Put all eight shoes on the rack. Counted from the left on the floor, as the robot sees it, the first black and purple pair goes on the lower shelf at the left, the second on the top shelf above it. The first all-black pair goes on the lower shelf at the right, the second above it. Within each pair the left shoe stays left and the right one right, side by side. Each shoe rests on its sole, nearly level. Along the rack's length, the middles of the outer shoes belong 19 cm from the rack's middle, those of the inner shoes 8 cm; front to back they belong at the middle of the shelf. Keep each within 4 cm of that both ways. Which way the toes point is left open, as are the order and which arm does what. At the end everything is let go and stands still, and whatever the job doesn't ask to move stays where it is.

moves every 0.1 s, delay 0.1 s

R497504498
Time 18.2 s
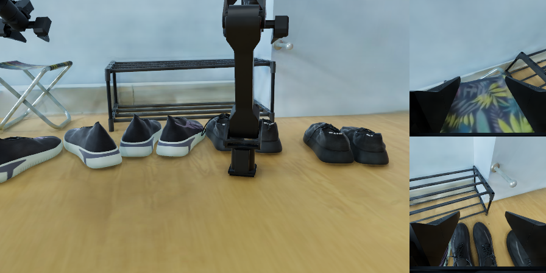C516 R540513557516561577598499480086 L353513598518561577598497479086

R490513492498497501500
R481525483496494501500
R473538475494492501500
R468549468492491501500
R468557463491490501500
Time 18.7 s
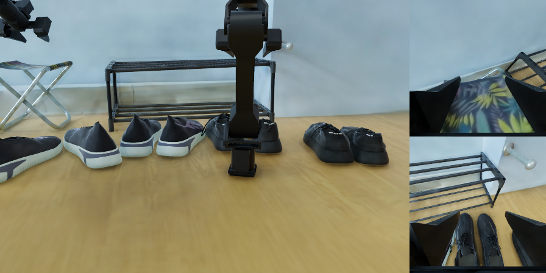C516 R530528547507568573599500490086 L353513598518561577598497479086

R470560460490490501500
R473561459491490501500
R478558462492490500500
R484551467493492500500
R488539475494493500500
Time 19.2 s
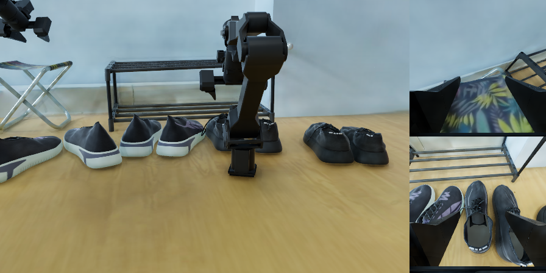C516 R517557528495578562600501506086 L353513598518561577598497479086

R493524484496496500500
R498509494
R499502499
hold
hold
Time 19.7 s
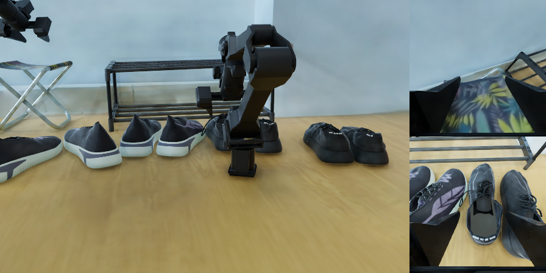C516 R515563524493580559599501510086 L353513598518561577598497479086

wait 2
R501505501
R502511502500498500500
R503513503
R502514501
R500514501
R500514501
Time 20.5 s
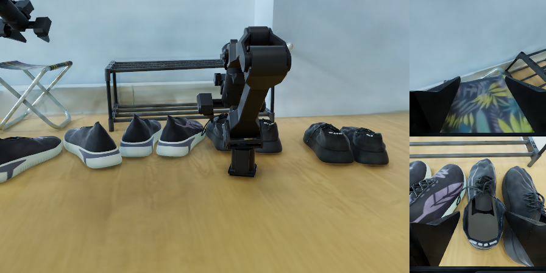C516 R516569524492580559599501512086 L353513598518561577598497479086

R500512500
R500511500
R500510500
R500507501
R500504501
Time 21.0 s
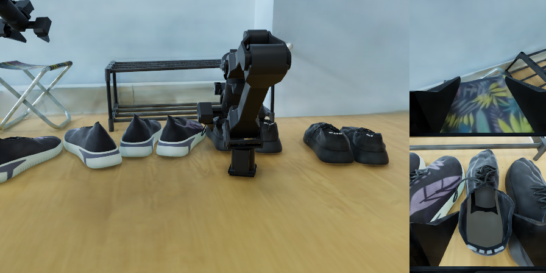C516 R516575524492580559599501512086 L353513598518561577598497479086

R500504500
R501503500500500500460
R501501501500500500460
R499501500500499500460
R500501499500500500460
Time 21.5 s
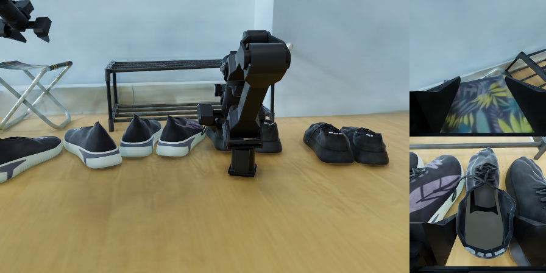C516 R516575525492580560599501511073 L353513598518561577598497479086

R500501499500500500460
R500501500500500500460
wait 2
R500497499
R500494499
R501485501
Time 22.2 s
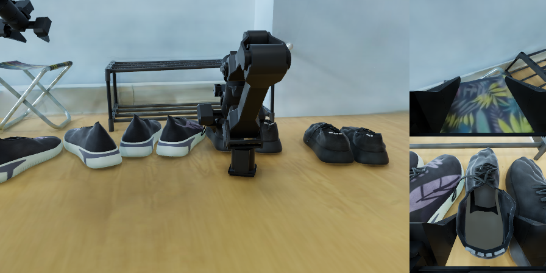C516 R516575524492580559599501512073 L353513598518561577598497479086

R500477503
R500474509501497502490
R500477513501493503490
R500485510502495502490
R499493505
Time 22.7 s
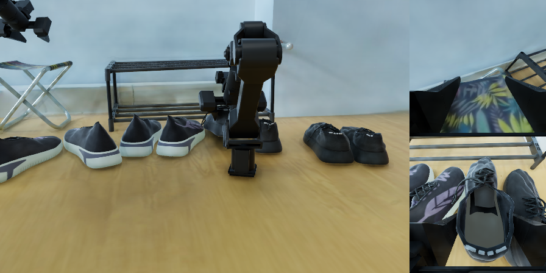C516 R516565528486580559598504518073 L353513598518561577598497479086

hold
hold
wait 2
R500489503
R499479506
R500484505
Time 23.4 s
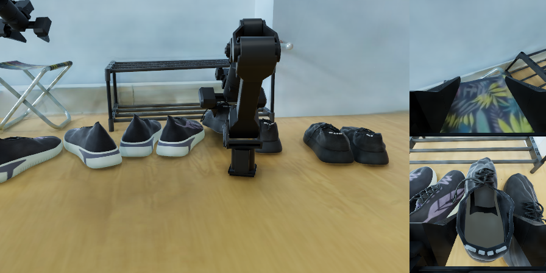C516 R516562529487580559598504517073 L353513598518561577598497479086

R500495502
R500500500
hold
hold
hold
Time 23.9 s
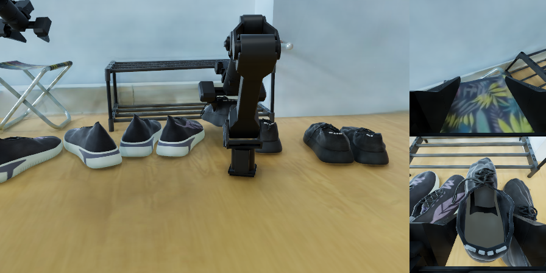C516 R516560529486580559598504517073 L353513598518561577598497479086

R500498504
R499496512501500500490
R498493525502500500490
R496489538504500500490
R494489547505501500490
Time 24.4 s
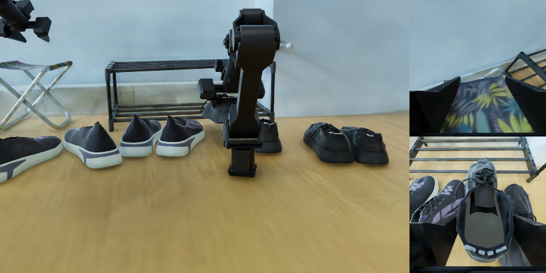C516 R516558538487578561598503517073 L353513598518561577598497479086

R492492554505501500490
R490497557505501500490
R488501556505500500490
R488505552505500500490
R488507545504500500490
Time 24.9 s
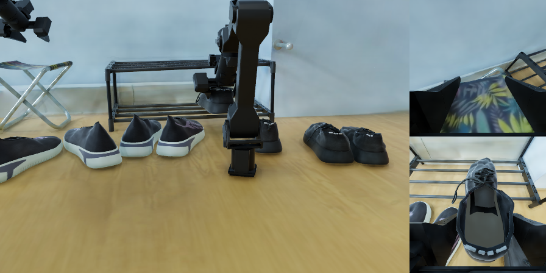C516 R511558565487573567599501517073 L353513598518561577598497479086

R490507535503500500490
R494504521
R497501508
hold
hold
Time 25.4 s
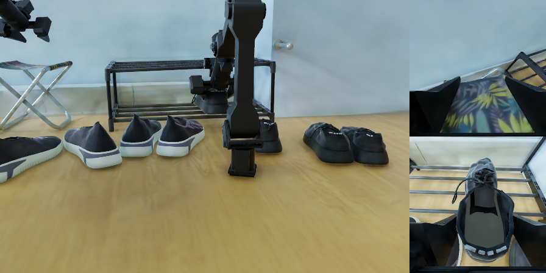C516 R509560575487572568599501517073 L353513598518561577598497479086

hold
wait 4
R500504506505500501508
R498506511509500502500
R499508513510500502500
R499507508507500501500
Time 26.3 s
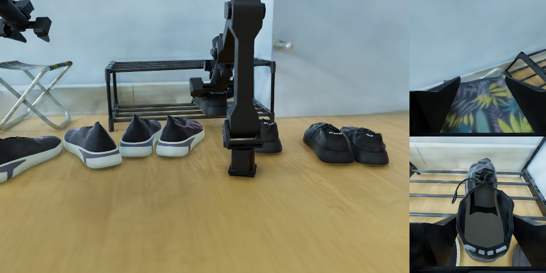C516 R508562578486564575599501517074 L353513598519561577598497479086

R499504509509500502508
R498503513512500503500
R498502510510499502500
R499500510511500502500
R498500512513500503500
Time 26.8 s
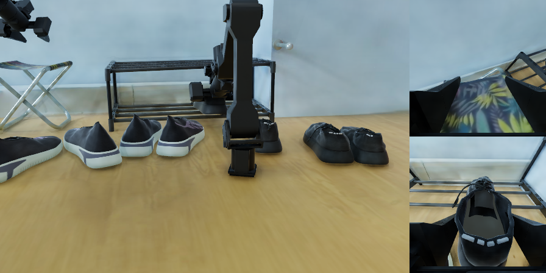C516 R508563583484550585598501517075 L353513598519561577598497479086

R498502509509500502500
R498499509510500502500
R497500512513500503500
R499502508509500502500
R499501506505500501500
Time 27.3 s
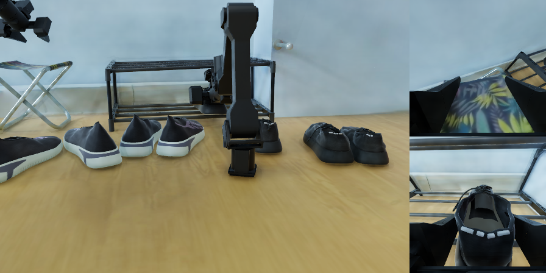C516 R507563589483530594598502517075 L353513598519561577598497479086

R498501506504500500500
R499501505502500500514
R500501502501500500512
R500501500500500500507
R500503499
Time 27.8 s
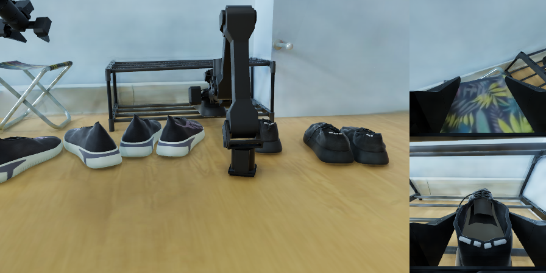C516 R506562591483527595598501517086 L353513598519561577598497479086

R500503499
R500503499
R501502500
hold
hold
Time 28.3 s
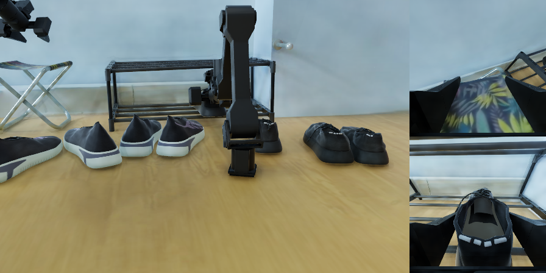C516 R506563591483527595598501517085 L353513598519561577598497479086

R500496494
R501492489
R508482477497500500500
R514472467494499500500
R525468467487499499500
R531467471483499498500
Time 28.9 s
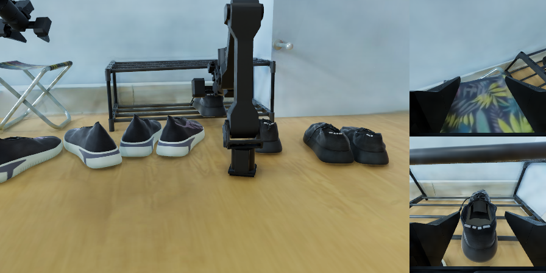C516 R512552580482535592598503518085 L353513598519561577598497479086

R534466473481499497500
R534468472481499497500
R520481483489499499500
R507493494497500500500
hold
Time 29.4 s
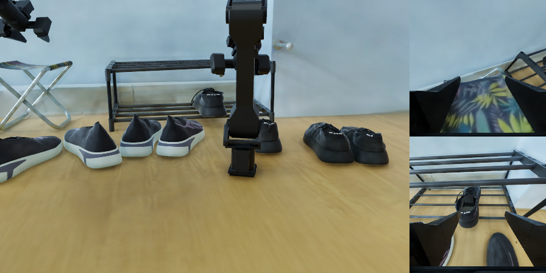C516 R524540570482556581598505518085 L353513598519561577598497479086

hold
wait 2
R506504494498501499500
R521513478494503497500
R538522455490506494500
R544531436487508494500
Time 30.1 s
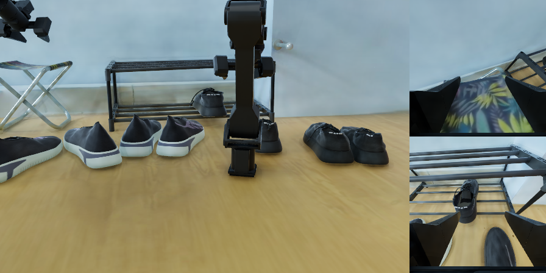C516 R531545561488562578599503513085 L353513598519561577598497479086

R540537424485508495500
R528538422484507497500
R517535429486507499500
R506529444490505501500
R501519466494503501500
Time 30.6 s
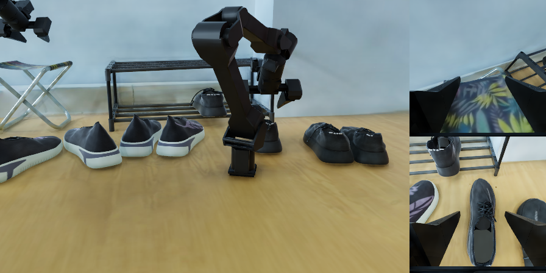C516 R543561525499579561600502500085 L353513598519561577598497479086

R500507487
R499500498
hold
hold
hold
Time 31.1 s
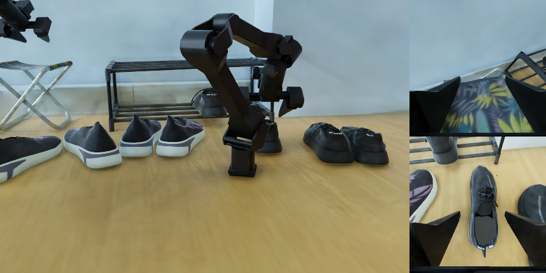C516 R543563522499580560600502500085 L353513598519561577598497479086

hold
R502506500
R504511501
R503513501
R501513501
R500514500
R500513499
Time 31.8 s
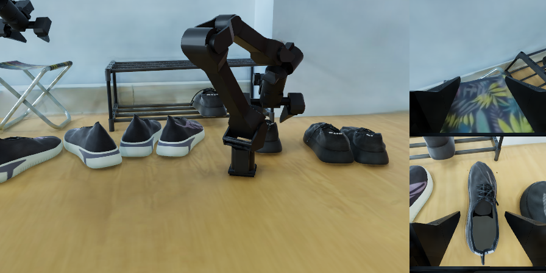C516 R544569522499580560600501500085 L353513598519561577598497479086

R501512500
R501511501
R500510500
R499508500
R500506500
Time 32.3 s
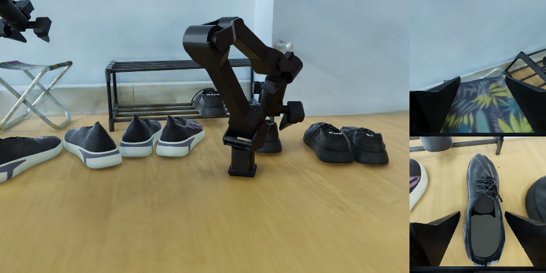C516 R544574522499580560600502500085 L353513598519561577598497479086

R500504500
R500503499499499500460
R499502499500499500460
R500500500500500500460
R500501500500501500460
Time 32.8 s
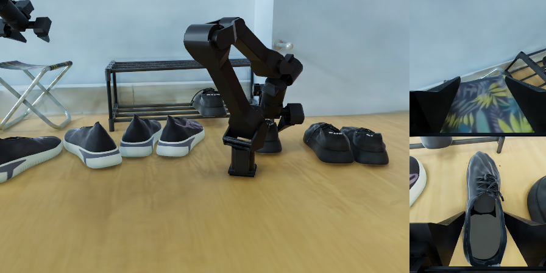C516 R544575522499580560600501500065 L353513598519561577598497479086

R500501500500500501460
R500501500500500500460
hold
hold
R500498499
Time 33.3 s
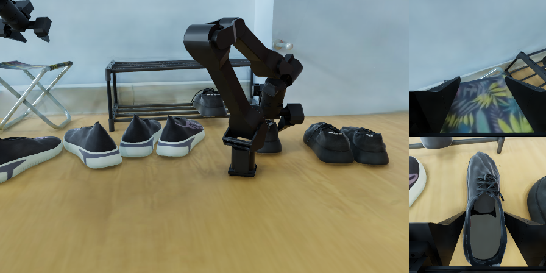C516 R544575522499580560600501500065 L353513598519561577598497479086

R500494499
R500485500
R500478501
R496474515
R493473529501499499490
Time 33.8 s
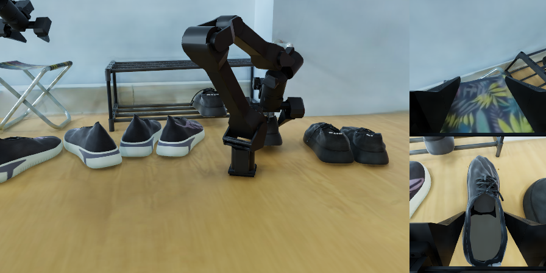C516 R543568523498581559600501501065 L353513598519561577598497479086

R493477529
R495481522
R497491511
R499496504
hold
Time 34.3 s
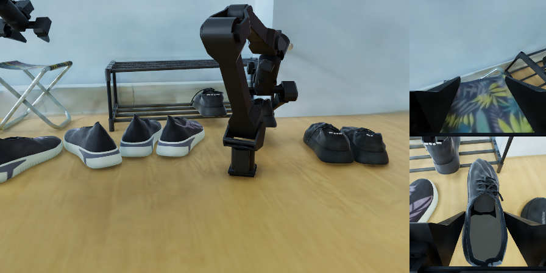C516 R541561532499580559600501501065 L353513598519561577598497479086

hold
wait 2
R500499505501499499490
R501495517
R501492533
R499491548501499500490
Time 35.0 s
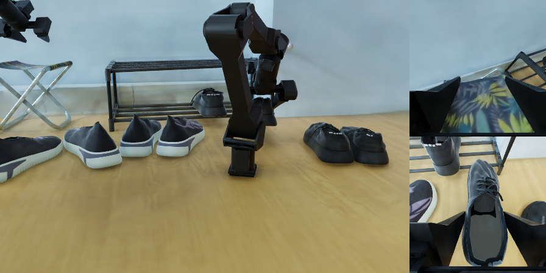C516 R542560538499580560600500503065 L353513598519561577598497479086

R494495558501498501490
R489499565502498501490
R485503564503499501490
R482506558
R482508546502499501490
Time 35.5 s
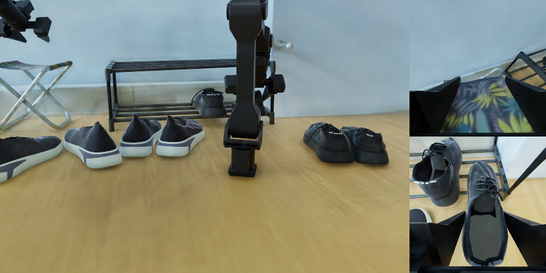C516 R536561568497579561600500505065 L353513598519561577598497479086

R488506529
R495502512
R499500503
hold
hold
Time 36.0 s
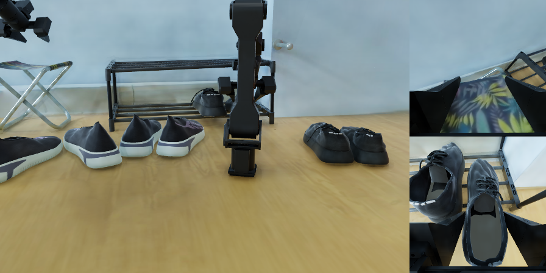C516 R533563576496578562600501506065 L353513598519561577598497479086

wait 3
R499500506505500501508
R498501512510500501500
R497501514512499501500
R498500514513499502500
R498500515514500502508
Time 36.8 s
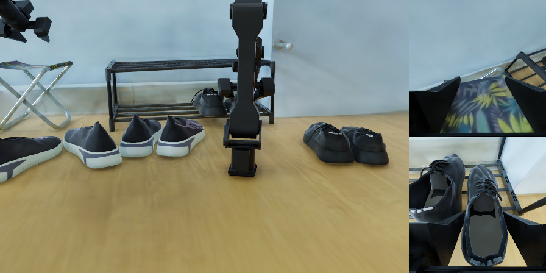C516 R533564581494568573600501507067 L353513598519561577598497479086

R498500511511500501500
R498498511513500501500
R498498513516500502500
R498499514518499502500
R498498514517499502500
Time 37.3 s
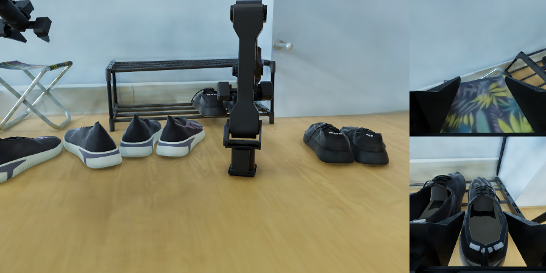C516 R532564588493547588600502507067 L353513598519561577598497479086

R498499514517500502500
R498498514518500502500
R498499512513500501500
R498499509508500501500
R499499505503500501519
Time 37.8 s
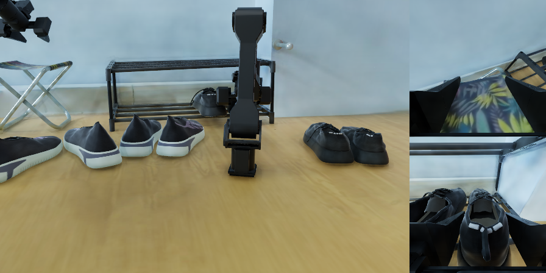C516 R532564594492525597600502507067 L353513598519561577598497479086

R500500502501500500519
R500500500500500500511
hold
hold
hold
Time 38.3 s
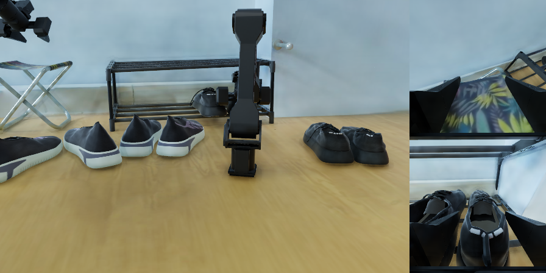C516 R532563595492523597600503507086 L353513598519561577598497479086

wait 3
R501496495
R501492490
R498481476498501501500
R496473465496502502500
R485470462491504505500
R476470465487506507500
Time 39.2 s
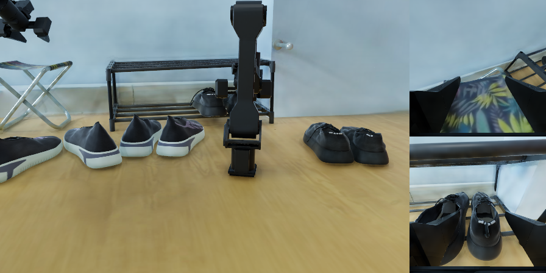C516 R529553583494528596600506505086 L353513598519561577598497479086

R471470465484507508500
R472471464484508508500
R483482479491505505500
R494494493497502502500
hold
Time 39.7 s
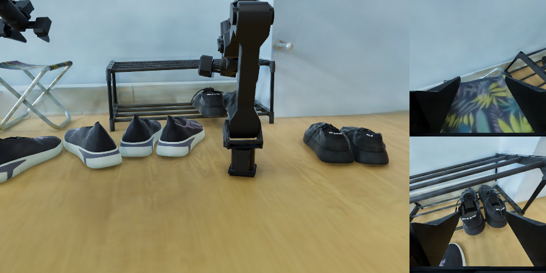C516 R519542571500546589598515492086 L353513598519561577598497479086

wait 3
R497500499500499501500
R486504493497499503500
R473511484493498507500
R462515475489498509500
R456519466486498510500
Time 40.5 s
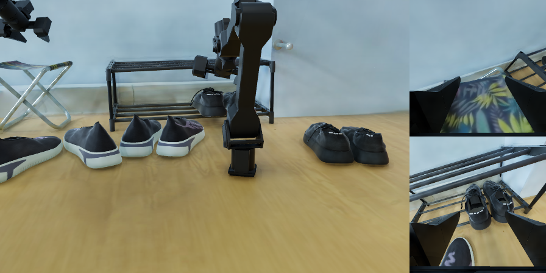C516 R509546565493553585597523494086 L353513598519561577598497479086

R454519457485498510500
R455520449484498509500
R461521444483499507500
R469519442484500505500
R479517443485501502500
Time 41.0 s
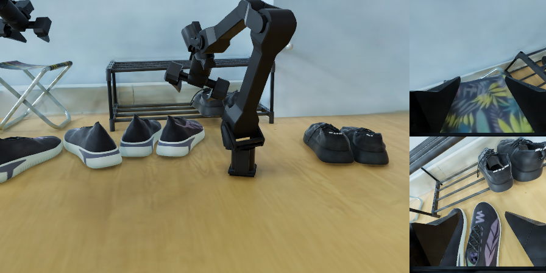C516 R488555540483572567594533488086 L353513598519561577598497479086

R487514447487501500500
R494512454490501499500
R498509462493501499500
R501506472495501498500
R502503483497500498500
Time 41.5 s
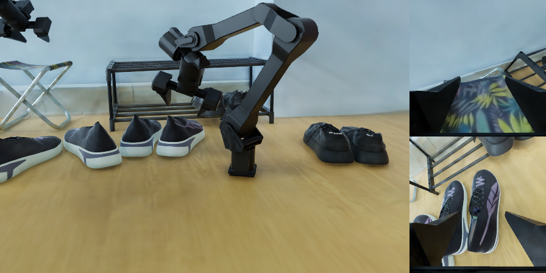C516 R485560519486582556594529481086 L353513598519561577598497479086

R501501494
hold
hold
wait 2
R499506501
R498512501
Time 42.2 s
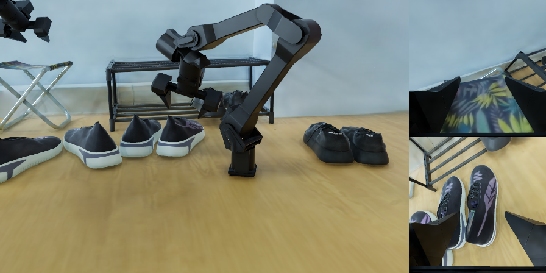C516 R485560518486582555594529481086 L353513598519561577598497479086

R499513501500499500500
R498513500
R497514500
R496512500
R497512501
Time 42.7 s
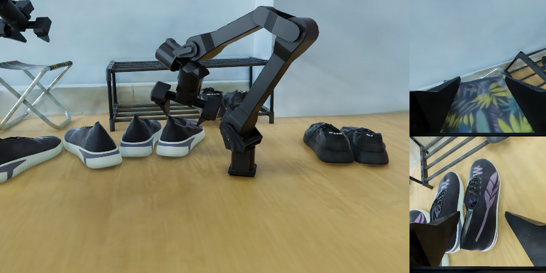C516 R483567518485582555594529482086 L353513598519561577598497479086

R497513501
R497513500
R497512500
R497512501
R497510501
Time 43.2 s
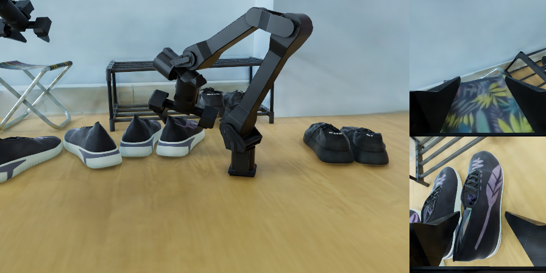C516 R482573518486582555594529482086 L353513598519561577598497479086

R498508500
R499505500
R500503500
R501503500500500500460
R500503500500500500460
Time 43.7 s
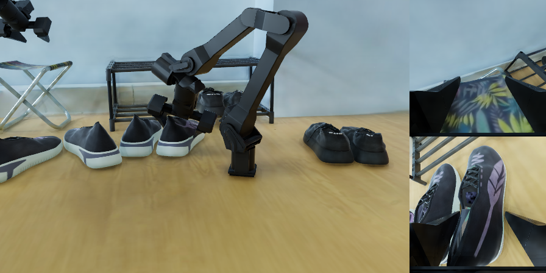C516 R481575519485582555594529482079 L353513598519561577598497479086

R500502500500500500460
R501502499500500500460
R502502499499500499460
R501502499
hold
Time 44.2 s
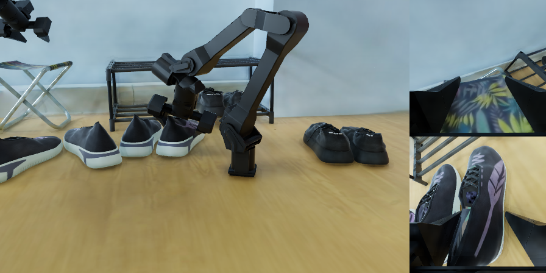C516 R481575519485582555594529482079 L353513598519561577598497479086

R501502500
R500497500
R500493500
R500482500
R500473500
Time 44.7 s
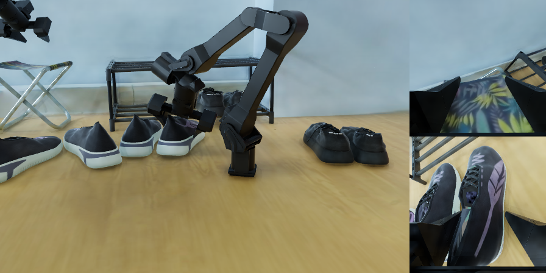C516 R481572518486583554594528482079 L353513598519561577598497479086

R497459503500498500490
R495450505
R494445506500497500490
R495446505499496500490
R496446505499496500490
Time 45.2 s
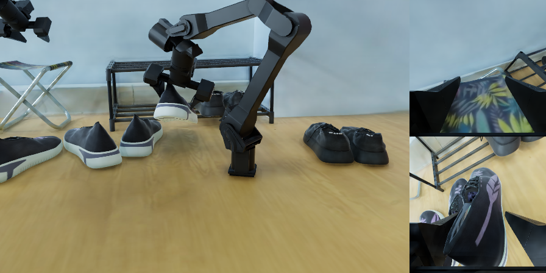C516 R479549521484583553595528485078 L353513598519561577598497479086

R495446505500496500490
R495446505500497499490
R495446506499497499490
R496456505499497500490
R497466503
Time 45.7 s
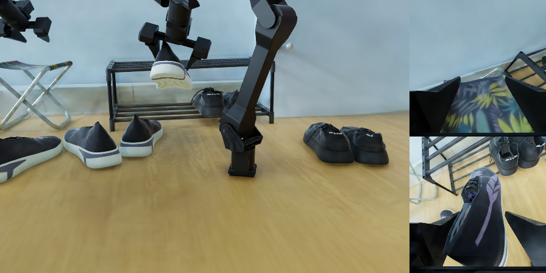C516 R476523524482584550596527490078 L353513598519561577598497479086

R498483501
R499494500
hold
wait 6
R500493503
R499484506
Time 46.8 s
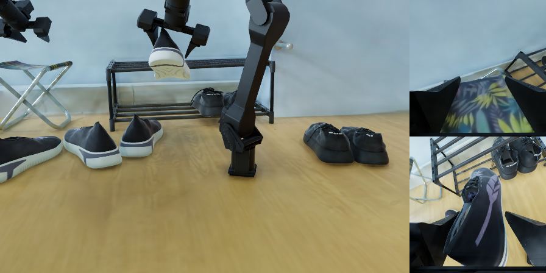C516 R475518524481585550596527491078 L353513598519561577598497479086

R499471511501500500490
R498465514
R499470512
R499478509501500500490
R500489504
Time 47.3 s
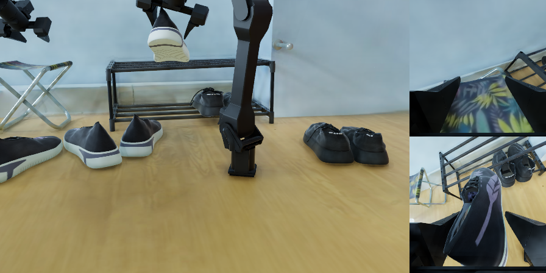C516 R475504530482584551596527491078 L353513598519561577598497479086

R500496501
hold
hold
R498500506
R492500521501497500490
R487499543503493501490
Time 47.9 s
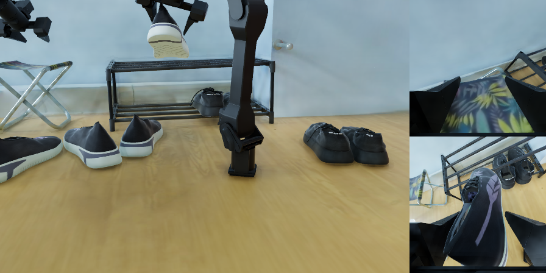C516 R474504533481584551596526492078 L353513598519561577598497479086

R487500562506490502490
R492500576509490502490
R501501580510490501490
R509502576511490500490
R512502561510492499490
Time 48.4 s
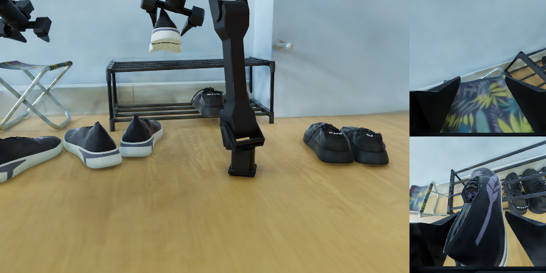C516 R473506570470577557595528512078 L353513598519561577598497479086

R510501539507495499490
R504500515503498500490
R501498503
hold
hold
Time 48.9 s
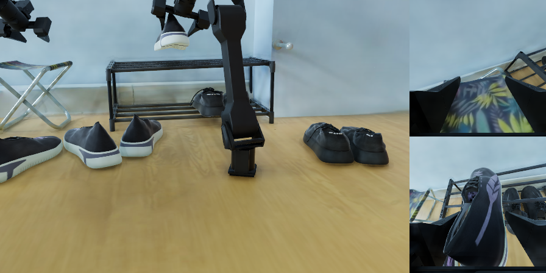C516 R475506580468573560595527518078 L353513598519561577598497479086

hold
hold
R499505504501500500506
R499508508
R497511510502500500500
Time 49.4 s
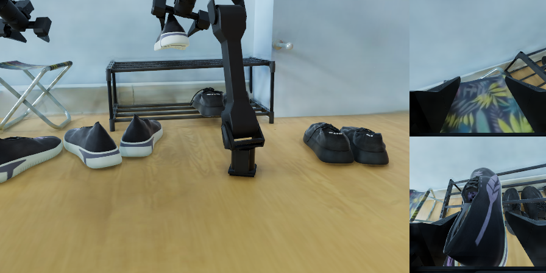C516 R475508581468573560595527518078 L353513598519561577598497479086

R497510510
R497511510502500501500
R499507507
R498507507
R497509507501500500500
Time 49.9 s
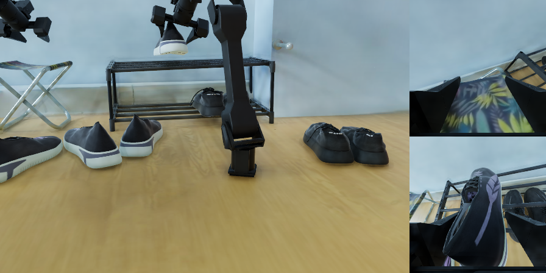C516 R474513585467571562594527518079 L353513598519561577598497479086

R497511509
R497513510502500500500
R498512510
R498507507
R499506504
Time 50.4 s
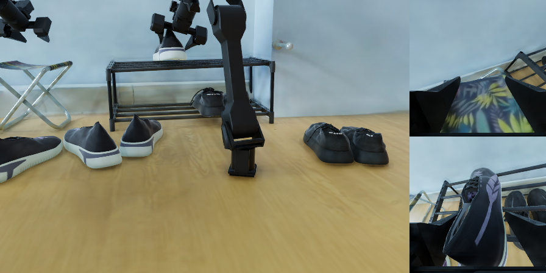C516 R473519590467570564594527519079 L353513598519561577598497479086

R498508504
R499507503501500500514
R500503501500500500508
R500501499500500500505
hold
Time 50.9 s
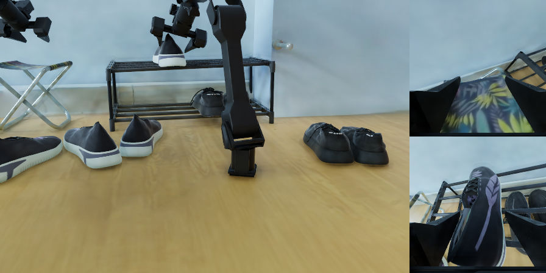C516 R473520591467569565594527519086 L353513598519561577598497479086

R499502499
hold
R500502500
hold
R501497498
R503491497
R506482487500501500500
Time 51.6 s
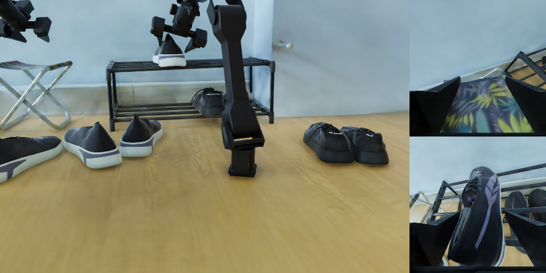C516 R473519590467569565594527519086 L353513598519561577598497479086

R509475478501502499500
R509473470503502499500
R508475468503503499500
R507478467502503499500
R507479467502503499500
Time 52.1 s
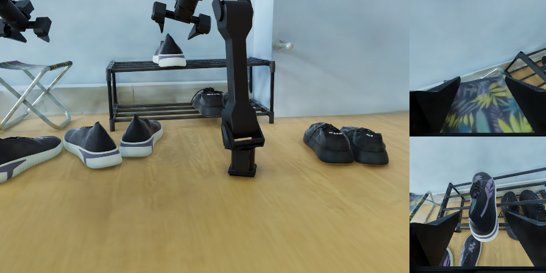C516 R476506576471567568595525517086 L353513598519561577598497479086

R505486480
R502496493
hold
hold
hold
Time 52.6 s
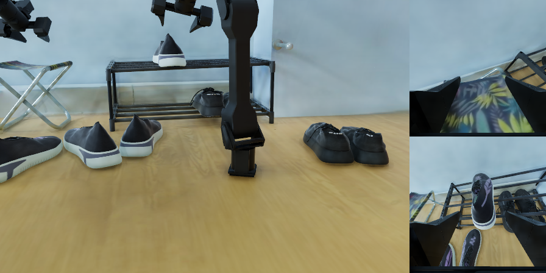C516 R478503571472566570596524516086 L353513598519561577598497479086

R498502499499500500500
R492510494497499501500
R483523486493499503500
R476535477489499505500
R471543469486499506500
R470550461485499505500
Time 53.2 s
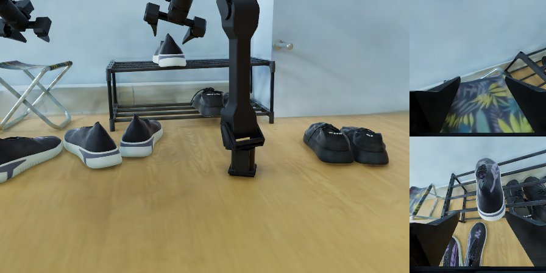C516 R469516563468573560594531513086 L353513598519561577598497479086

R472555454483500504500
R476558449482501503500
R481558446483501502500
R487557445484501501500
R494554446484502499500
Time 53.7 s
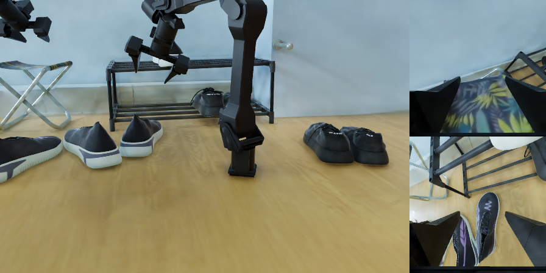C516 R458544537465586538593537501086 L353513598519561577598497479086

R499548451486502498500
R502539459489502498500
R503528469492502499500
R503516482495501500500
R501506493
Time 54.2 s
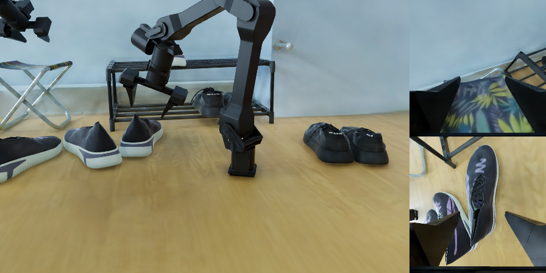C516 R458561519468592524593535491086 L353513598519561577598497479086

R500501498
hold
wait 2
R498506499
R496511499
R493514498
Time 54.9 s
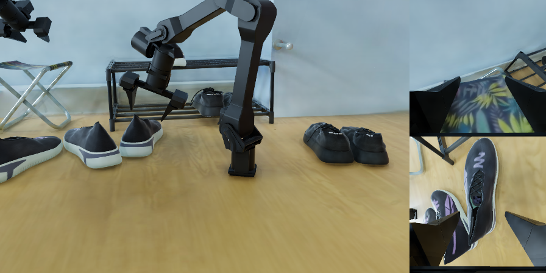C516 R458563518467592523593535492086 L353513598519561577598497479086

R495512499
R496511500
R495512500
R495514500
R495512500
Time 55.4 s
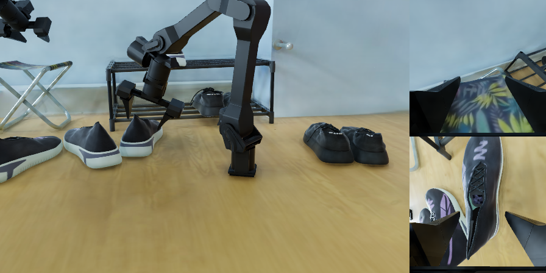C516 R455569518467592523593535492086 L353513598519561577598497479086

R496511500
R496511500
R496510500
R498508500
R498504501
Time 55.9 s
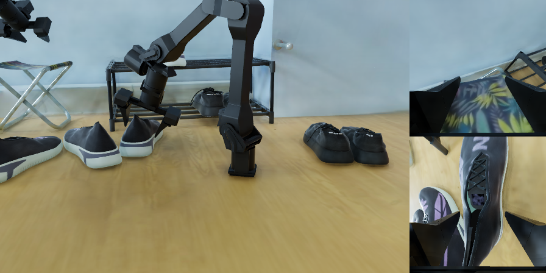C516 R453574518468592523593535492086 L353513598519561577598497479086

R499504500
R499502500500500499460
R501503500500500499460
R500501500500500500460
R501502499500500500460
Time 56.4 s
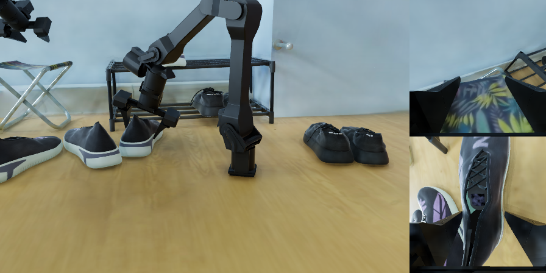C516 R453575518468592523593535492076 L353513598519561577598497479086

R500501500500500500460
R501501499500500499460
hold
hold
hold
hold
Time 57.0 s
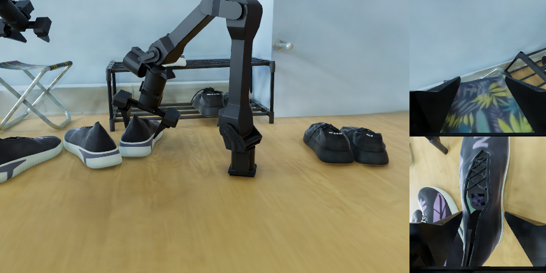C516 R453575518468592524593535492076 L353513598519561577598497479086

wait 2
R500497500
R500493500
R500483500
R499473500
R499460500503498501490
R499451500504497500490
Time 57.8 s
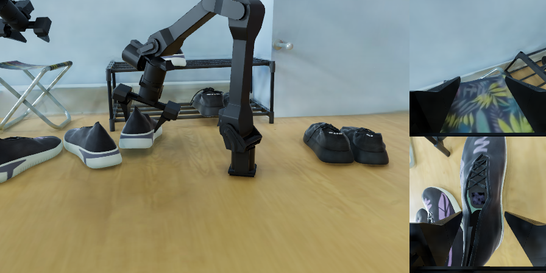C516 R453566517469592523594533492076 L353513598519561577598497479086

R499447499505496500490
R500447499505496500490
R500447500505497500490
R500447500505497500490
R501447499505497500490
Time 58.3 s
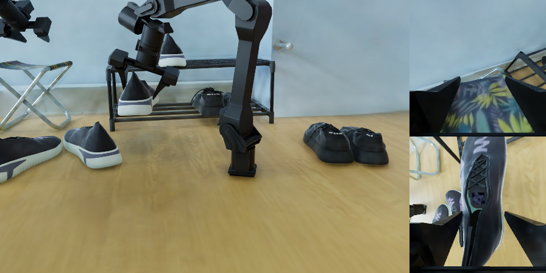C516 R453541518469591528595532500076 L353513598519561577598497479086

R501448499505496499490
R500457499504497499490
R500466500503498500490
R500482500
R499492500
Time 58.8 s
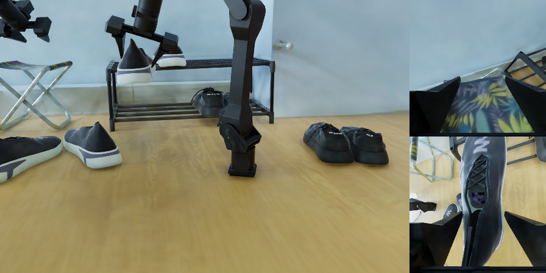C516 R453523517470590531595530506076 L353513598519561577598497479086

R499497500
R499497500
R499497500
R500497500
hold
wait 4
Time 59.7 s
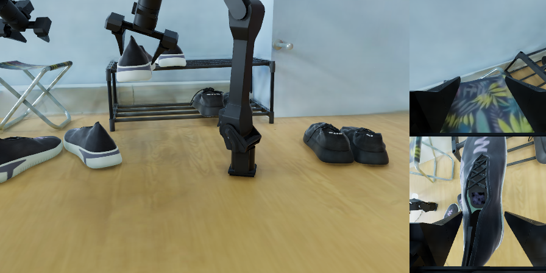C516 R453522517469590532595530506076 L353513598519561577598497479086

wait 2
R497498506501499500490
R490495522502498501490
R484491544505496502490
R482489564507494502490
R485489578509493502490
R492491582511493501490
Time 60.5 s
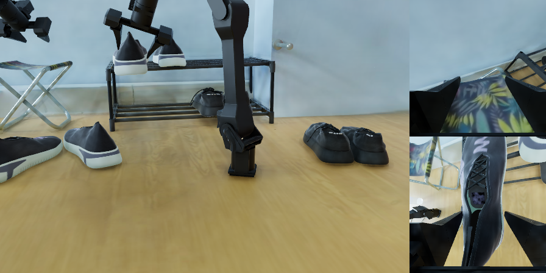C516 R446519541464586536593532516076 L353513598519561577598497479086

R500495579511494500490
R506498565509495500490
R507498542506497500490
R503500516
R500500503
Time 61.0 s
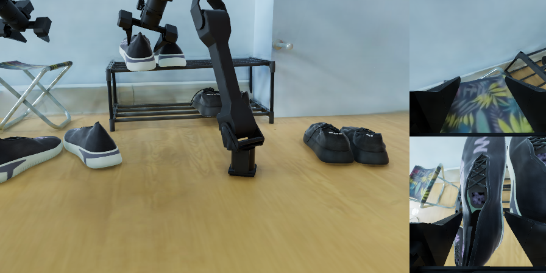C516 R449518569462581544592529527076 L353513598519561577598497479086

hold
hold
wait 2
R500506502498500500490
R499511504497500500490
R499509503
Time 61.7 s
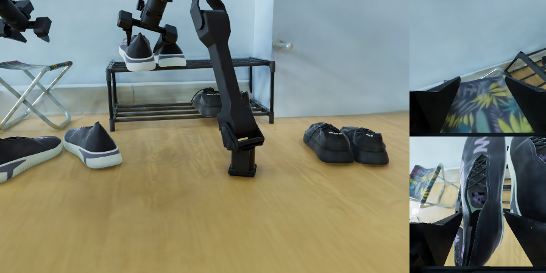C516 R448520569461582542592530526076 L353513598519561577598497479086

R499506502498500499490
R499503501
R499503501499500500514
R500502501500500500511
R499500500500500500511
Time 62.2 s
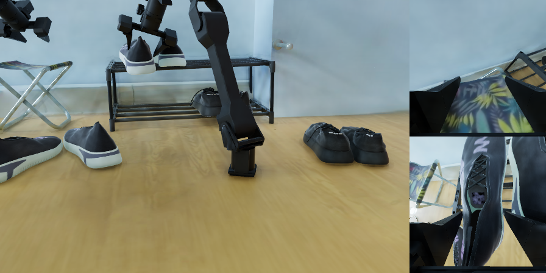C516 R448522570462583541592530526084 L353513598519561577598497479086

hold
hold
hold
R501502500
hold
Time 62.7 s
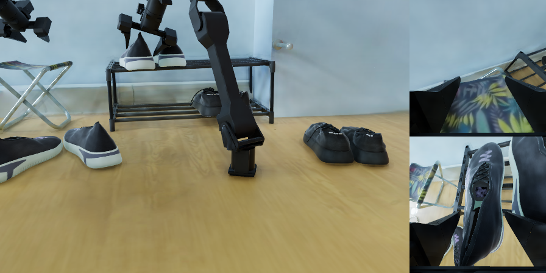C516 R448521570462583541592530526085 L353513598519561577598497479086

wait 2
R501498495502501498500
R501496489504503496500
R501495486505503495500
R502496492504502497500
R502500492504502497500
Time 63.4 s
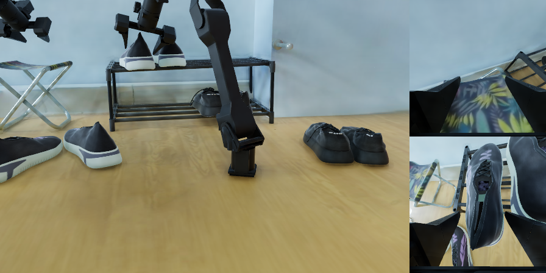C516 R448520565468582546594523525085 L353513598519561577598497479086

R502503489505503496500
R502503486505503496500
R502503488504503497500
R503503491504503497500
R502504490504502496500
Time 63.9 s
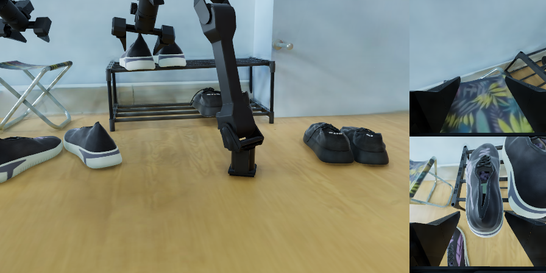C516 R449521560475580554596515522085 L353513598519561577598497479086

R502504491504502496500
R501504491503502497500
R501503492503502498500
R501502494
R502503497
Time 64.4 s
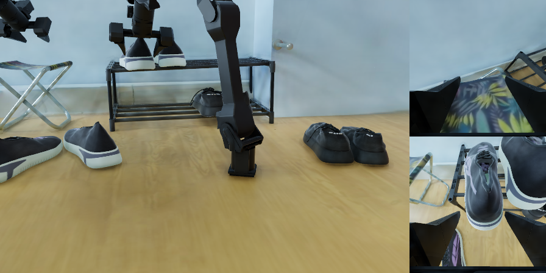C516 R449523556480579559597509521085 L353513598519561577598497479086

R501503498501500500500
R501505498
R500505497501501499500
R501504498
R501504498
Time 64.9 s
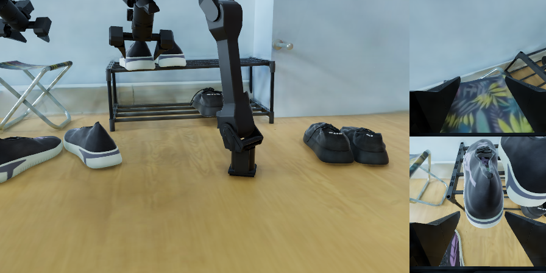C516 R449525554482578559598507521085 L353513598519561577598497479086

R501504498
R501504498
R501504499501501499500
R500504500
R500504501
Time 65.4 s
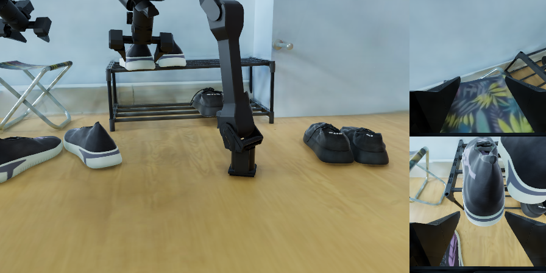C516 R450527554483578560598506520085 L353513598519561577598497479086

R500504501
R500502501
R500502501
R500502501
R500503501500500500460
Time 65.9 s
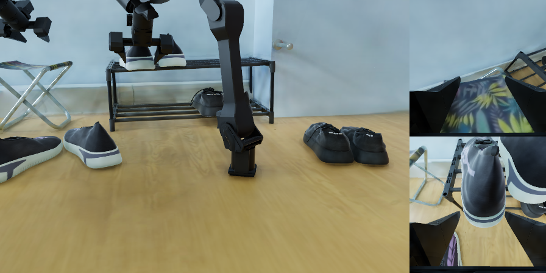C516 R450529555483578561598507520085 L353513598519561577598497479086

R500502501500500500460
R500501500500500500460
R500501500499500500460
R501501500500500500460
R501500500500500500460
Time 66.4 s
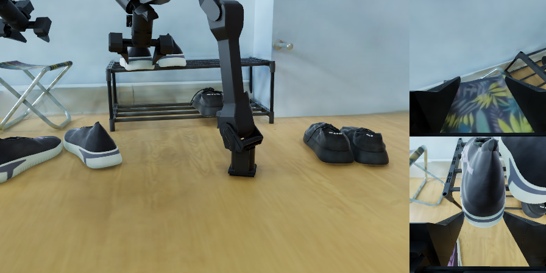C516 R450529555482578561598507520068 L353513598519561577598497479086

hold
hold
hold
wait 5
R499499505
R498496509501500501490
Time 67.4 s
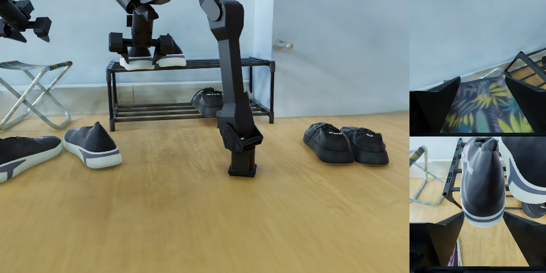C516 R450529555482578560598507520068 L353513598519561577598497479086

R497496513502500501490
R496497514503500501490
R496498515503500501490
R497497512
R498498512502500500490
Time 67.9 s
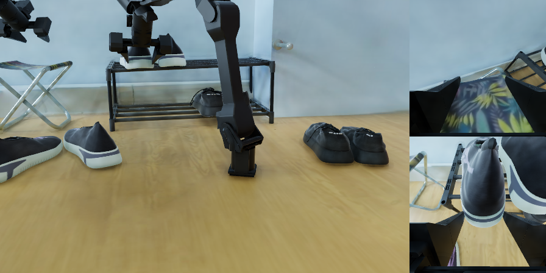C516 R448529561482576562598507520068 L353513598519561577598497479086

R497497513503500501490
R496498515503500501490
R497497512
R498499507
R499499503
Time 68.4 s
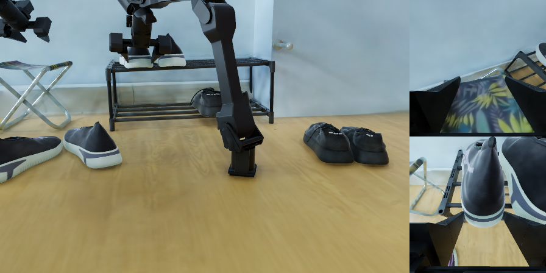C516 R447529567481574564598507520068 L353513598519561577598497479086

R499499501501500500519
R499499501501500500519
R500499500501501500518
hold
hold
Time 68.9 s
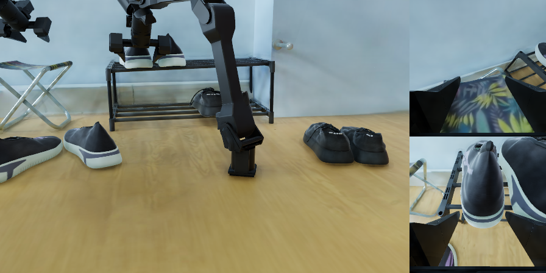C516 R447529567482573565598507520085 L353513598519561577598497479086

hold
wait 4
R500497495
R502493490
R516482483496500502500
R530474479492500503500
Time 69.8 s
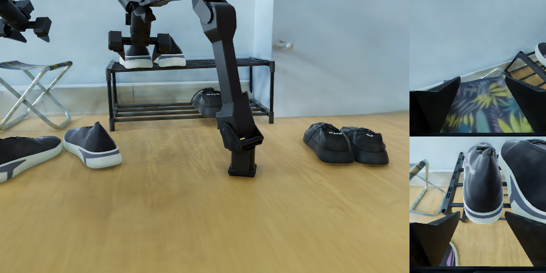C516 R449526564482574565598507520085 L353513598519561577598497479086

R539469480490500504500
R540469481489499504500
R542470482489499505500
R543470482489500505500
R525482489493500503500
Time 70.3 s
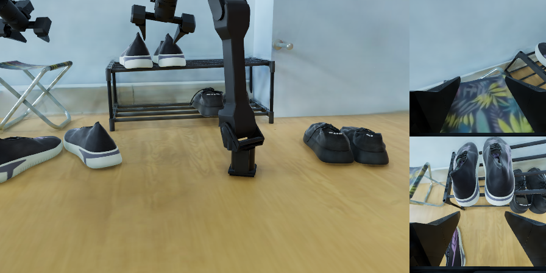C516 R469510554474583550597520516085 L353513598519561577598497479086

R508494496
hold
hold
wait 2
R502500502
R507503504500500499500
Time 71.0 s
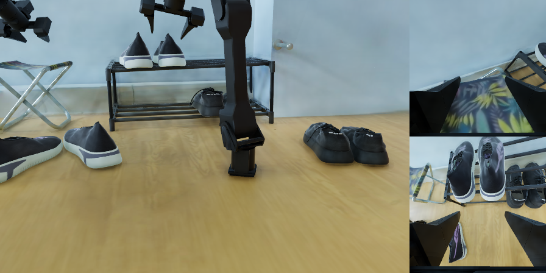C516 R471508553474584548597521516085 L353513598519561577598497479086

R515507508500501497500
R524509513500502496500
R533512515499502496500
R541515517498502495500
R547518516498502494500
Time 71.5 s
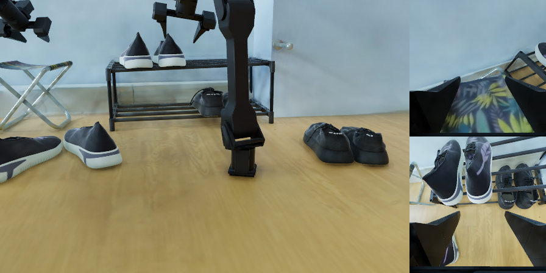C516 R485513559480586547598515513085 L353513598519561577598497479086

R553520514498502494500
R560522513497503495500
R566524508497503495500
R570524502497503495500
R573527496497503495500
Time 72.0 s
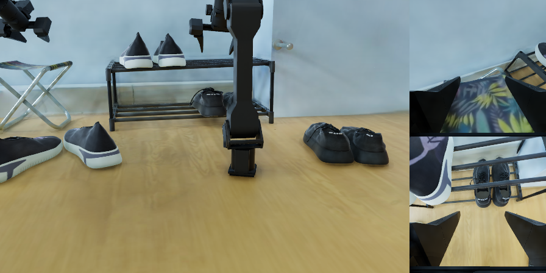C516 R516524563490590543599507507085 L353513598519561577598497479086

R573528490496503496500
R573528483496503497500
R571528475497503497500
R568528469498504498500
R562528463498503498500
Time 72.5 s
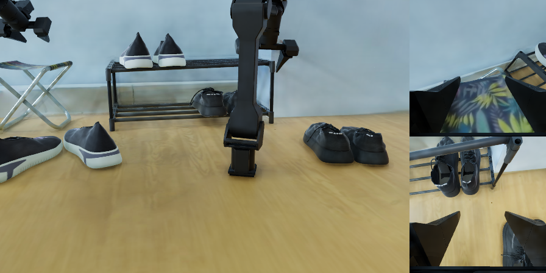C516 R552538553497592538600503501085 L353513598519561577598497479086

R558527458498503499500
R551527455499503499500
R544526453500504500500
R537524452500504500500
R531522453501504499500
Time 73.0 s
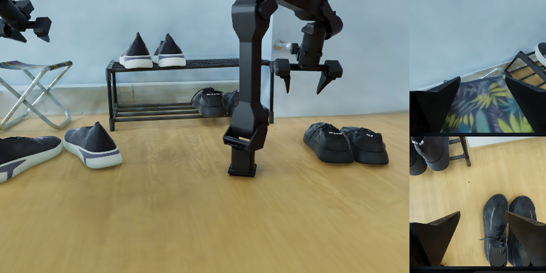C516 R576551529499593537600504494085 L353513598519561577598497479086

R524520455502503499500
R518520458502503499500
R514517462501503499500
R510514467501502499500
R506512472502502499500
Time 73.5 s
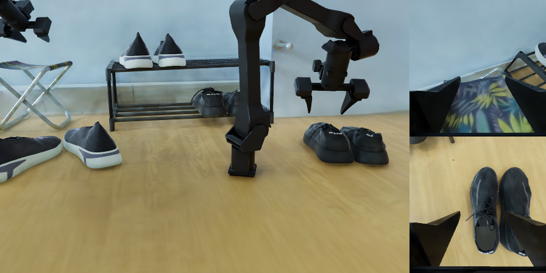C516 R584560509502592540599503489085 L353513598519561577598497479086

R503510478
R502507485
R501504491
R500501496
hold
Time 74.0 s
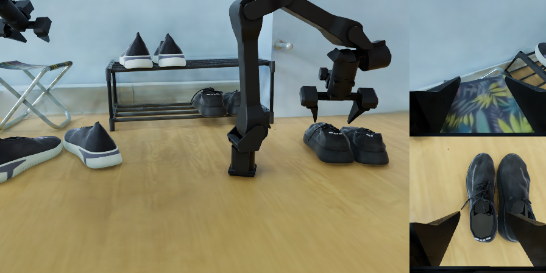C516 R586563502504591542599502488085 L353513598519561577598497479086

hold
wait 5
R502506500499500500500
R504511501497500500500
R505513502497500500500
R503513501
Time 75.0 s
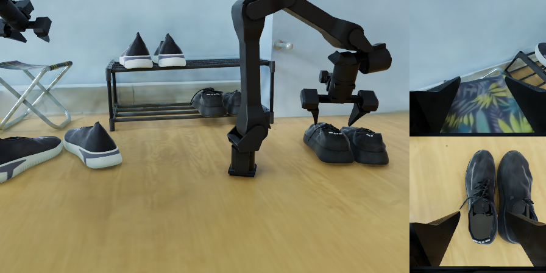C516 R586566502503592539599502489085 L353513598519561577598497479086

R501514500
R500513500
R500512500
R500513500
R500510500
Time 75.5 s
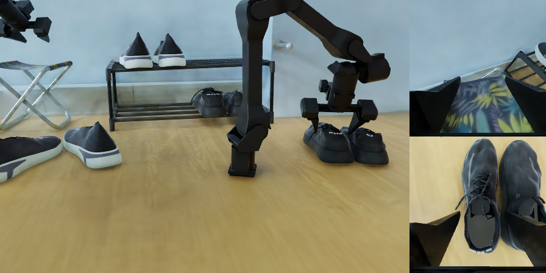C516 R587572502503592539599502488085 L353513598519561577598497479086

R499508500
R501505500
R500505499
R500503499500500500460
R500502500500500500460
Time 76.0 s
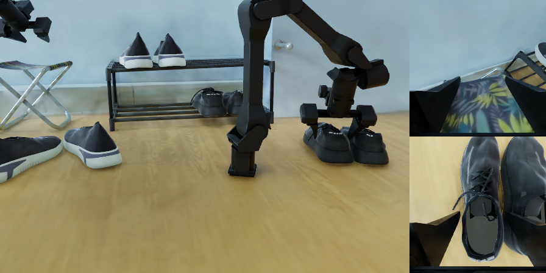C516 R587575502503592539599502488071 L353513598519561577598497479086

R501500500500500500460
R499501500500500500460
R500501500500500500460
R500501500500500500460
hold
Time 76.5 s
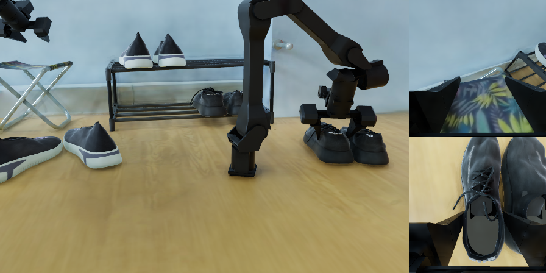C516 R586575502503592539599502488067 L353513598519561577598497479086

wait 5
R500496500
R500491500
R498482502
R496474504
R484466514500499498490
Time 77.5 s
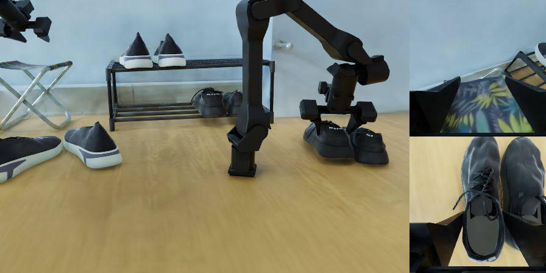C516 R586569503503592539599502489067 L353513598519561577598497479086

R474461523500498497490
R470459527500497497490
R470459527501498497490
R470459527501498497490
R470459527500498497490
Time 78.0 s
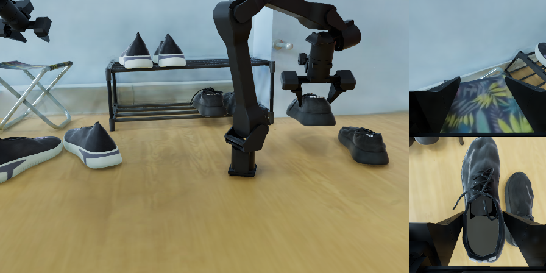C516 R572550515505592538600497492067 L353513598519561577598497479086

R470458526500498496490
R469459526500498497490
R469459526501498497490
R469459526501498497490
R470459526501498497490
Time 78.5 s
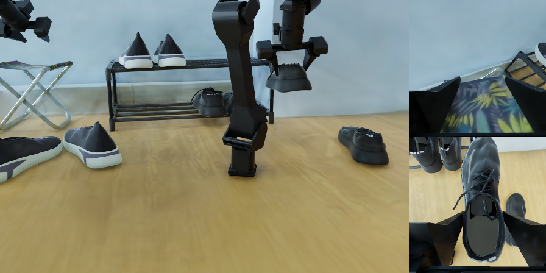C516 R557530529509592538600491497067 L353513598519561577598497479086

R470459525501498497490
R476466521501499497490
R481474516500499498490
R491486508
R497495503
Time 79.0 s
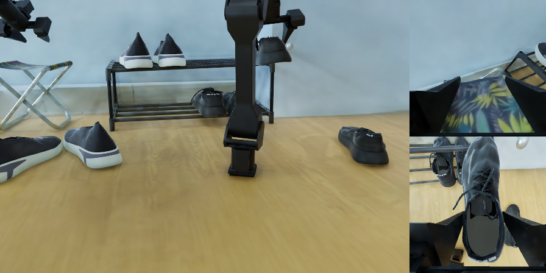C516 R546515539512592538599488499067 L353513598519561577598497479086

hold
hold
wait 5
R498498507501500500490
R490496529504498501490
R476493556508495503490
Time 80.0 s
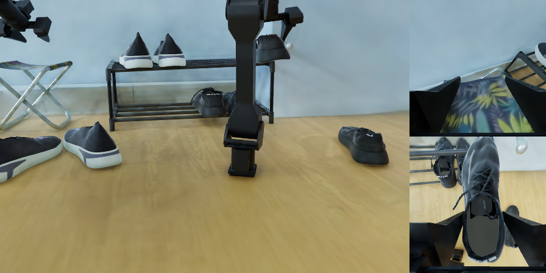C516 R545514543512591540599487500067 L353513598519561577598497479086

R461493577511493505490
R444495586512492507490
R430499584511492508490
R425502571510493508490
R433503553508494508490
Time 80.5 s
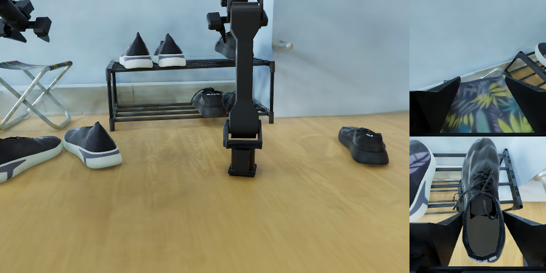C516 R517514583496582557599497511067 L353513598519561577598497479086

R454502531505496506490
R482501512502498502490
R497500502
hold
hold
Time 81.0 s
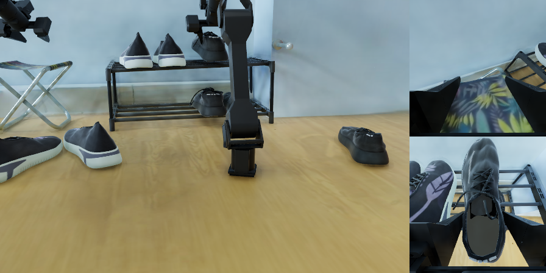C516 R506516591491579560599501514067 L353513598519561577598497479086

hold
hold
R500504503499500500506
R499510508
R499513510498500500500
R498513509
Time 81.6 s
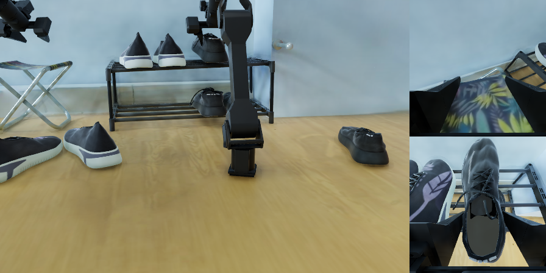C516 R506518594491580559599501514067 L353513598519561577598497479086

R499510507498500500500
R499507505
R499504503499500499519
R500503501499500499519
R500502501499500500512
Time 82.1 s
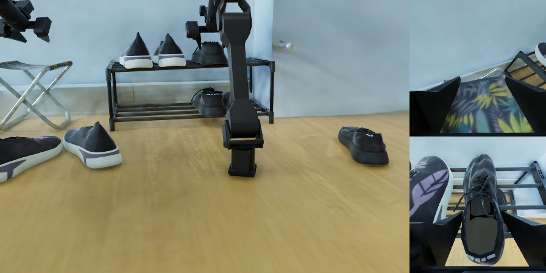C516 R506521596491581558599501514088 L353513598519561577598497479086

R500502500
R500502500
R500502500
R500502500
hold
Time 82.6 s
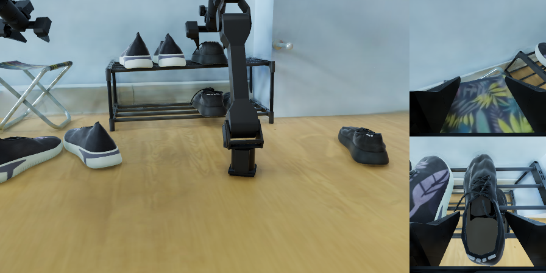C516 R506521596491581558599501514086 L353513598519561577598497479086

hold
R500497496
R501492491
R508483478
R515476468
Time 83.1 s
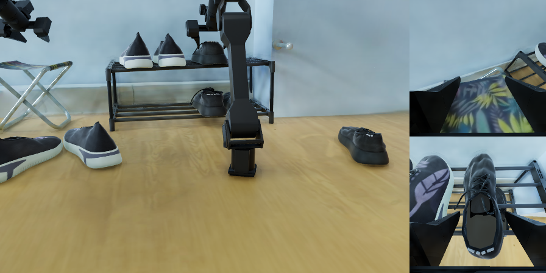C516 R507518592491581557599501514086 L353513598519561577598497479086

R519473464499500501500
R519473463
R518473463500500502500
R519474464
R511483478
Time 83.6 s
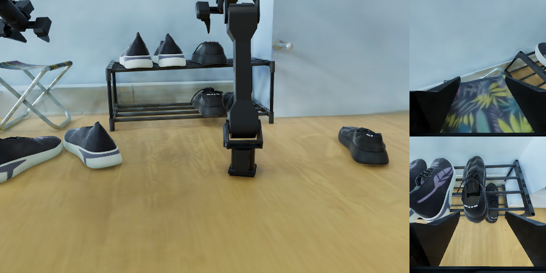C516 R516504574489581557599504514086 L353513598519561577598497479086

R503494493
hold
hold
hold
hold
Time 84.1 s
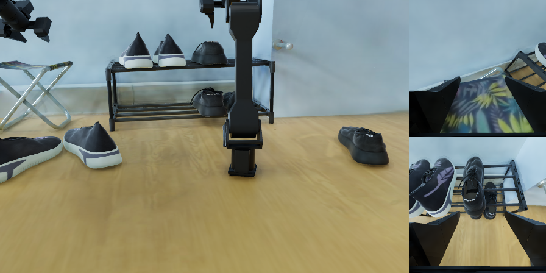C516 R517502572489581557599503514086 L353513598519561577598497479086

R503501500499501500500
R513506502498502499500
R526511503498502497500
R539518504497502497500
R551524502495503496500
R560528498495504496500
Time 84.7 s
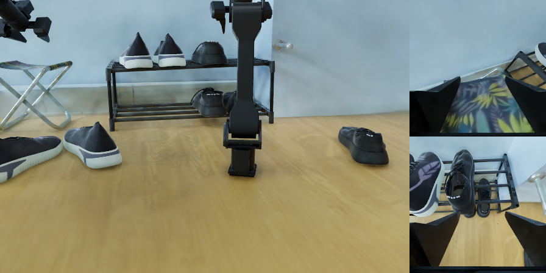C516 R532508573494584554600500510086 L353513598519561577598497479086

R569532493494504495500
R576536486493504496500
R579538476493505497500
R580542466493505498500
R577543457494505499500
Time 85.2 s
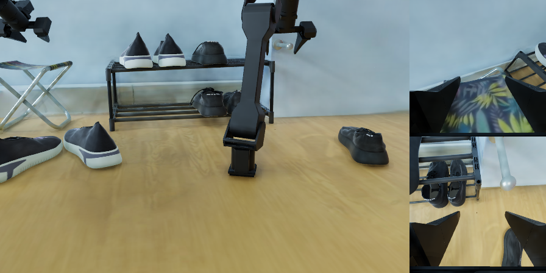C516 R570527563503590544600496501086 L353513598519561577598497479086

R572542448495505500500
R566543441495505501500
R557541435496504501500
R548539434498504501500
R537537435499505502500
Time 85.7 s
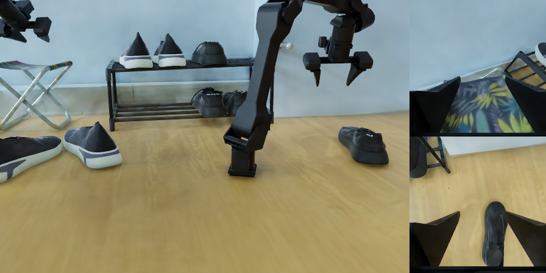C516 R600548532504593538600498493086 L353513598519561577598497479086

R528533438500504502500
R519528443500504501500
R512525450500503501500
R507520460501502501500
R504514471501502501500
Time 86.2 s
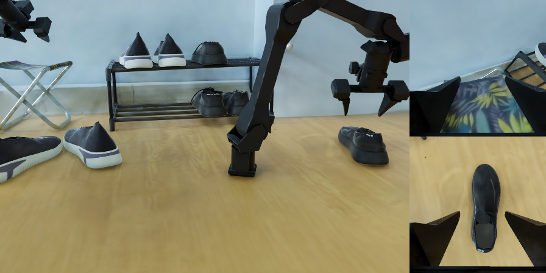C516 R609561504504592538599501486086 L353513598519561577598497479086

R502509483
R500503494
hold
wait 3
R502506500
R503512500
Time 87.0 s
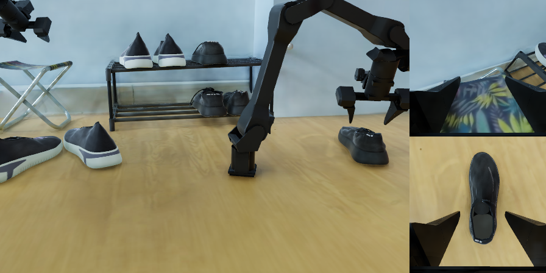C516 R609563500504592539599502485086 L353513598519561577598497479086

R504513500
R502513501
R501514500
R500513500
R500512500
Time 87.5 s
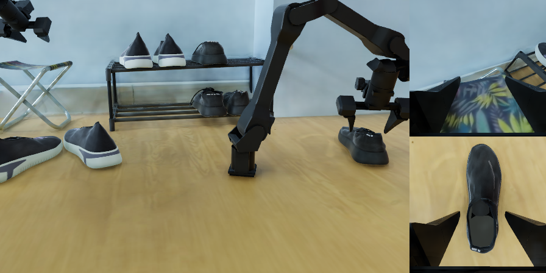C516 R610570501504592539599502485086 L353513598519561577598497479086

R500512500
R501510500
R501507500
R500505500
R500504501
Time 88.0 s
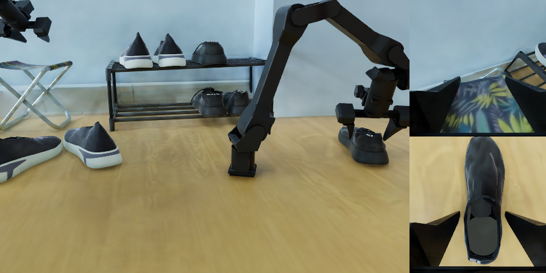C516 R610575501504592539599502485086 L353513598519561577598497479086

R500503500500500500460
R500501500500500500460
R500500500500500500460
R500501500500500500460
R500501500500500500460
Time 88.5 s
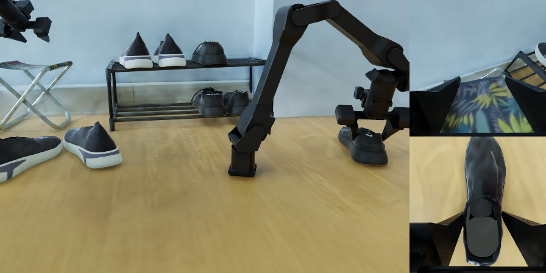C516 R610575501504592539599502485065 L353513598519561577598497479086

R499501500499500500460
hold
hold
hold
hold
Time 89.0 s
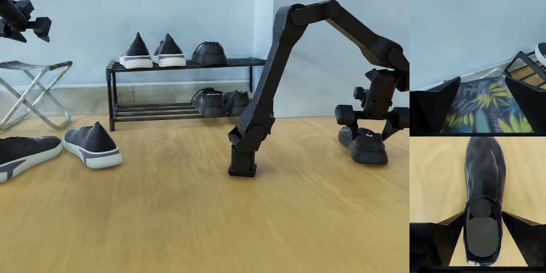C516 R610575501504592539599502485065 L353513598519561577598497479086

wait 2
R501495499
R500491500
R497481501
R493475502501501499490
R478469508503501498490
R463468511503502498490
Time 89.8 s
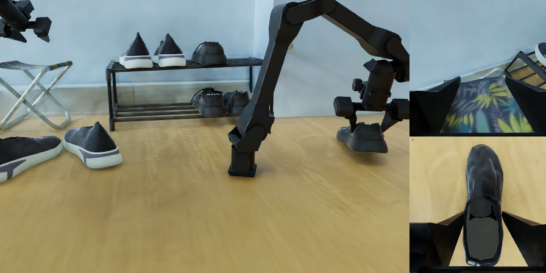C516 R607567501506592539599501484065 L353513598519561577598497479086

R455467514504503498490
R456467514504503497490
R456468513503503497490
R456467513503503497490
R456467513503503497490
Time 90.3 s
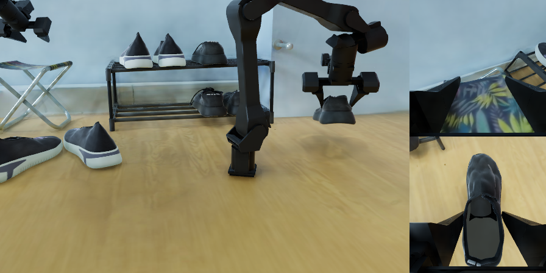C516 R584550509512590543598497480065 L353513598519561577598497479086

R455468513504503498490
R456467513504503498490
R455467513503503498490
R456466513504503497490
R456466513504504497490
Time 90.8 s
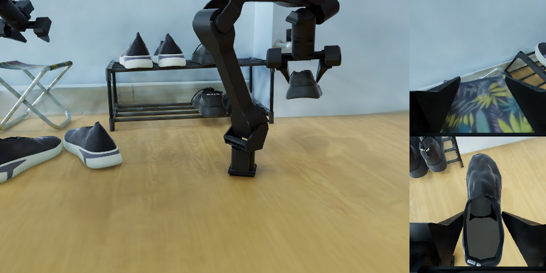C516 R562534516518587546597494475065 L353513598519561577598497479086

R456467513504504497490
R456466513504503497490
R465472510503503498490
R473478508503502499490
R487488504
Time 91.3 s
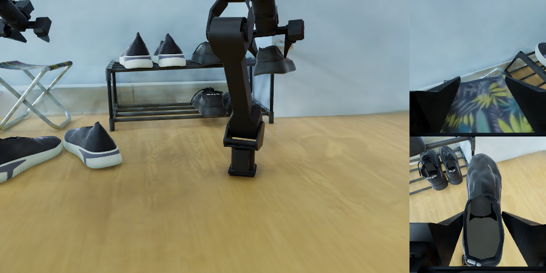C516 R544520522524584549595490470065 L353513598519561577598497479086

R496495501
R501498499
hold
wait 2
R500497504
R499493514501498500490
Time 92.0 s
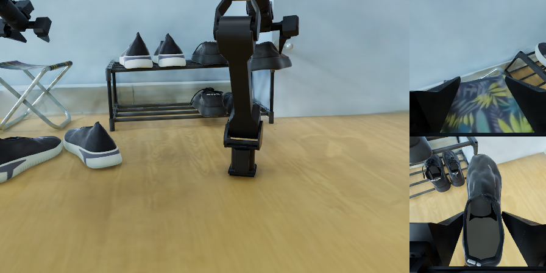C516 R542519523525583550595490470065 L353513598519561577598497479086

R498487528502495501490
R497482542503492503490
R496480555504490503490
R494481564505489503490
R492484571505488504490
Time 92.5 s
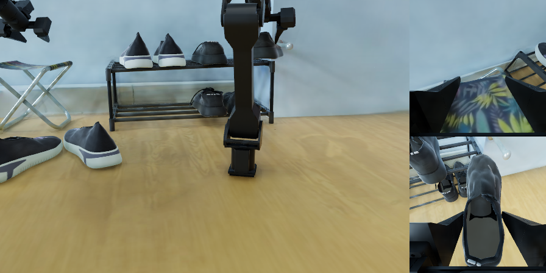C516 R541511545515581556598495482065 L353513598519561577598497479086

R491488575506487504490
R490494576506486504490
R490498573506487503490
R488503567505488503490
R488507558505489503490
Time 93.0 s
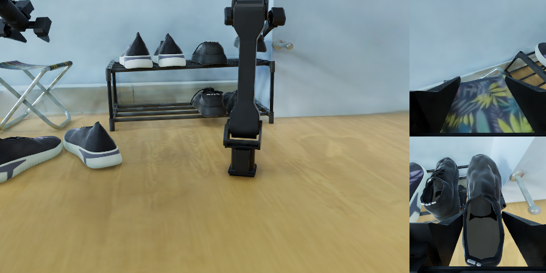C516 R537510582496576565600503504065 L353513598519561577598497479086

R490508548505491502490
R492507535504493501490
R495504521502496501490
R498501508
R499498501
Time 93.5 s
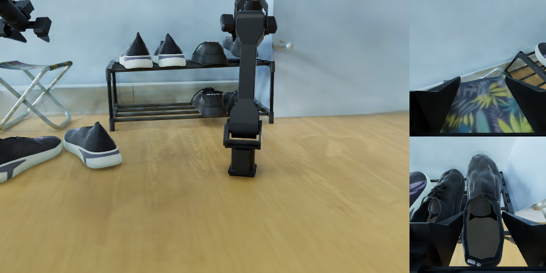C516 R534514598487573567599505514065 L353513598519561577598497479086

hold
hold
hold
R500506502499500500506
R499511504497500499500
R499514505497500499500
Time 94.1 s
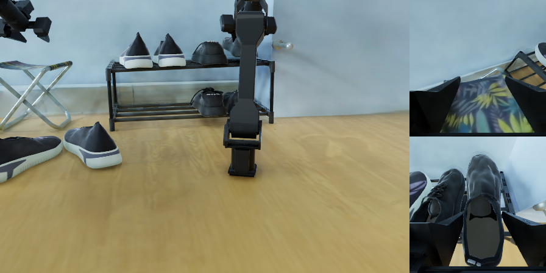C516 R534516599487574566599505514065 L353513598519561577598497479086

R499514505497500499500
R499513504497500500500
R500509504
R501507502498500500521
R501504501498500500521
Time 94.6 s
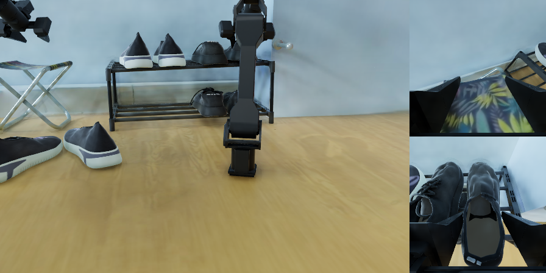C516 R533521601487576564599505514074 L353513598519561577598497479086

R501501500499500500512
hold
R501502500
R501502500
hold
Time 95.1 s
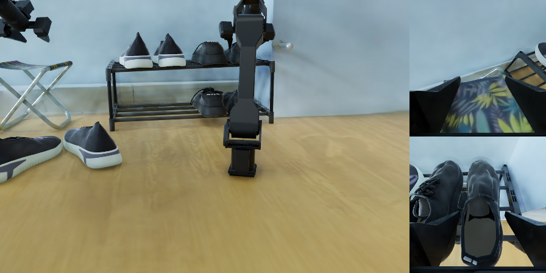C516 R533521601487577563599505514085 L353513598519561577598497479086

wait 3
R501497495
R501492491
R497482477502496497500
R492471466505492495500
R488467461506489494500
R487466461506488494500
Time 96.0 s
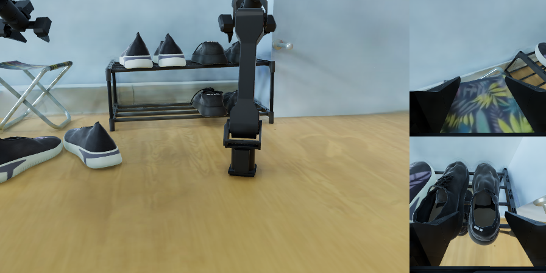C516 R531511589485574565597499523085 L353513598519561577598497479086

R487468461506488494500
R487468461506488494500
R487468461506488494500
R487468461506488494500
R487468461506487494500
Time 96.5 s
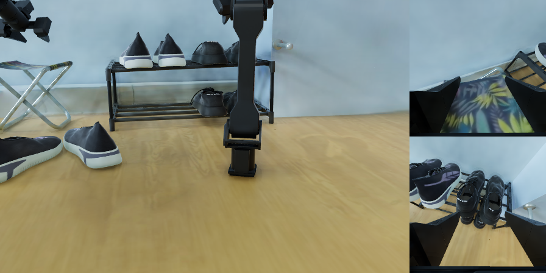C516 R524494570478569568589486543085 L353513598519561577598497479086

R488468461506488494500
R492481476503493496500
R497493491
hold
hold
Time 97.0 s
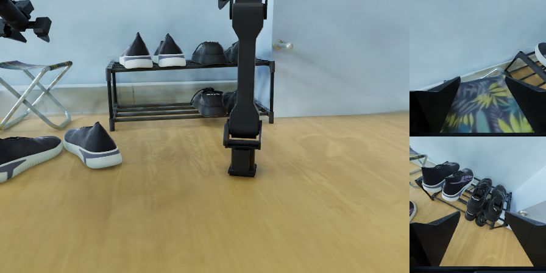C516 R520486560473567569583479552085 L353513598519561577598497479086

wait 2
R499500501501499499500
R494503502501496498500
R488508504500492495500
R481512505500487492500
R474515506501483490500
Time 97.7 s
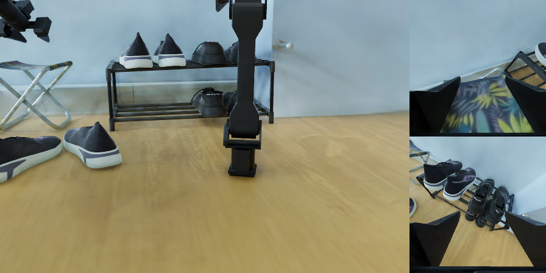C516 R516488561470569566576475560085 L353513598519561577598497479086

R467521507501479489500
R461524506502476487500
R456527504503473485500
R451530501504470484500
R447532496505467484500
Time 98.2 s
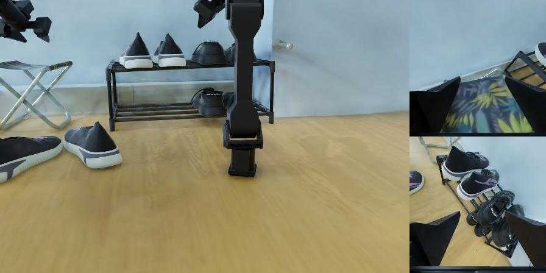C516 R495500564460575553535459584085 L353513598519561577598497479086

R444535491506465483500
R442537485508462483500
R440539479508461484500
R441540473508460485500
R443541466509459485500
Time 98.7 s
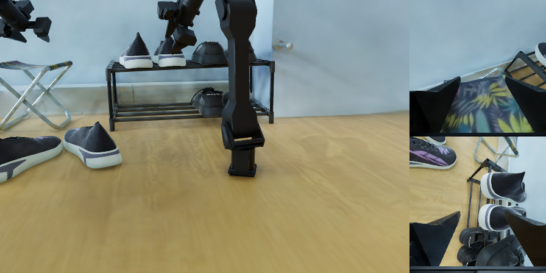C516 R465519555453582532465449579085 L353513598519561577598497479086

R447543462510458485500
R451542457511458487500
R455541454511459488500
R461540451510460489500
R467538450510461490500
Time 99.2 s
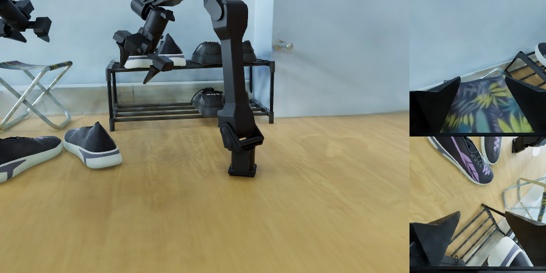C516 R441540533456589512414454524085 L353513598519561577598497479086

R473535451509464492500
R478533453509466493500
R484529456508469494500
R489526461507473495500
R493521467505477496500
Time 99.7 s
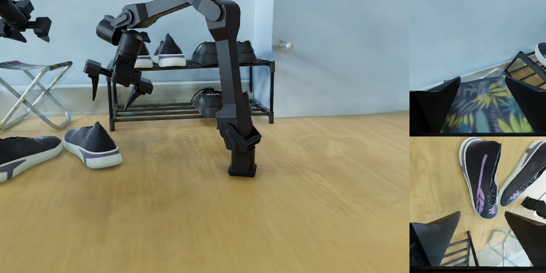C516 R431555510463593500412465467085 L353513598519561577598497479086

R495517473504481497500
R497513480503486498500
R499508489502492499500
R500503496501497499500
hold
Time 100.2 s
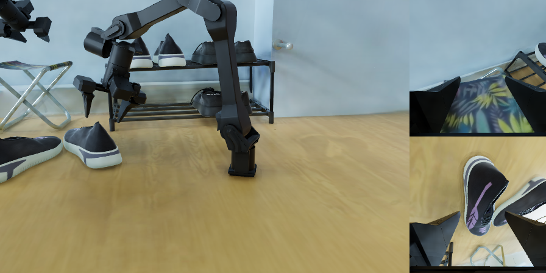C516 R430560501466594497420469448085 L353513598519561577598497479086

hold
hold
hold
R499506499
R496512498
R495515499
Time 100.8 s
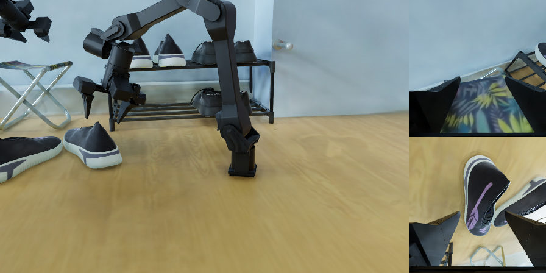C516 R429562501466594497420470448085 L353513598519561577598497479086

R495512499
R496512498
R496513498
R496515498
R497512498
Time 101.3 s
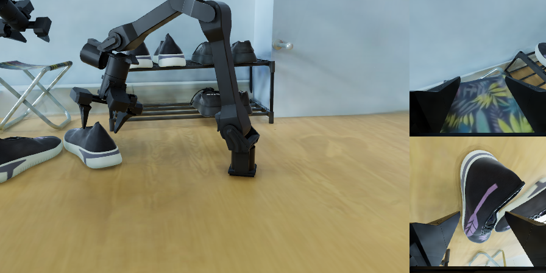C516 R427569500466594497420470447085 L353513598519561577598497479086

R497511498
R497511498
R497509498
R498507499
R499505499
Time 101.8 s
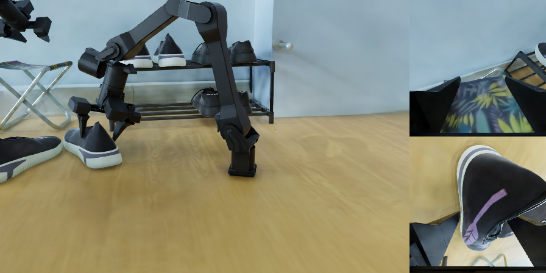C516 R426574499466594497420470447085 L353513598519561577598497479086

R499504499
R500503500500499500460
R499501500500499500460
R499501500500499500460
R499500499500500501460
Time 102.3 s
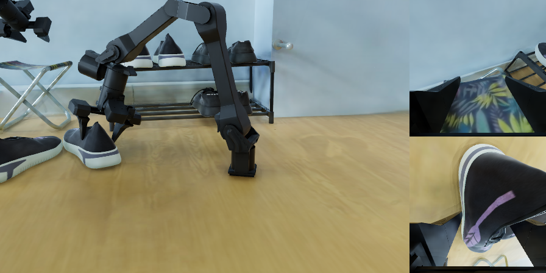C516 R426575499467594497420471448077 L353513598519561577598497479086

R499499500500500501460
hold
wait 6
R499497499
R499493499
R499484500
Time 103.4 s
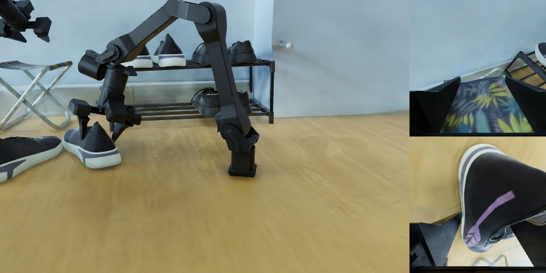C516 R426574499467594497420470448077 L353513598519561577598497479086

R500477500
R514473509505502502490
R527472516508503503490
R533473519510504503490
R532473518510504503490
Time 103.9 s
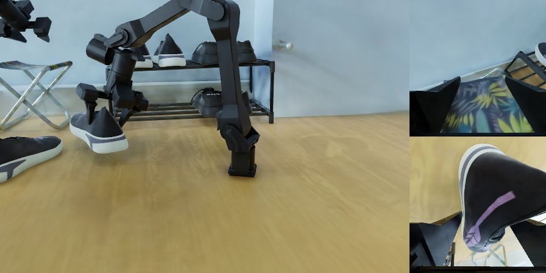C516 R434562504465593506419473448077 L353513598519561577598497479086

R533473518510504502490
R533474519510504502490
R527477515508503503490
R521482512506503502490
R511490507504502501490
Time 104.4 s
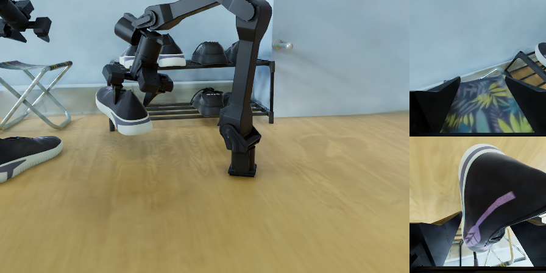C516 R449551511462590520417477449077 L353513598519561577598497479086

R503496502
hold
hold
R499498501
R499498500
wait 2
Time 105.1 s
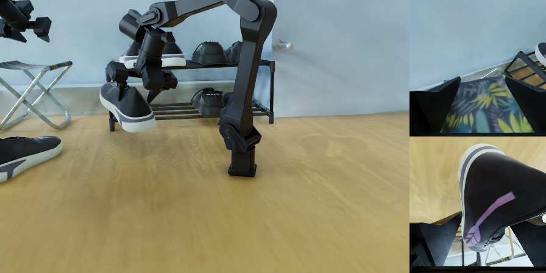C516 R449550512462590522417478449077 L353513598519561577598497479086

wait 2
R501502505499501500490
R505506520499504501490
R511512539499508501490
R519520553498511501490
R529524562498513502490
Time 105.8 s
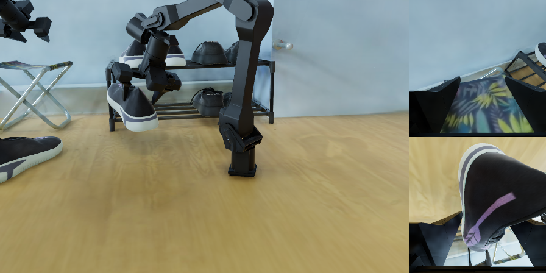C516 R454554525463590525412476458077 L353513598519561577598497479086

R538524565499514503490
R543524560500513503490
R545522551500512503490
R539517539500509503490
R525511522500506502490
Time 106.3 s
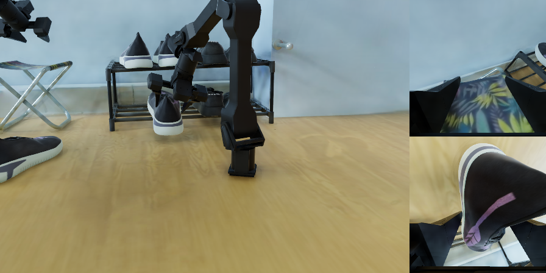C516 R475566552465588532407470479077 L353513598519561577598497479086

R509505508
R501503500
R500501499
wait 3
R500507501
R499512503
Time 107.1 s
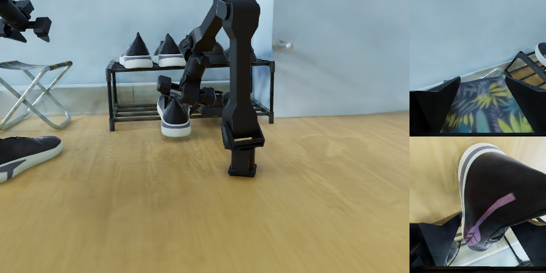C516 R477567554465588532407470480077 L353513598519561577598497479086

R499511502
R500505501499500499514
R500500500500500499510
R500500500500500500510
hold
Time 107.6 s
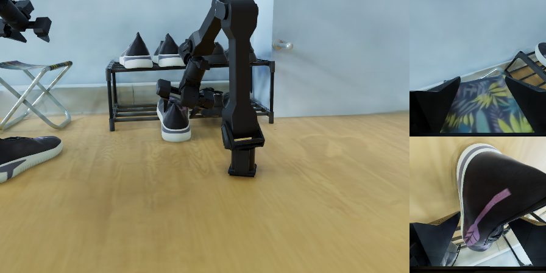C516 R476570555465588533407470480087 L353513598519561577598497479086

R501502499
hold
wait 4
R501499495503501498500
R501498489506502495500
R500497487508503494500
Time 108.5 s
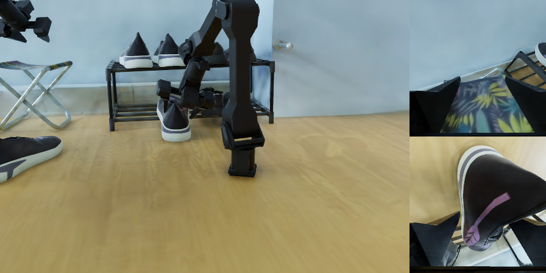C516 R477570552468588536406473480086 L353513598519561577598497479086

R501500487508503495500
R501502487508503495500
R500503487508503495500
R500502491505502496500
R501504492504502497500
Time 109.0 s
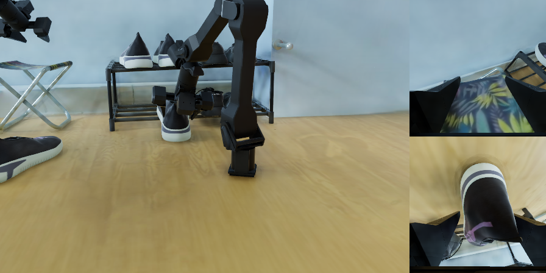C516 R477571546478585548403485482086 L353513598519561577598497479086

R501505490505502497500
R501507488506502496500
R501504491505502497500
R500504492504502497500
R500504492504502497500
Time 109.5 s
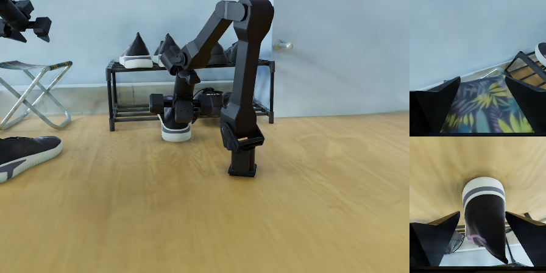C516 R477573542484582555402492483086 L353513598519561577598497479086

R501505491504502497500
R501504492504501497500
R500503493504501498500
R500502496
R500503498
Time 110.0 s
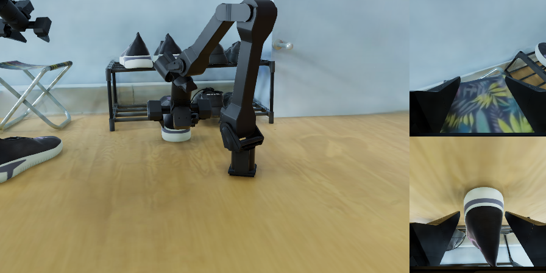C516 R477576538489579560401498484086 L353513598519561577598497479086

R500504500
R500506499501501499500
R500505499
R500505499
R500504500
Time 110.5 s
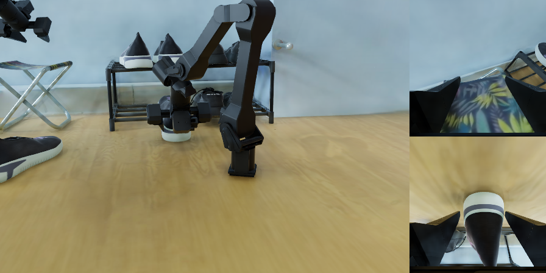C516 R478578537490579561401499485086 L353513598519561577598497479086

R500504500
R500504500
R499504499501500500500
R499503501
R500503502
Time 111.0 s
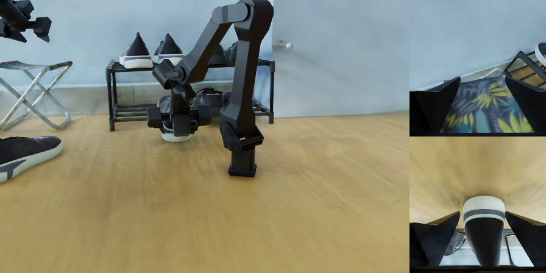C516 R477580537490578562401500485086 L353513598519561577598497479086

R500503504
R500503502
R499503501
R499502502
R500502502500500500460
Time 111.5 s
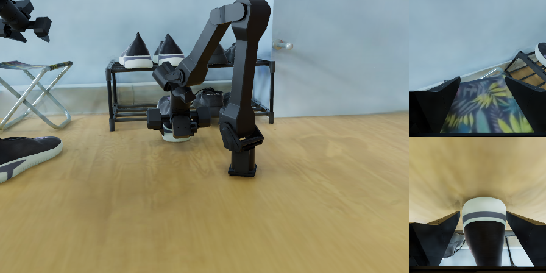C516 R477581538490578562401499485086 L353513598519561577598497479086

R500501501500500500460
R500499500500500500460
R500499500500500500460
R500499500500500500460
hold
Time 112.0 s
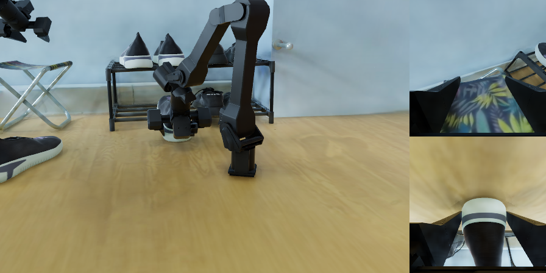C516 R478582538490578562401499486077 L353513598519561577598497479086

hold
hold
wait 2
R499494504500500500506
R499487507
R497479514499500500500
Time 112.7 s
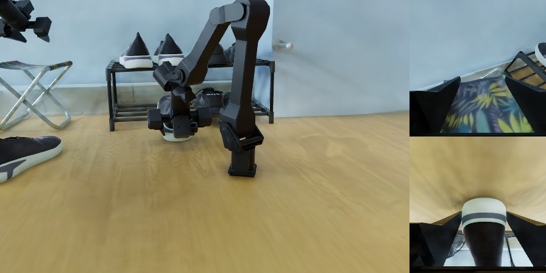C516 R478580539491579561401500486077 L353513598519561577598497479086

R496474519
R496482519
R497492517503500501500
R497497515504500501500
R497498516503500501500
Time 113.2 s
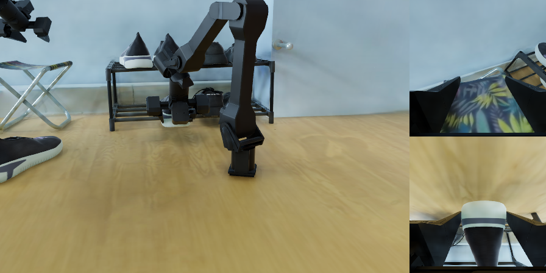C516 R476573547490578562401499485078 L353513598519561577598497479086

R497498515503500501500
R497497515503500501500
R497498515503500501500
R496496516504500501500
R497497515504500500500
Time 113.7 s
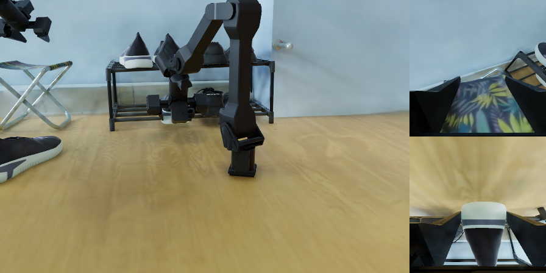C516 R475573554490575565401499485078 L353513598519561577598497479086

R497497514503500500500
R497497514503500501500
R497497515503500501500
R497497516503500501500
R498497516504500501500
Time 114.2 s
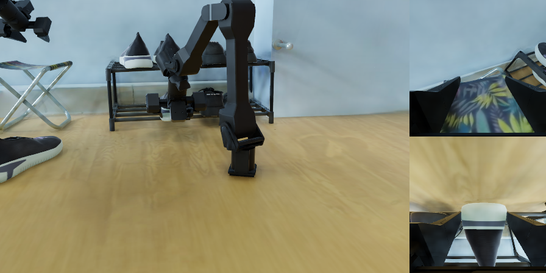C516 R474572561489572569401499485078 L353513598519561577598497479086

R497497514504500501500
R497498514
R497497515503500501500
R498497515504500501500
R498498514503500500500
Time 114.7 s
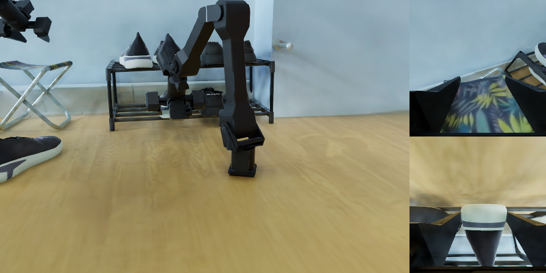C516 R473572568489568572401499485078 L353513598519561577598497479086

R497497514503500501500
R498497510
R499499507
R498499506502500500500
R499500504501500500514
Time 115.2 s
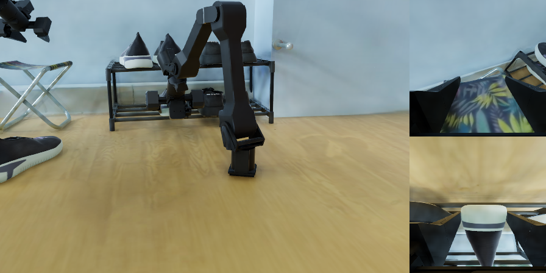C516 R472572573488566574401499485078 L353513598519561577598497479086

R499500502501500500509
R499498501501500500507
hold
hold
hold
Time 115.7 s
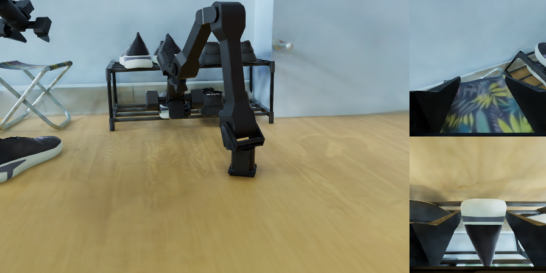C516 R472571573488565575401499485086 L353513598519561577598497479086

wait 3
R500497497
R502495494
R503488484
R505483477
R503488483
R501497494
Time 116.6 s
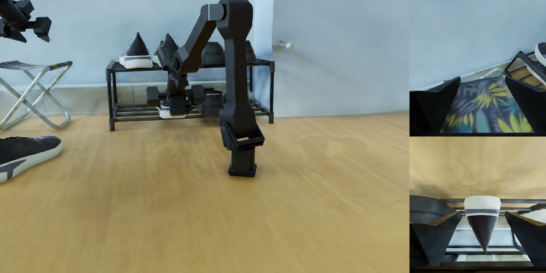C516 R473566566488565575401500485086 L353513598519561577598497479086

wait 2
R502500499
R505497496498500500500
R509493491495499499500
R512490485493499498500
R516489480492498497500
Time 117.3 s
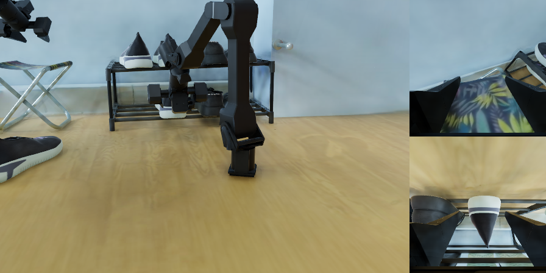C516 R476564563489569571401500485086 L353513598519561577598497479086

R520488476491498497500
R523486471490499497500
R524485466489499497500
R525487462488498497500
R525486461489498498500
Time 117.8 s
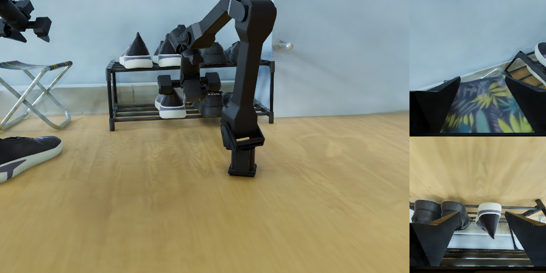C516 R487557548491581557402502482086 L353513598519561577598497479086

R523487460490498499500
R522489460490499499500
R520491463491499499500
R516492468492500500500
R511495475494500500500
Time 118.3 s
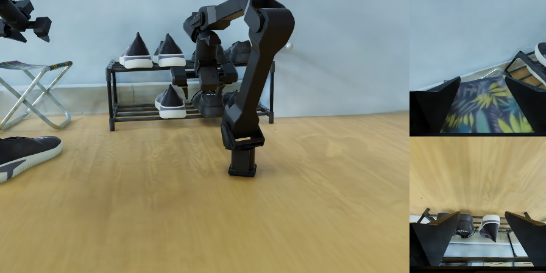C516 R497551529492590543402500480086 L353513598519561577598497479086

R506497485497500500500
R502499494
hold
hold
hold
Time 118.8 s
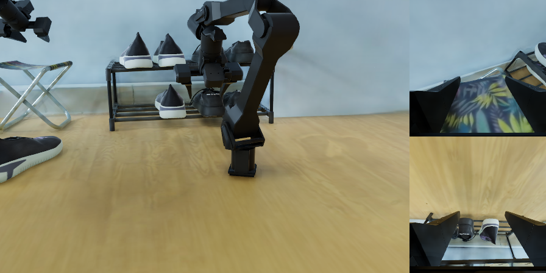C516 R499550525491591541402500480086 L353513598519561577598497479086

hold
L505501496499500499500
L519503484495501497500
L534506466489503494500
L541506450485503493500
L540507439483502494500
L534508432483502497500
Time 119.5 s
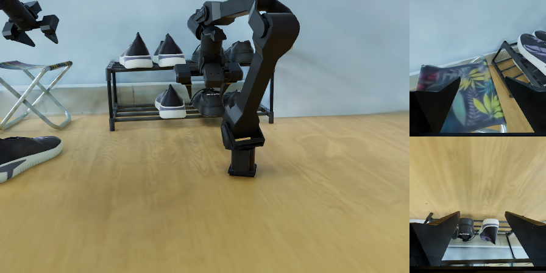C516 R499550525491591541402500480086 L369516580527573563596484476086

L522505433485501499500
L511503440488501500500
L503502454491501501500
L500501472495501501500
L499500489
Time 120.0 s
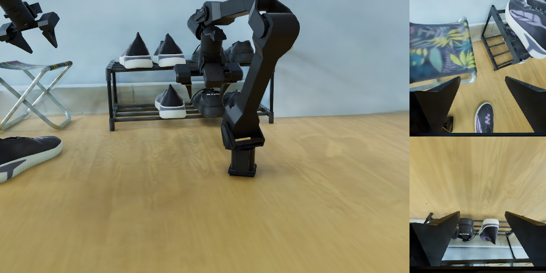C516 R499550525491591541402500480086 L375518553528584547595480478086

hold
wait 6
L501501499
L505503496498500500500
L510506491497501499500
L514509486496501498500
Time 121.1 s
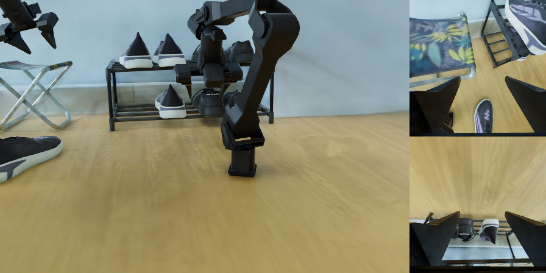C516 R499550525491591541402500480086 L377519551529584545595479478086

L517512481495502498500
L519513476494502497500
L521516471493502497500
L521519466493502498500
L519520461492502499500
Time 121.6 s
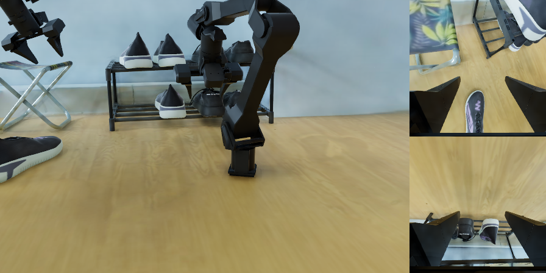C516 R499550525491591541402500480086 L386526538534587535594473477086

L517521457492503499500
L513522454492503499500
L509522451492502500500
L505523450493502501500
L500523450493502501500
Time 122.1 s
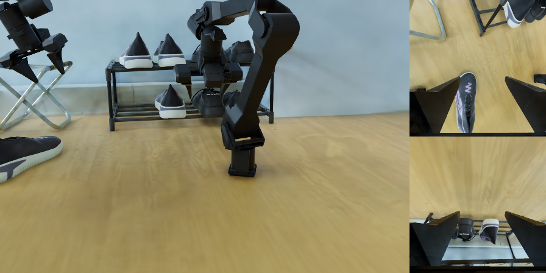C516 R499550525491591541402500480086 L392537515535591521592470477086

L495523450494502501500
L489523452495502502500
L485522455496502502500
L482522459496502502500
L479520463496502502500
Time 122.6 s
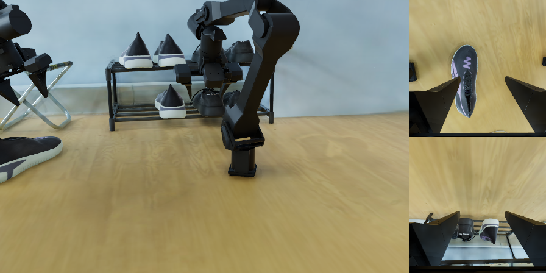C516 R499550525491591541402500480086 L386548491533594512592471476086

L478519468497501501500
L478517473498501501500
L478516477
L480513481499501501500
L482512485
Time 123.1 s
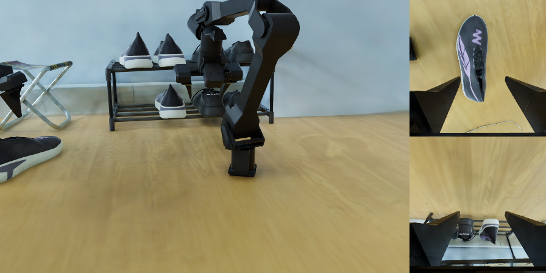C516 R499550525491591541402500480086 L375556478531595508593472475086

L486509490
L489507493499501500500
L493504496
L497502498
hold
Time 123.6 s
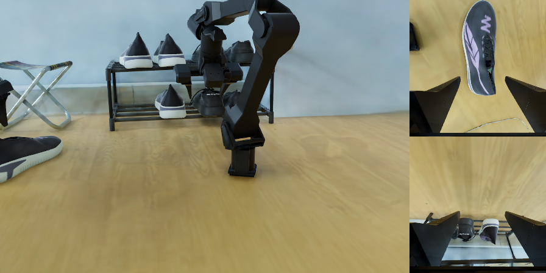C516 R499550525491591541402500480086 L370559475531595507592472474086

hold
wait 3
L502505501
L504511502
L505513502500501500500
L504514501
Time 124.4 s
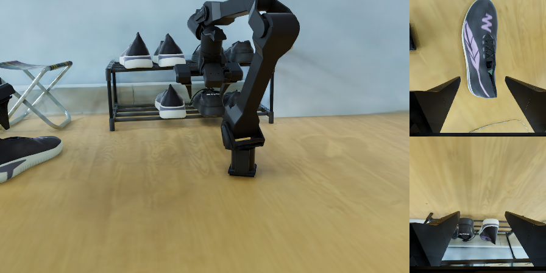C516 R499550525491591541402500480086 L371563475531595507592472474086

L504514501
L504514500
L504514499
L504514499
L504513499
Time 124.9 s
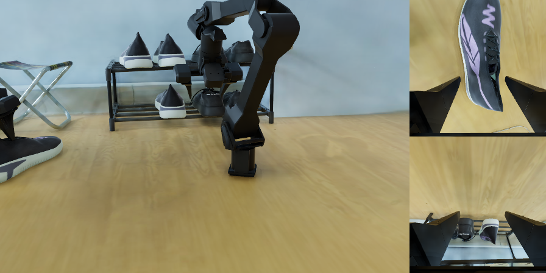C516 R499550525491591541402500480086 L373570475531595507592472474086

L502509500
L502507499
L503508499
L502508499
L502506499
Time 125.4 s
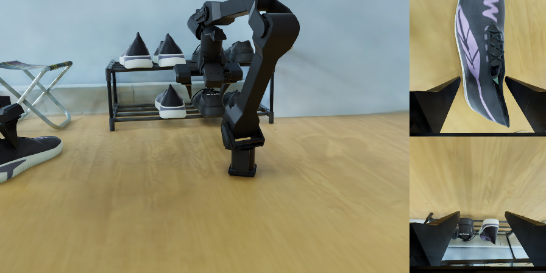C516 R499550525491591541402500480086 L375574475531595507592472474086

L501506499
L502504499
L501504500
L501502500500501500460
L500502500501501500460
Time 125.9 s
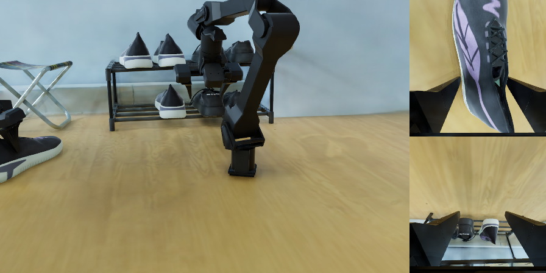C516 R499550525491591541402500480086 L375576475531595507592472473080

L500501500501500500460
L500500499500500500460
L501500499500500500460
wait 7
L500496499
L500493500
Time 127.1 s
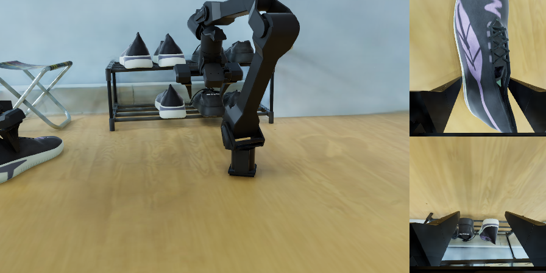C516 R499550525491591541402500480086 L375576475531595507592472473079

L500486500
L501479499
L501485499
L501495499
hold
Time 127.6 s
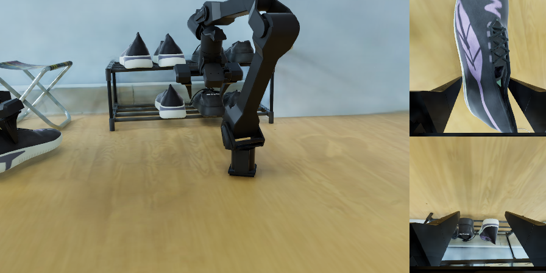C516 R499550525491591541402500480086 L375570475530595507592473473079

hold
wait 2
L503498499
L510497500500499499490
L523493501501497499490
L535491503501496499490
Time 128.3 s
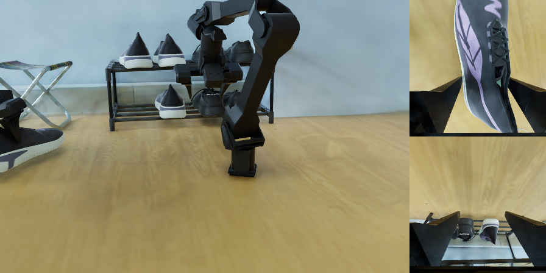C516 R499550525491591541402500480086 L379569475531595508593472475079

L546489507502495498490
L554489514503494498490
L562489524503493498490
L567490535504493498490
L570492548505493497490
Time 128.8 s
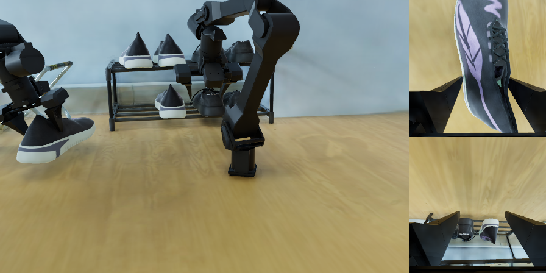C516 R499550525491591541402500480086 L407564484532593516594471483079

L568495560506492498490
L563497570506492499490
L554499578506492499490
L545501582506493500490
L534503582506493500490
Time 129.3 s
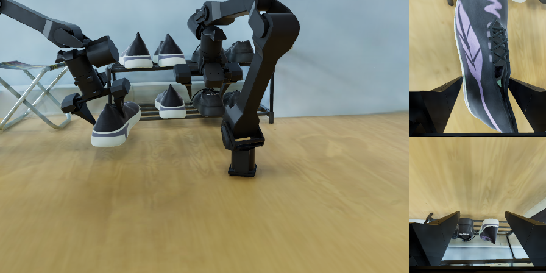C516 R499550525491591541402500480086 L437564520531591529595470493079

L524503575505493500490
L515503564504495501490
L509503550503496501490
L504502530502498500490
L502500512
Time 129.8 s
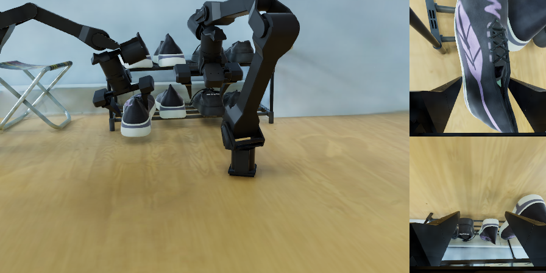C516 R499550525491591541402500480086 L444566549526589537596472499079

L502499502
hold
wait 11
L500503501
L499507502
L499508502
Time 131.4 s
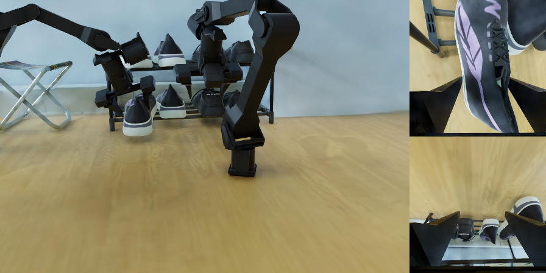C516 R499550525491591541402500480086 L444567550527589537596471499079

L499509502
L500506501
L499503500500500501514
L500501500500500500508
L500500500500500500508
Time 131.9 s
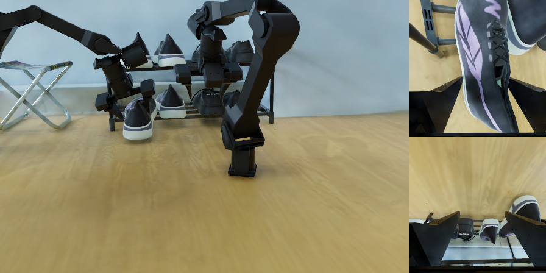C516 R499550525491591541402500480086 L444569550527589538596471499082

hold
L499501499
hold
L500502500
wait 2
L499497499
L498495499
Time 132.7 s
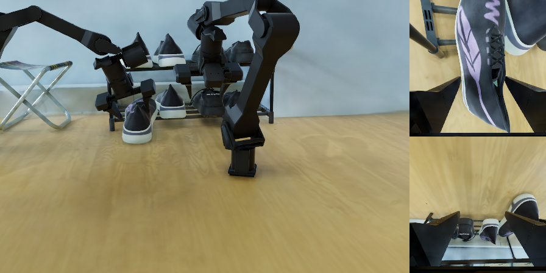C516 R499550525491591541402500480086 L444569550527589538596471499085

L496487497
L495481496
L496486497
L498496500
hold
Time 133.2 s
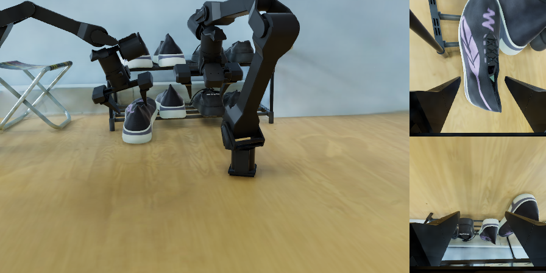C516 R499550525491591541402500480086 L443563549527589537596471499085

hold
L497496498501502501500
L489487492501506503500
L477474483501513505500
L464464476502519506500
L453459471503523507500
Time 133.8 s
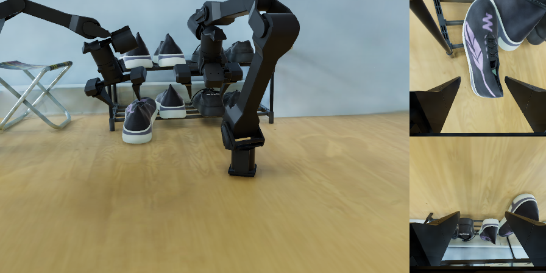C516 R499550525491591541402500480086 L435554543528589535596476483085

L444458469503526509500
L436462468503528510500
L432468469504529509500
L432475473504527508500
L436482477503525507500
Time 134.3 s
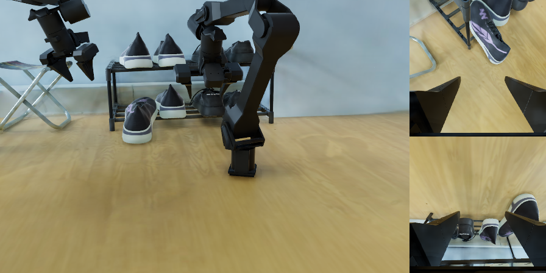C516 R499550525491591541402500480086 L404535527530592527579492439085

L445490482503522506500
L457495486502517504500
L474498492501510502500
L489499497501504501500
L498500500
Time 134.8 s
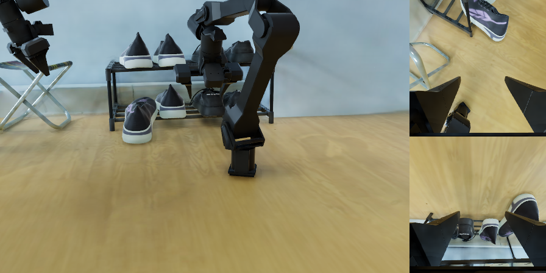C516 R499550525491591541402500480086 L386532521531593522562498422085

hold
hold
hold
R498501501
R492503504499501500500
R482506506498502500500
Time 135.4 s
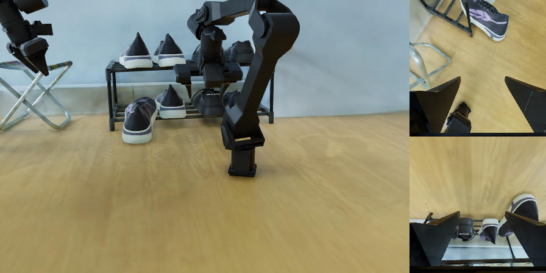C516 R498550526491591540402499480086 L385532521531593522562498422085

R473509508498504500500
R464512508498505500500
R457516506498506500500
R451519502499506500500
R447523497500505499500
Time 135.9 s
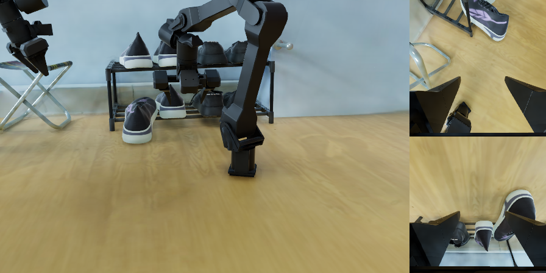C516 R479557529495592538401500488086 L385532521531593522562498422085

R446525492501505499500
R447526487503505500500
R450526482503505501500
R456524480503504501500
R464521480503504501500
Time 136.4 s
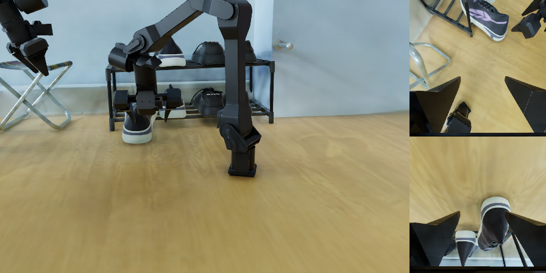C516 R454570522499591542400501496086 L385532521531593522562498422085

R474517483503503501500
R484510490
R494504497
hold
hold
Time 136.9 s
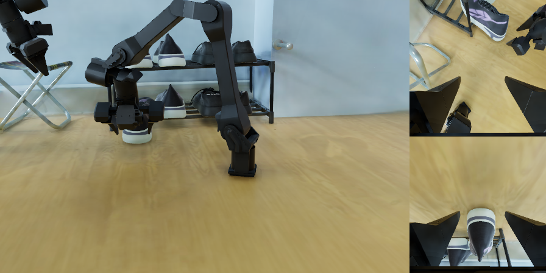C516 R447575518499589545400500499086 L385532521531593522562498422085

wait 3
R499501506
R499503511
R498502514500501500500
R498501511
R499502509
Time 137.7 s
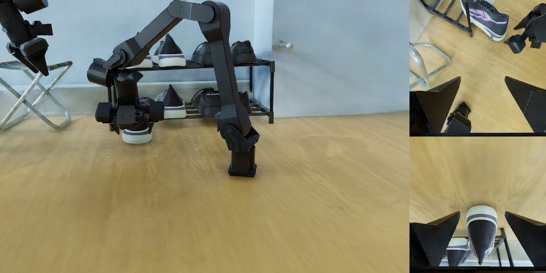C516 R447576523500589545400500500086 L385532521531593522562498422085

R499503509
R498503510
R498502509499501500500
R499502508
R499502507
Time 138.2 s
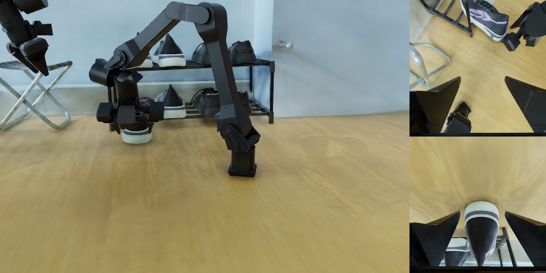C516 R446577527501590544400500501086 L385532521531593522562498422085

R499502506
R499502505
R499502505
R500502505
R500502505
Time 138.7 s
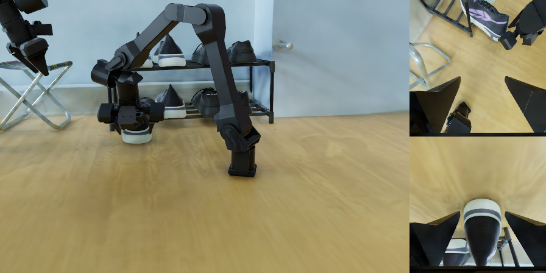C516 R446578530501590544400501501086 L385532521531593522562498422085

R499501504
R499502503
R499502504
R500503503
R499503503
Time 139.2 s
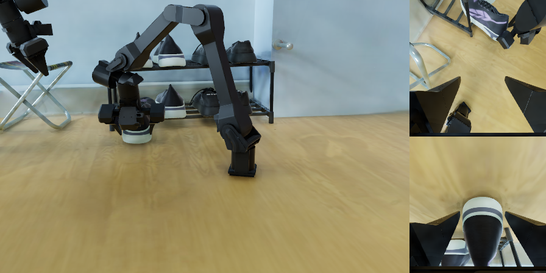C516 R446579532501590544400501501086 L385532521531593522562498422085

R500503503
R499502501
R500502501
R499503501
R500502501500500501460
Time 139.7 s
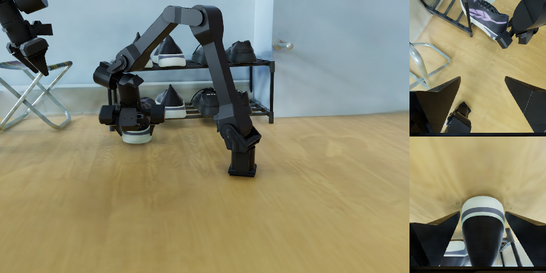C516 R446581533501590544400500501086 L385532521531593522562498422085

R500501501500500501460
R500500501501500500460
R499500500500500500460
R499501499500500500460
R499500500500500500460
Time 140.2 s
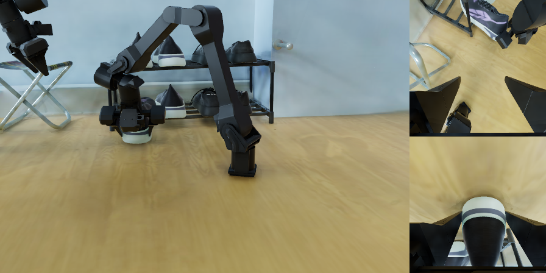C516 R446581533501590544400500501075 L385532521531593522562498422085

hold
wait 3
R501494504502498500506
R502488508504497500500
R504480515507495501500
R504474521510493501500
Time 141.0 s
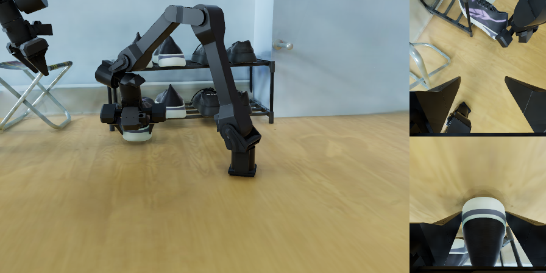C516 R447578535498588548400500497076 L385532521531593522562498422085

R504482520509494501500
R503492517507495501500
R503499515506495500500
R503498515506495501500
R503497515506495501500
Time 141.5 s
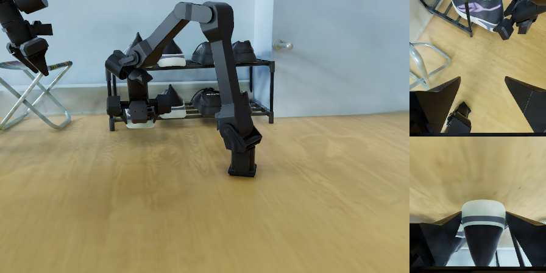C516 R449573544492581558401500486076 L385532521531593522562498422085

R502498509504497500500
R500498510504498500500
R498498512504498501500
R499498516505498501500
R499498515505497501500
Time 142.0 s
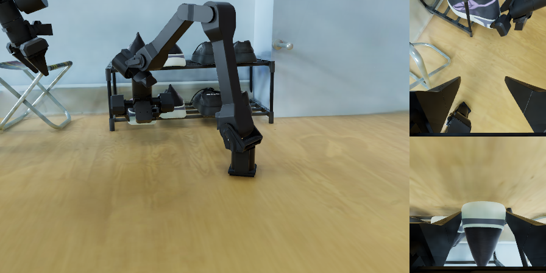C516 R449573550488577563402500482076 L385532521531593522562498422085

R499498514504497501500
R498497515504498501500
R498497515504499501500
R496497515504499501500
R497498515504499501500
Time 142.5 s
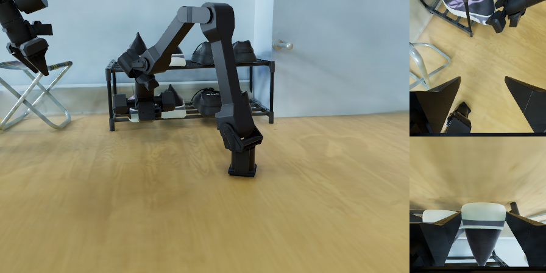C516 R448572558485572568402500479076 L385532521531593522562498422085

R497498515504499501500
R496497515504499501500
R496498515503500501500
R496496515503500501500
R495497515503500501500
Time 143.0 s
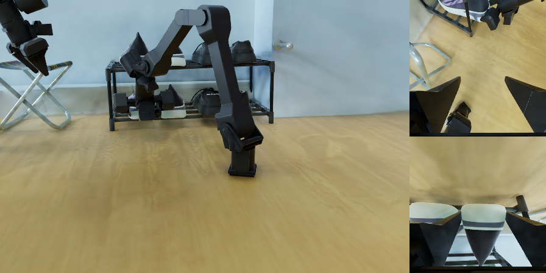C516 R447572565483568571403499478076 L385532521531593522562498422085

R495496515503500501500
R496498511
R498500507502500501500
R498500503502500501514
R499499501501500500511
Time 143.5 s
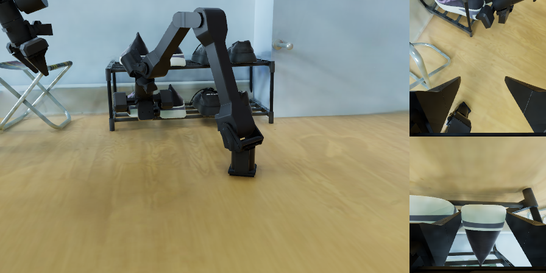C516 R446572570482565574403499477078 L385532521531593522562498422085

R499498501500500500508
hold
hold
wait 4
R501497495
R502495491
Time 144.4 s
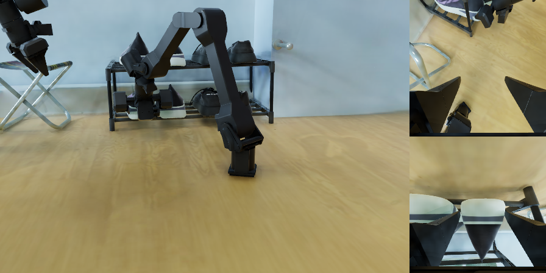C516 R446571570482565574403499478085 L385532521531593522562498422085

R506485479498500499500
R508476470496500499500
R507472465494500499500
R506472464492500498500
R504483478495500498500
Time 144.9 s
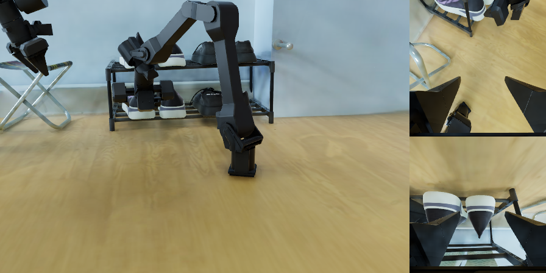C516 R448560556484571568403500477085 L385532521531593522562498422085

R501494493
hold
hold
hold
hold
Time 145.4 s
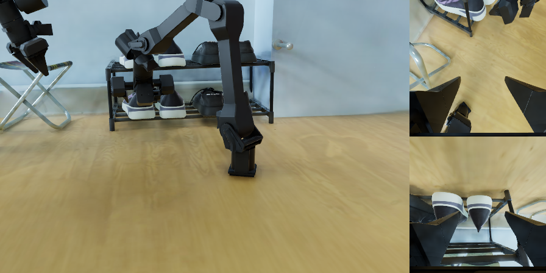C516 R448558554484572568403500478085 L385532521531593522562498422085

hold
hold
hold
hold
hold
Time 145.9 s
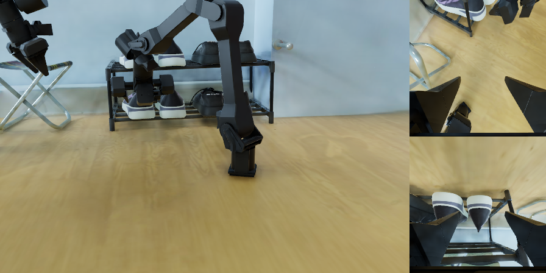C516 R448558554484572568403500478085 L385532521531593522562498422085

hold
hold
hold
hold
hold
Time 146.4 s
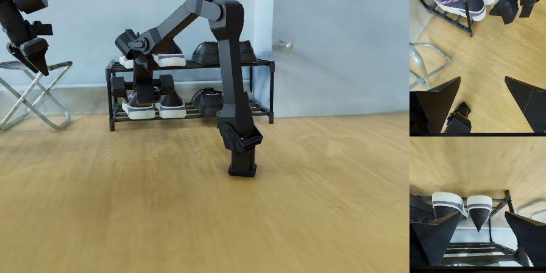C516 R448558554484572568403500478085 L385532521531593522562498422085

done
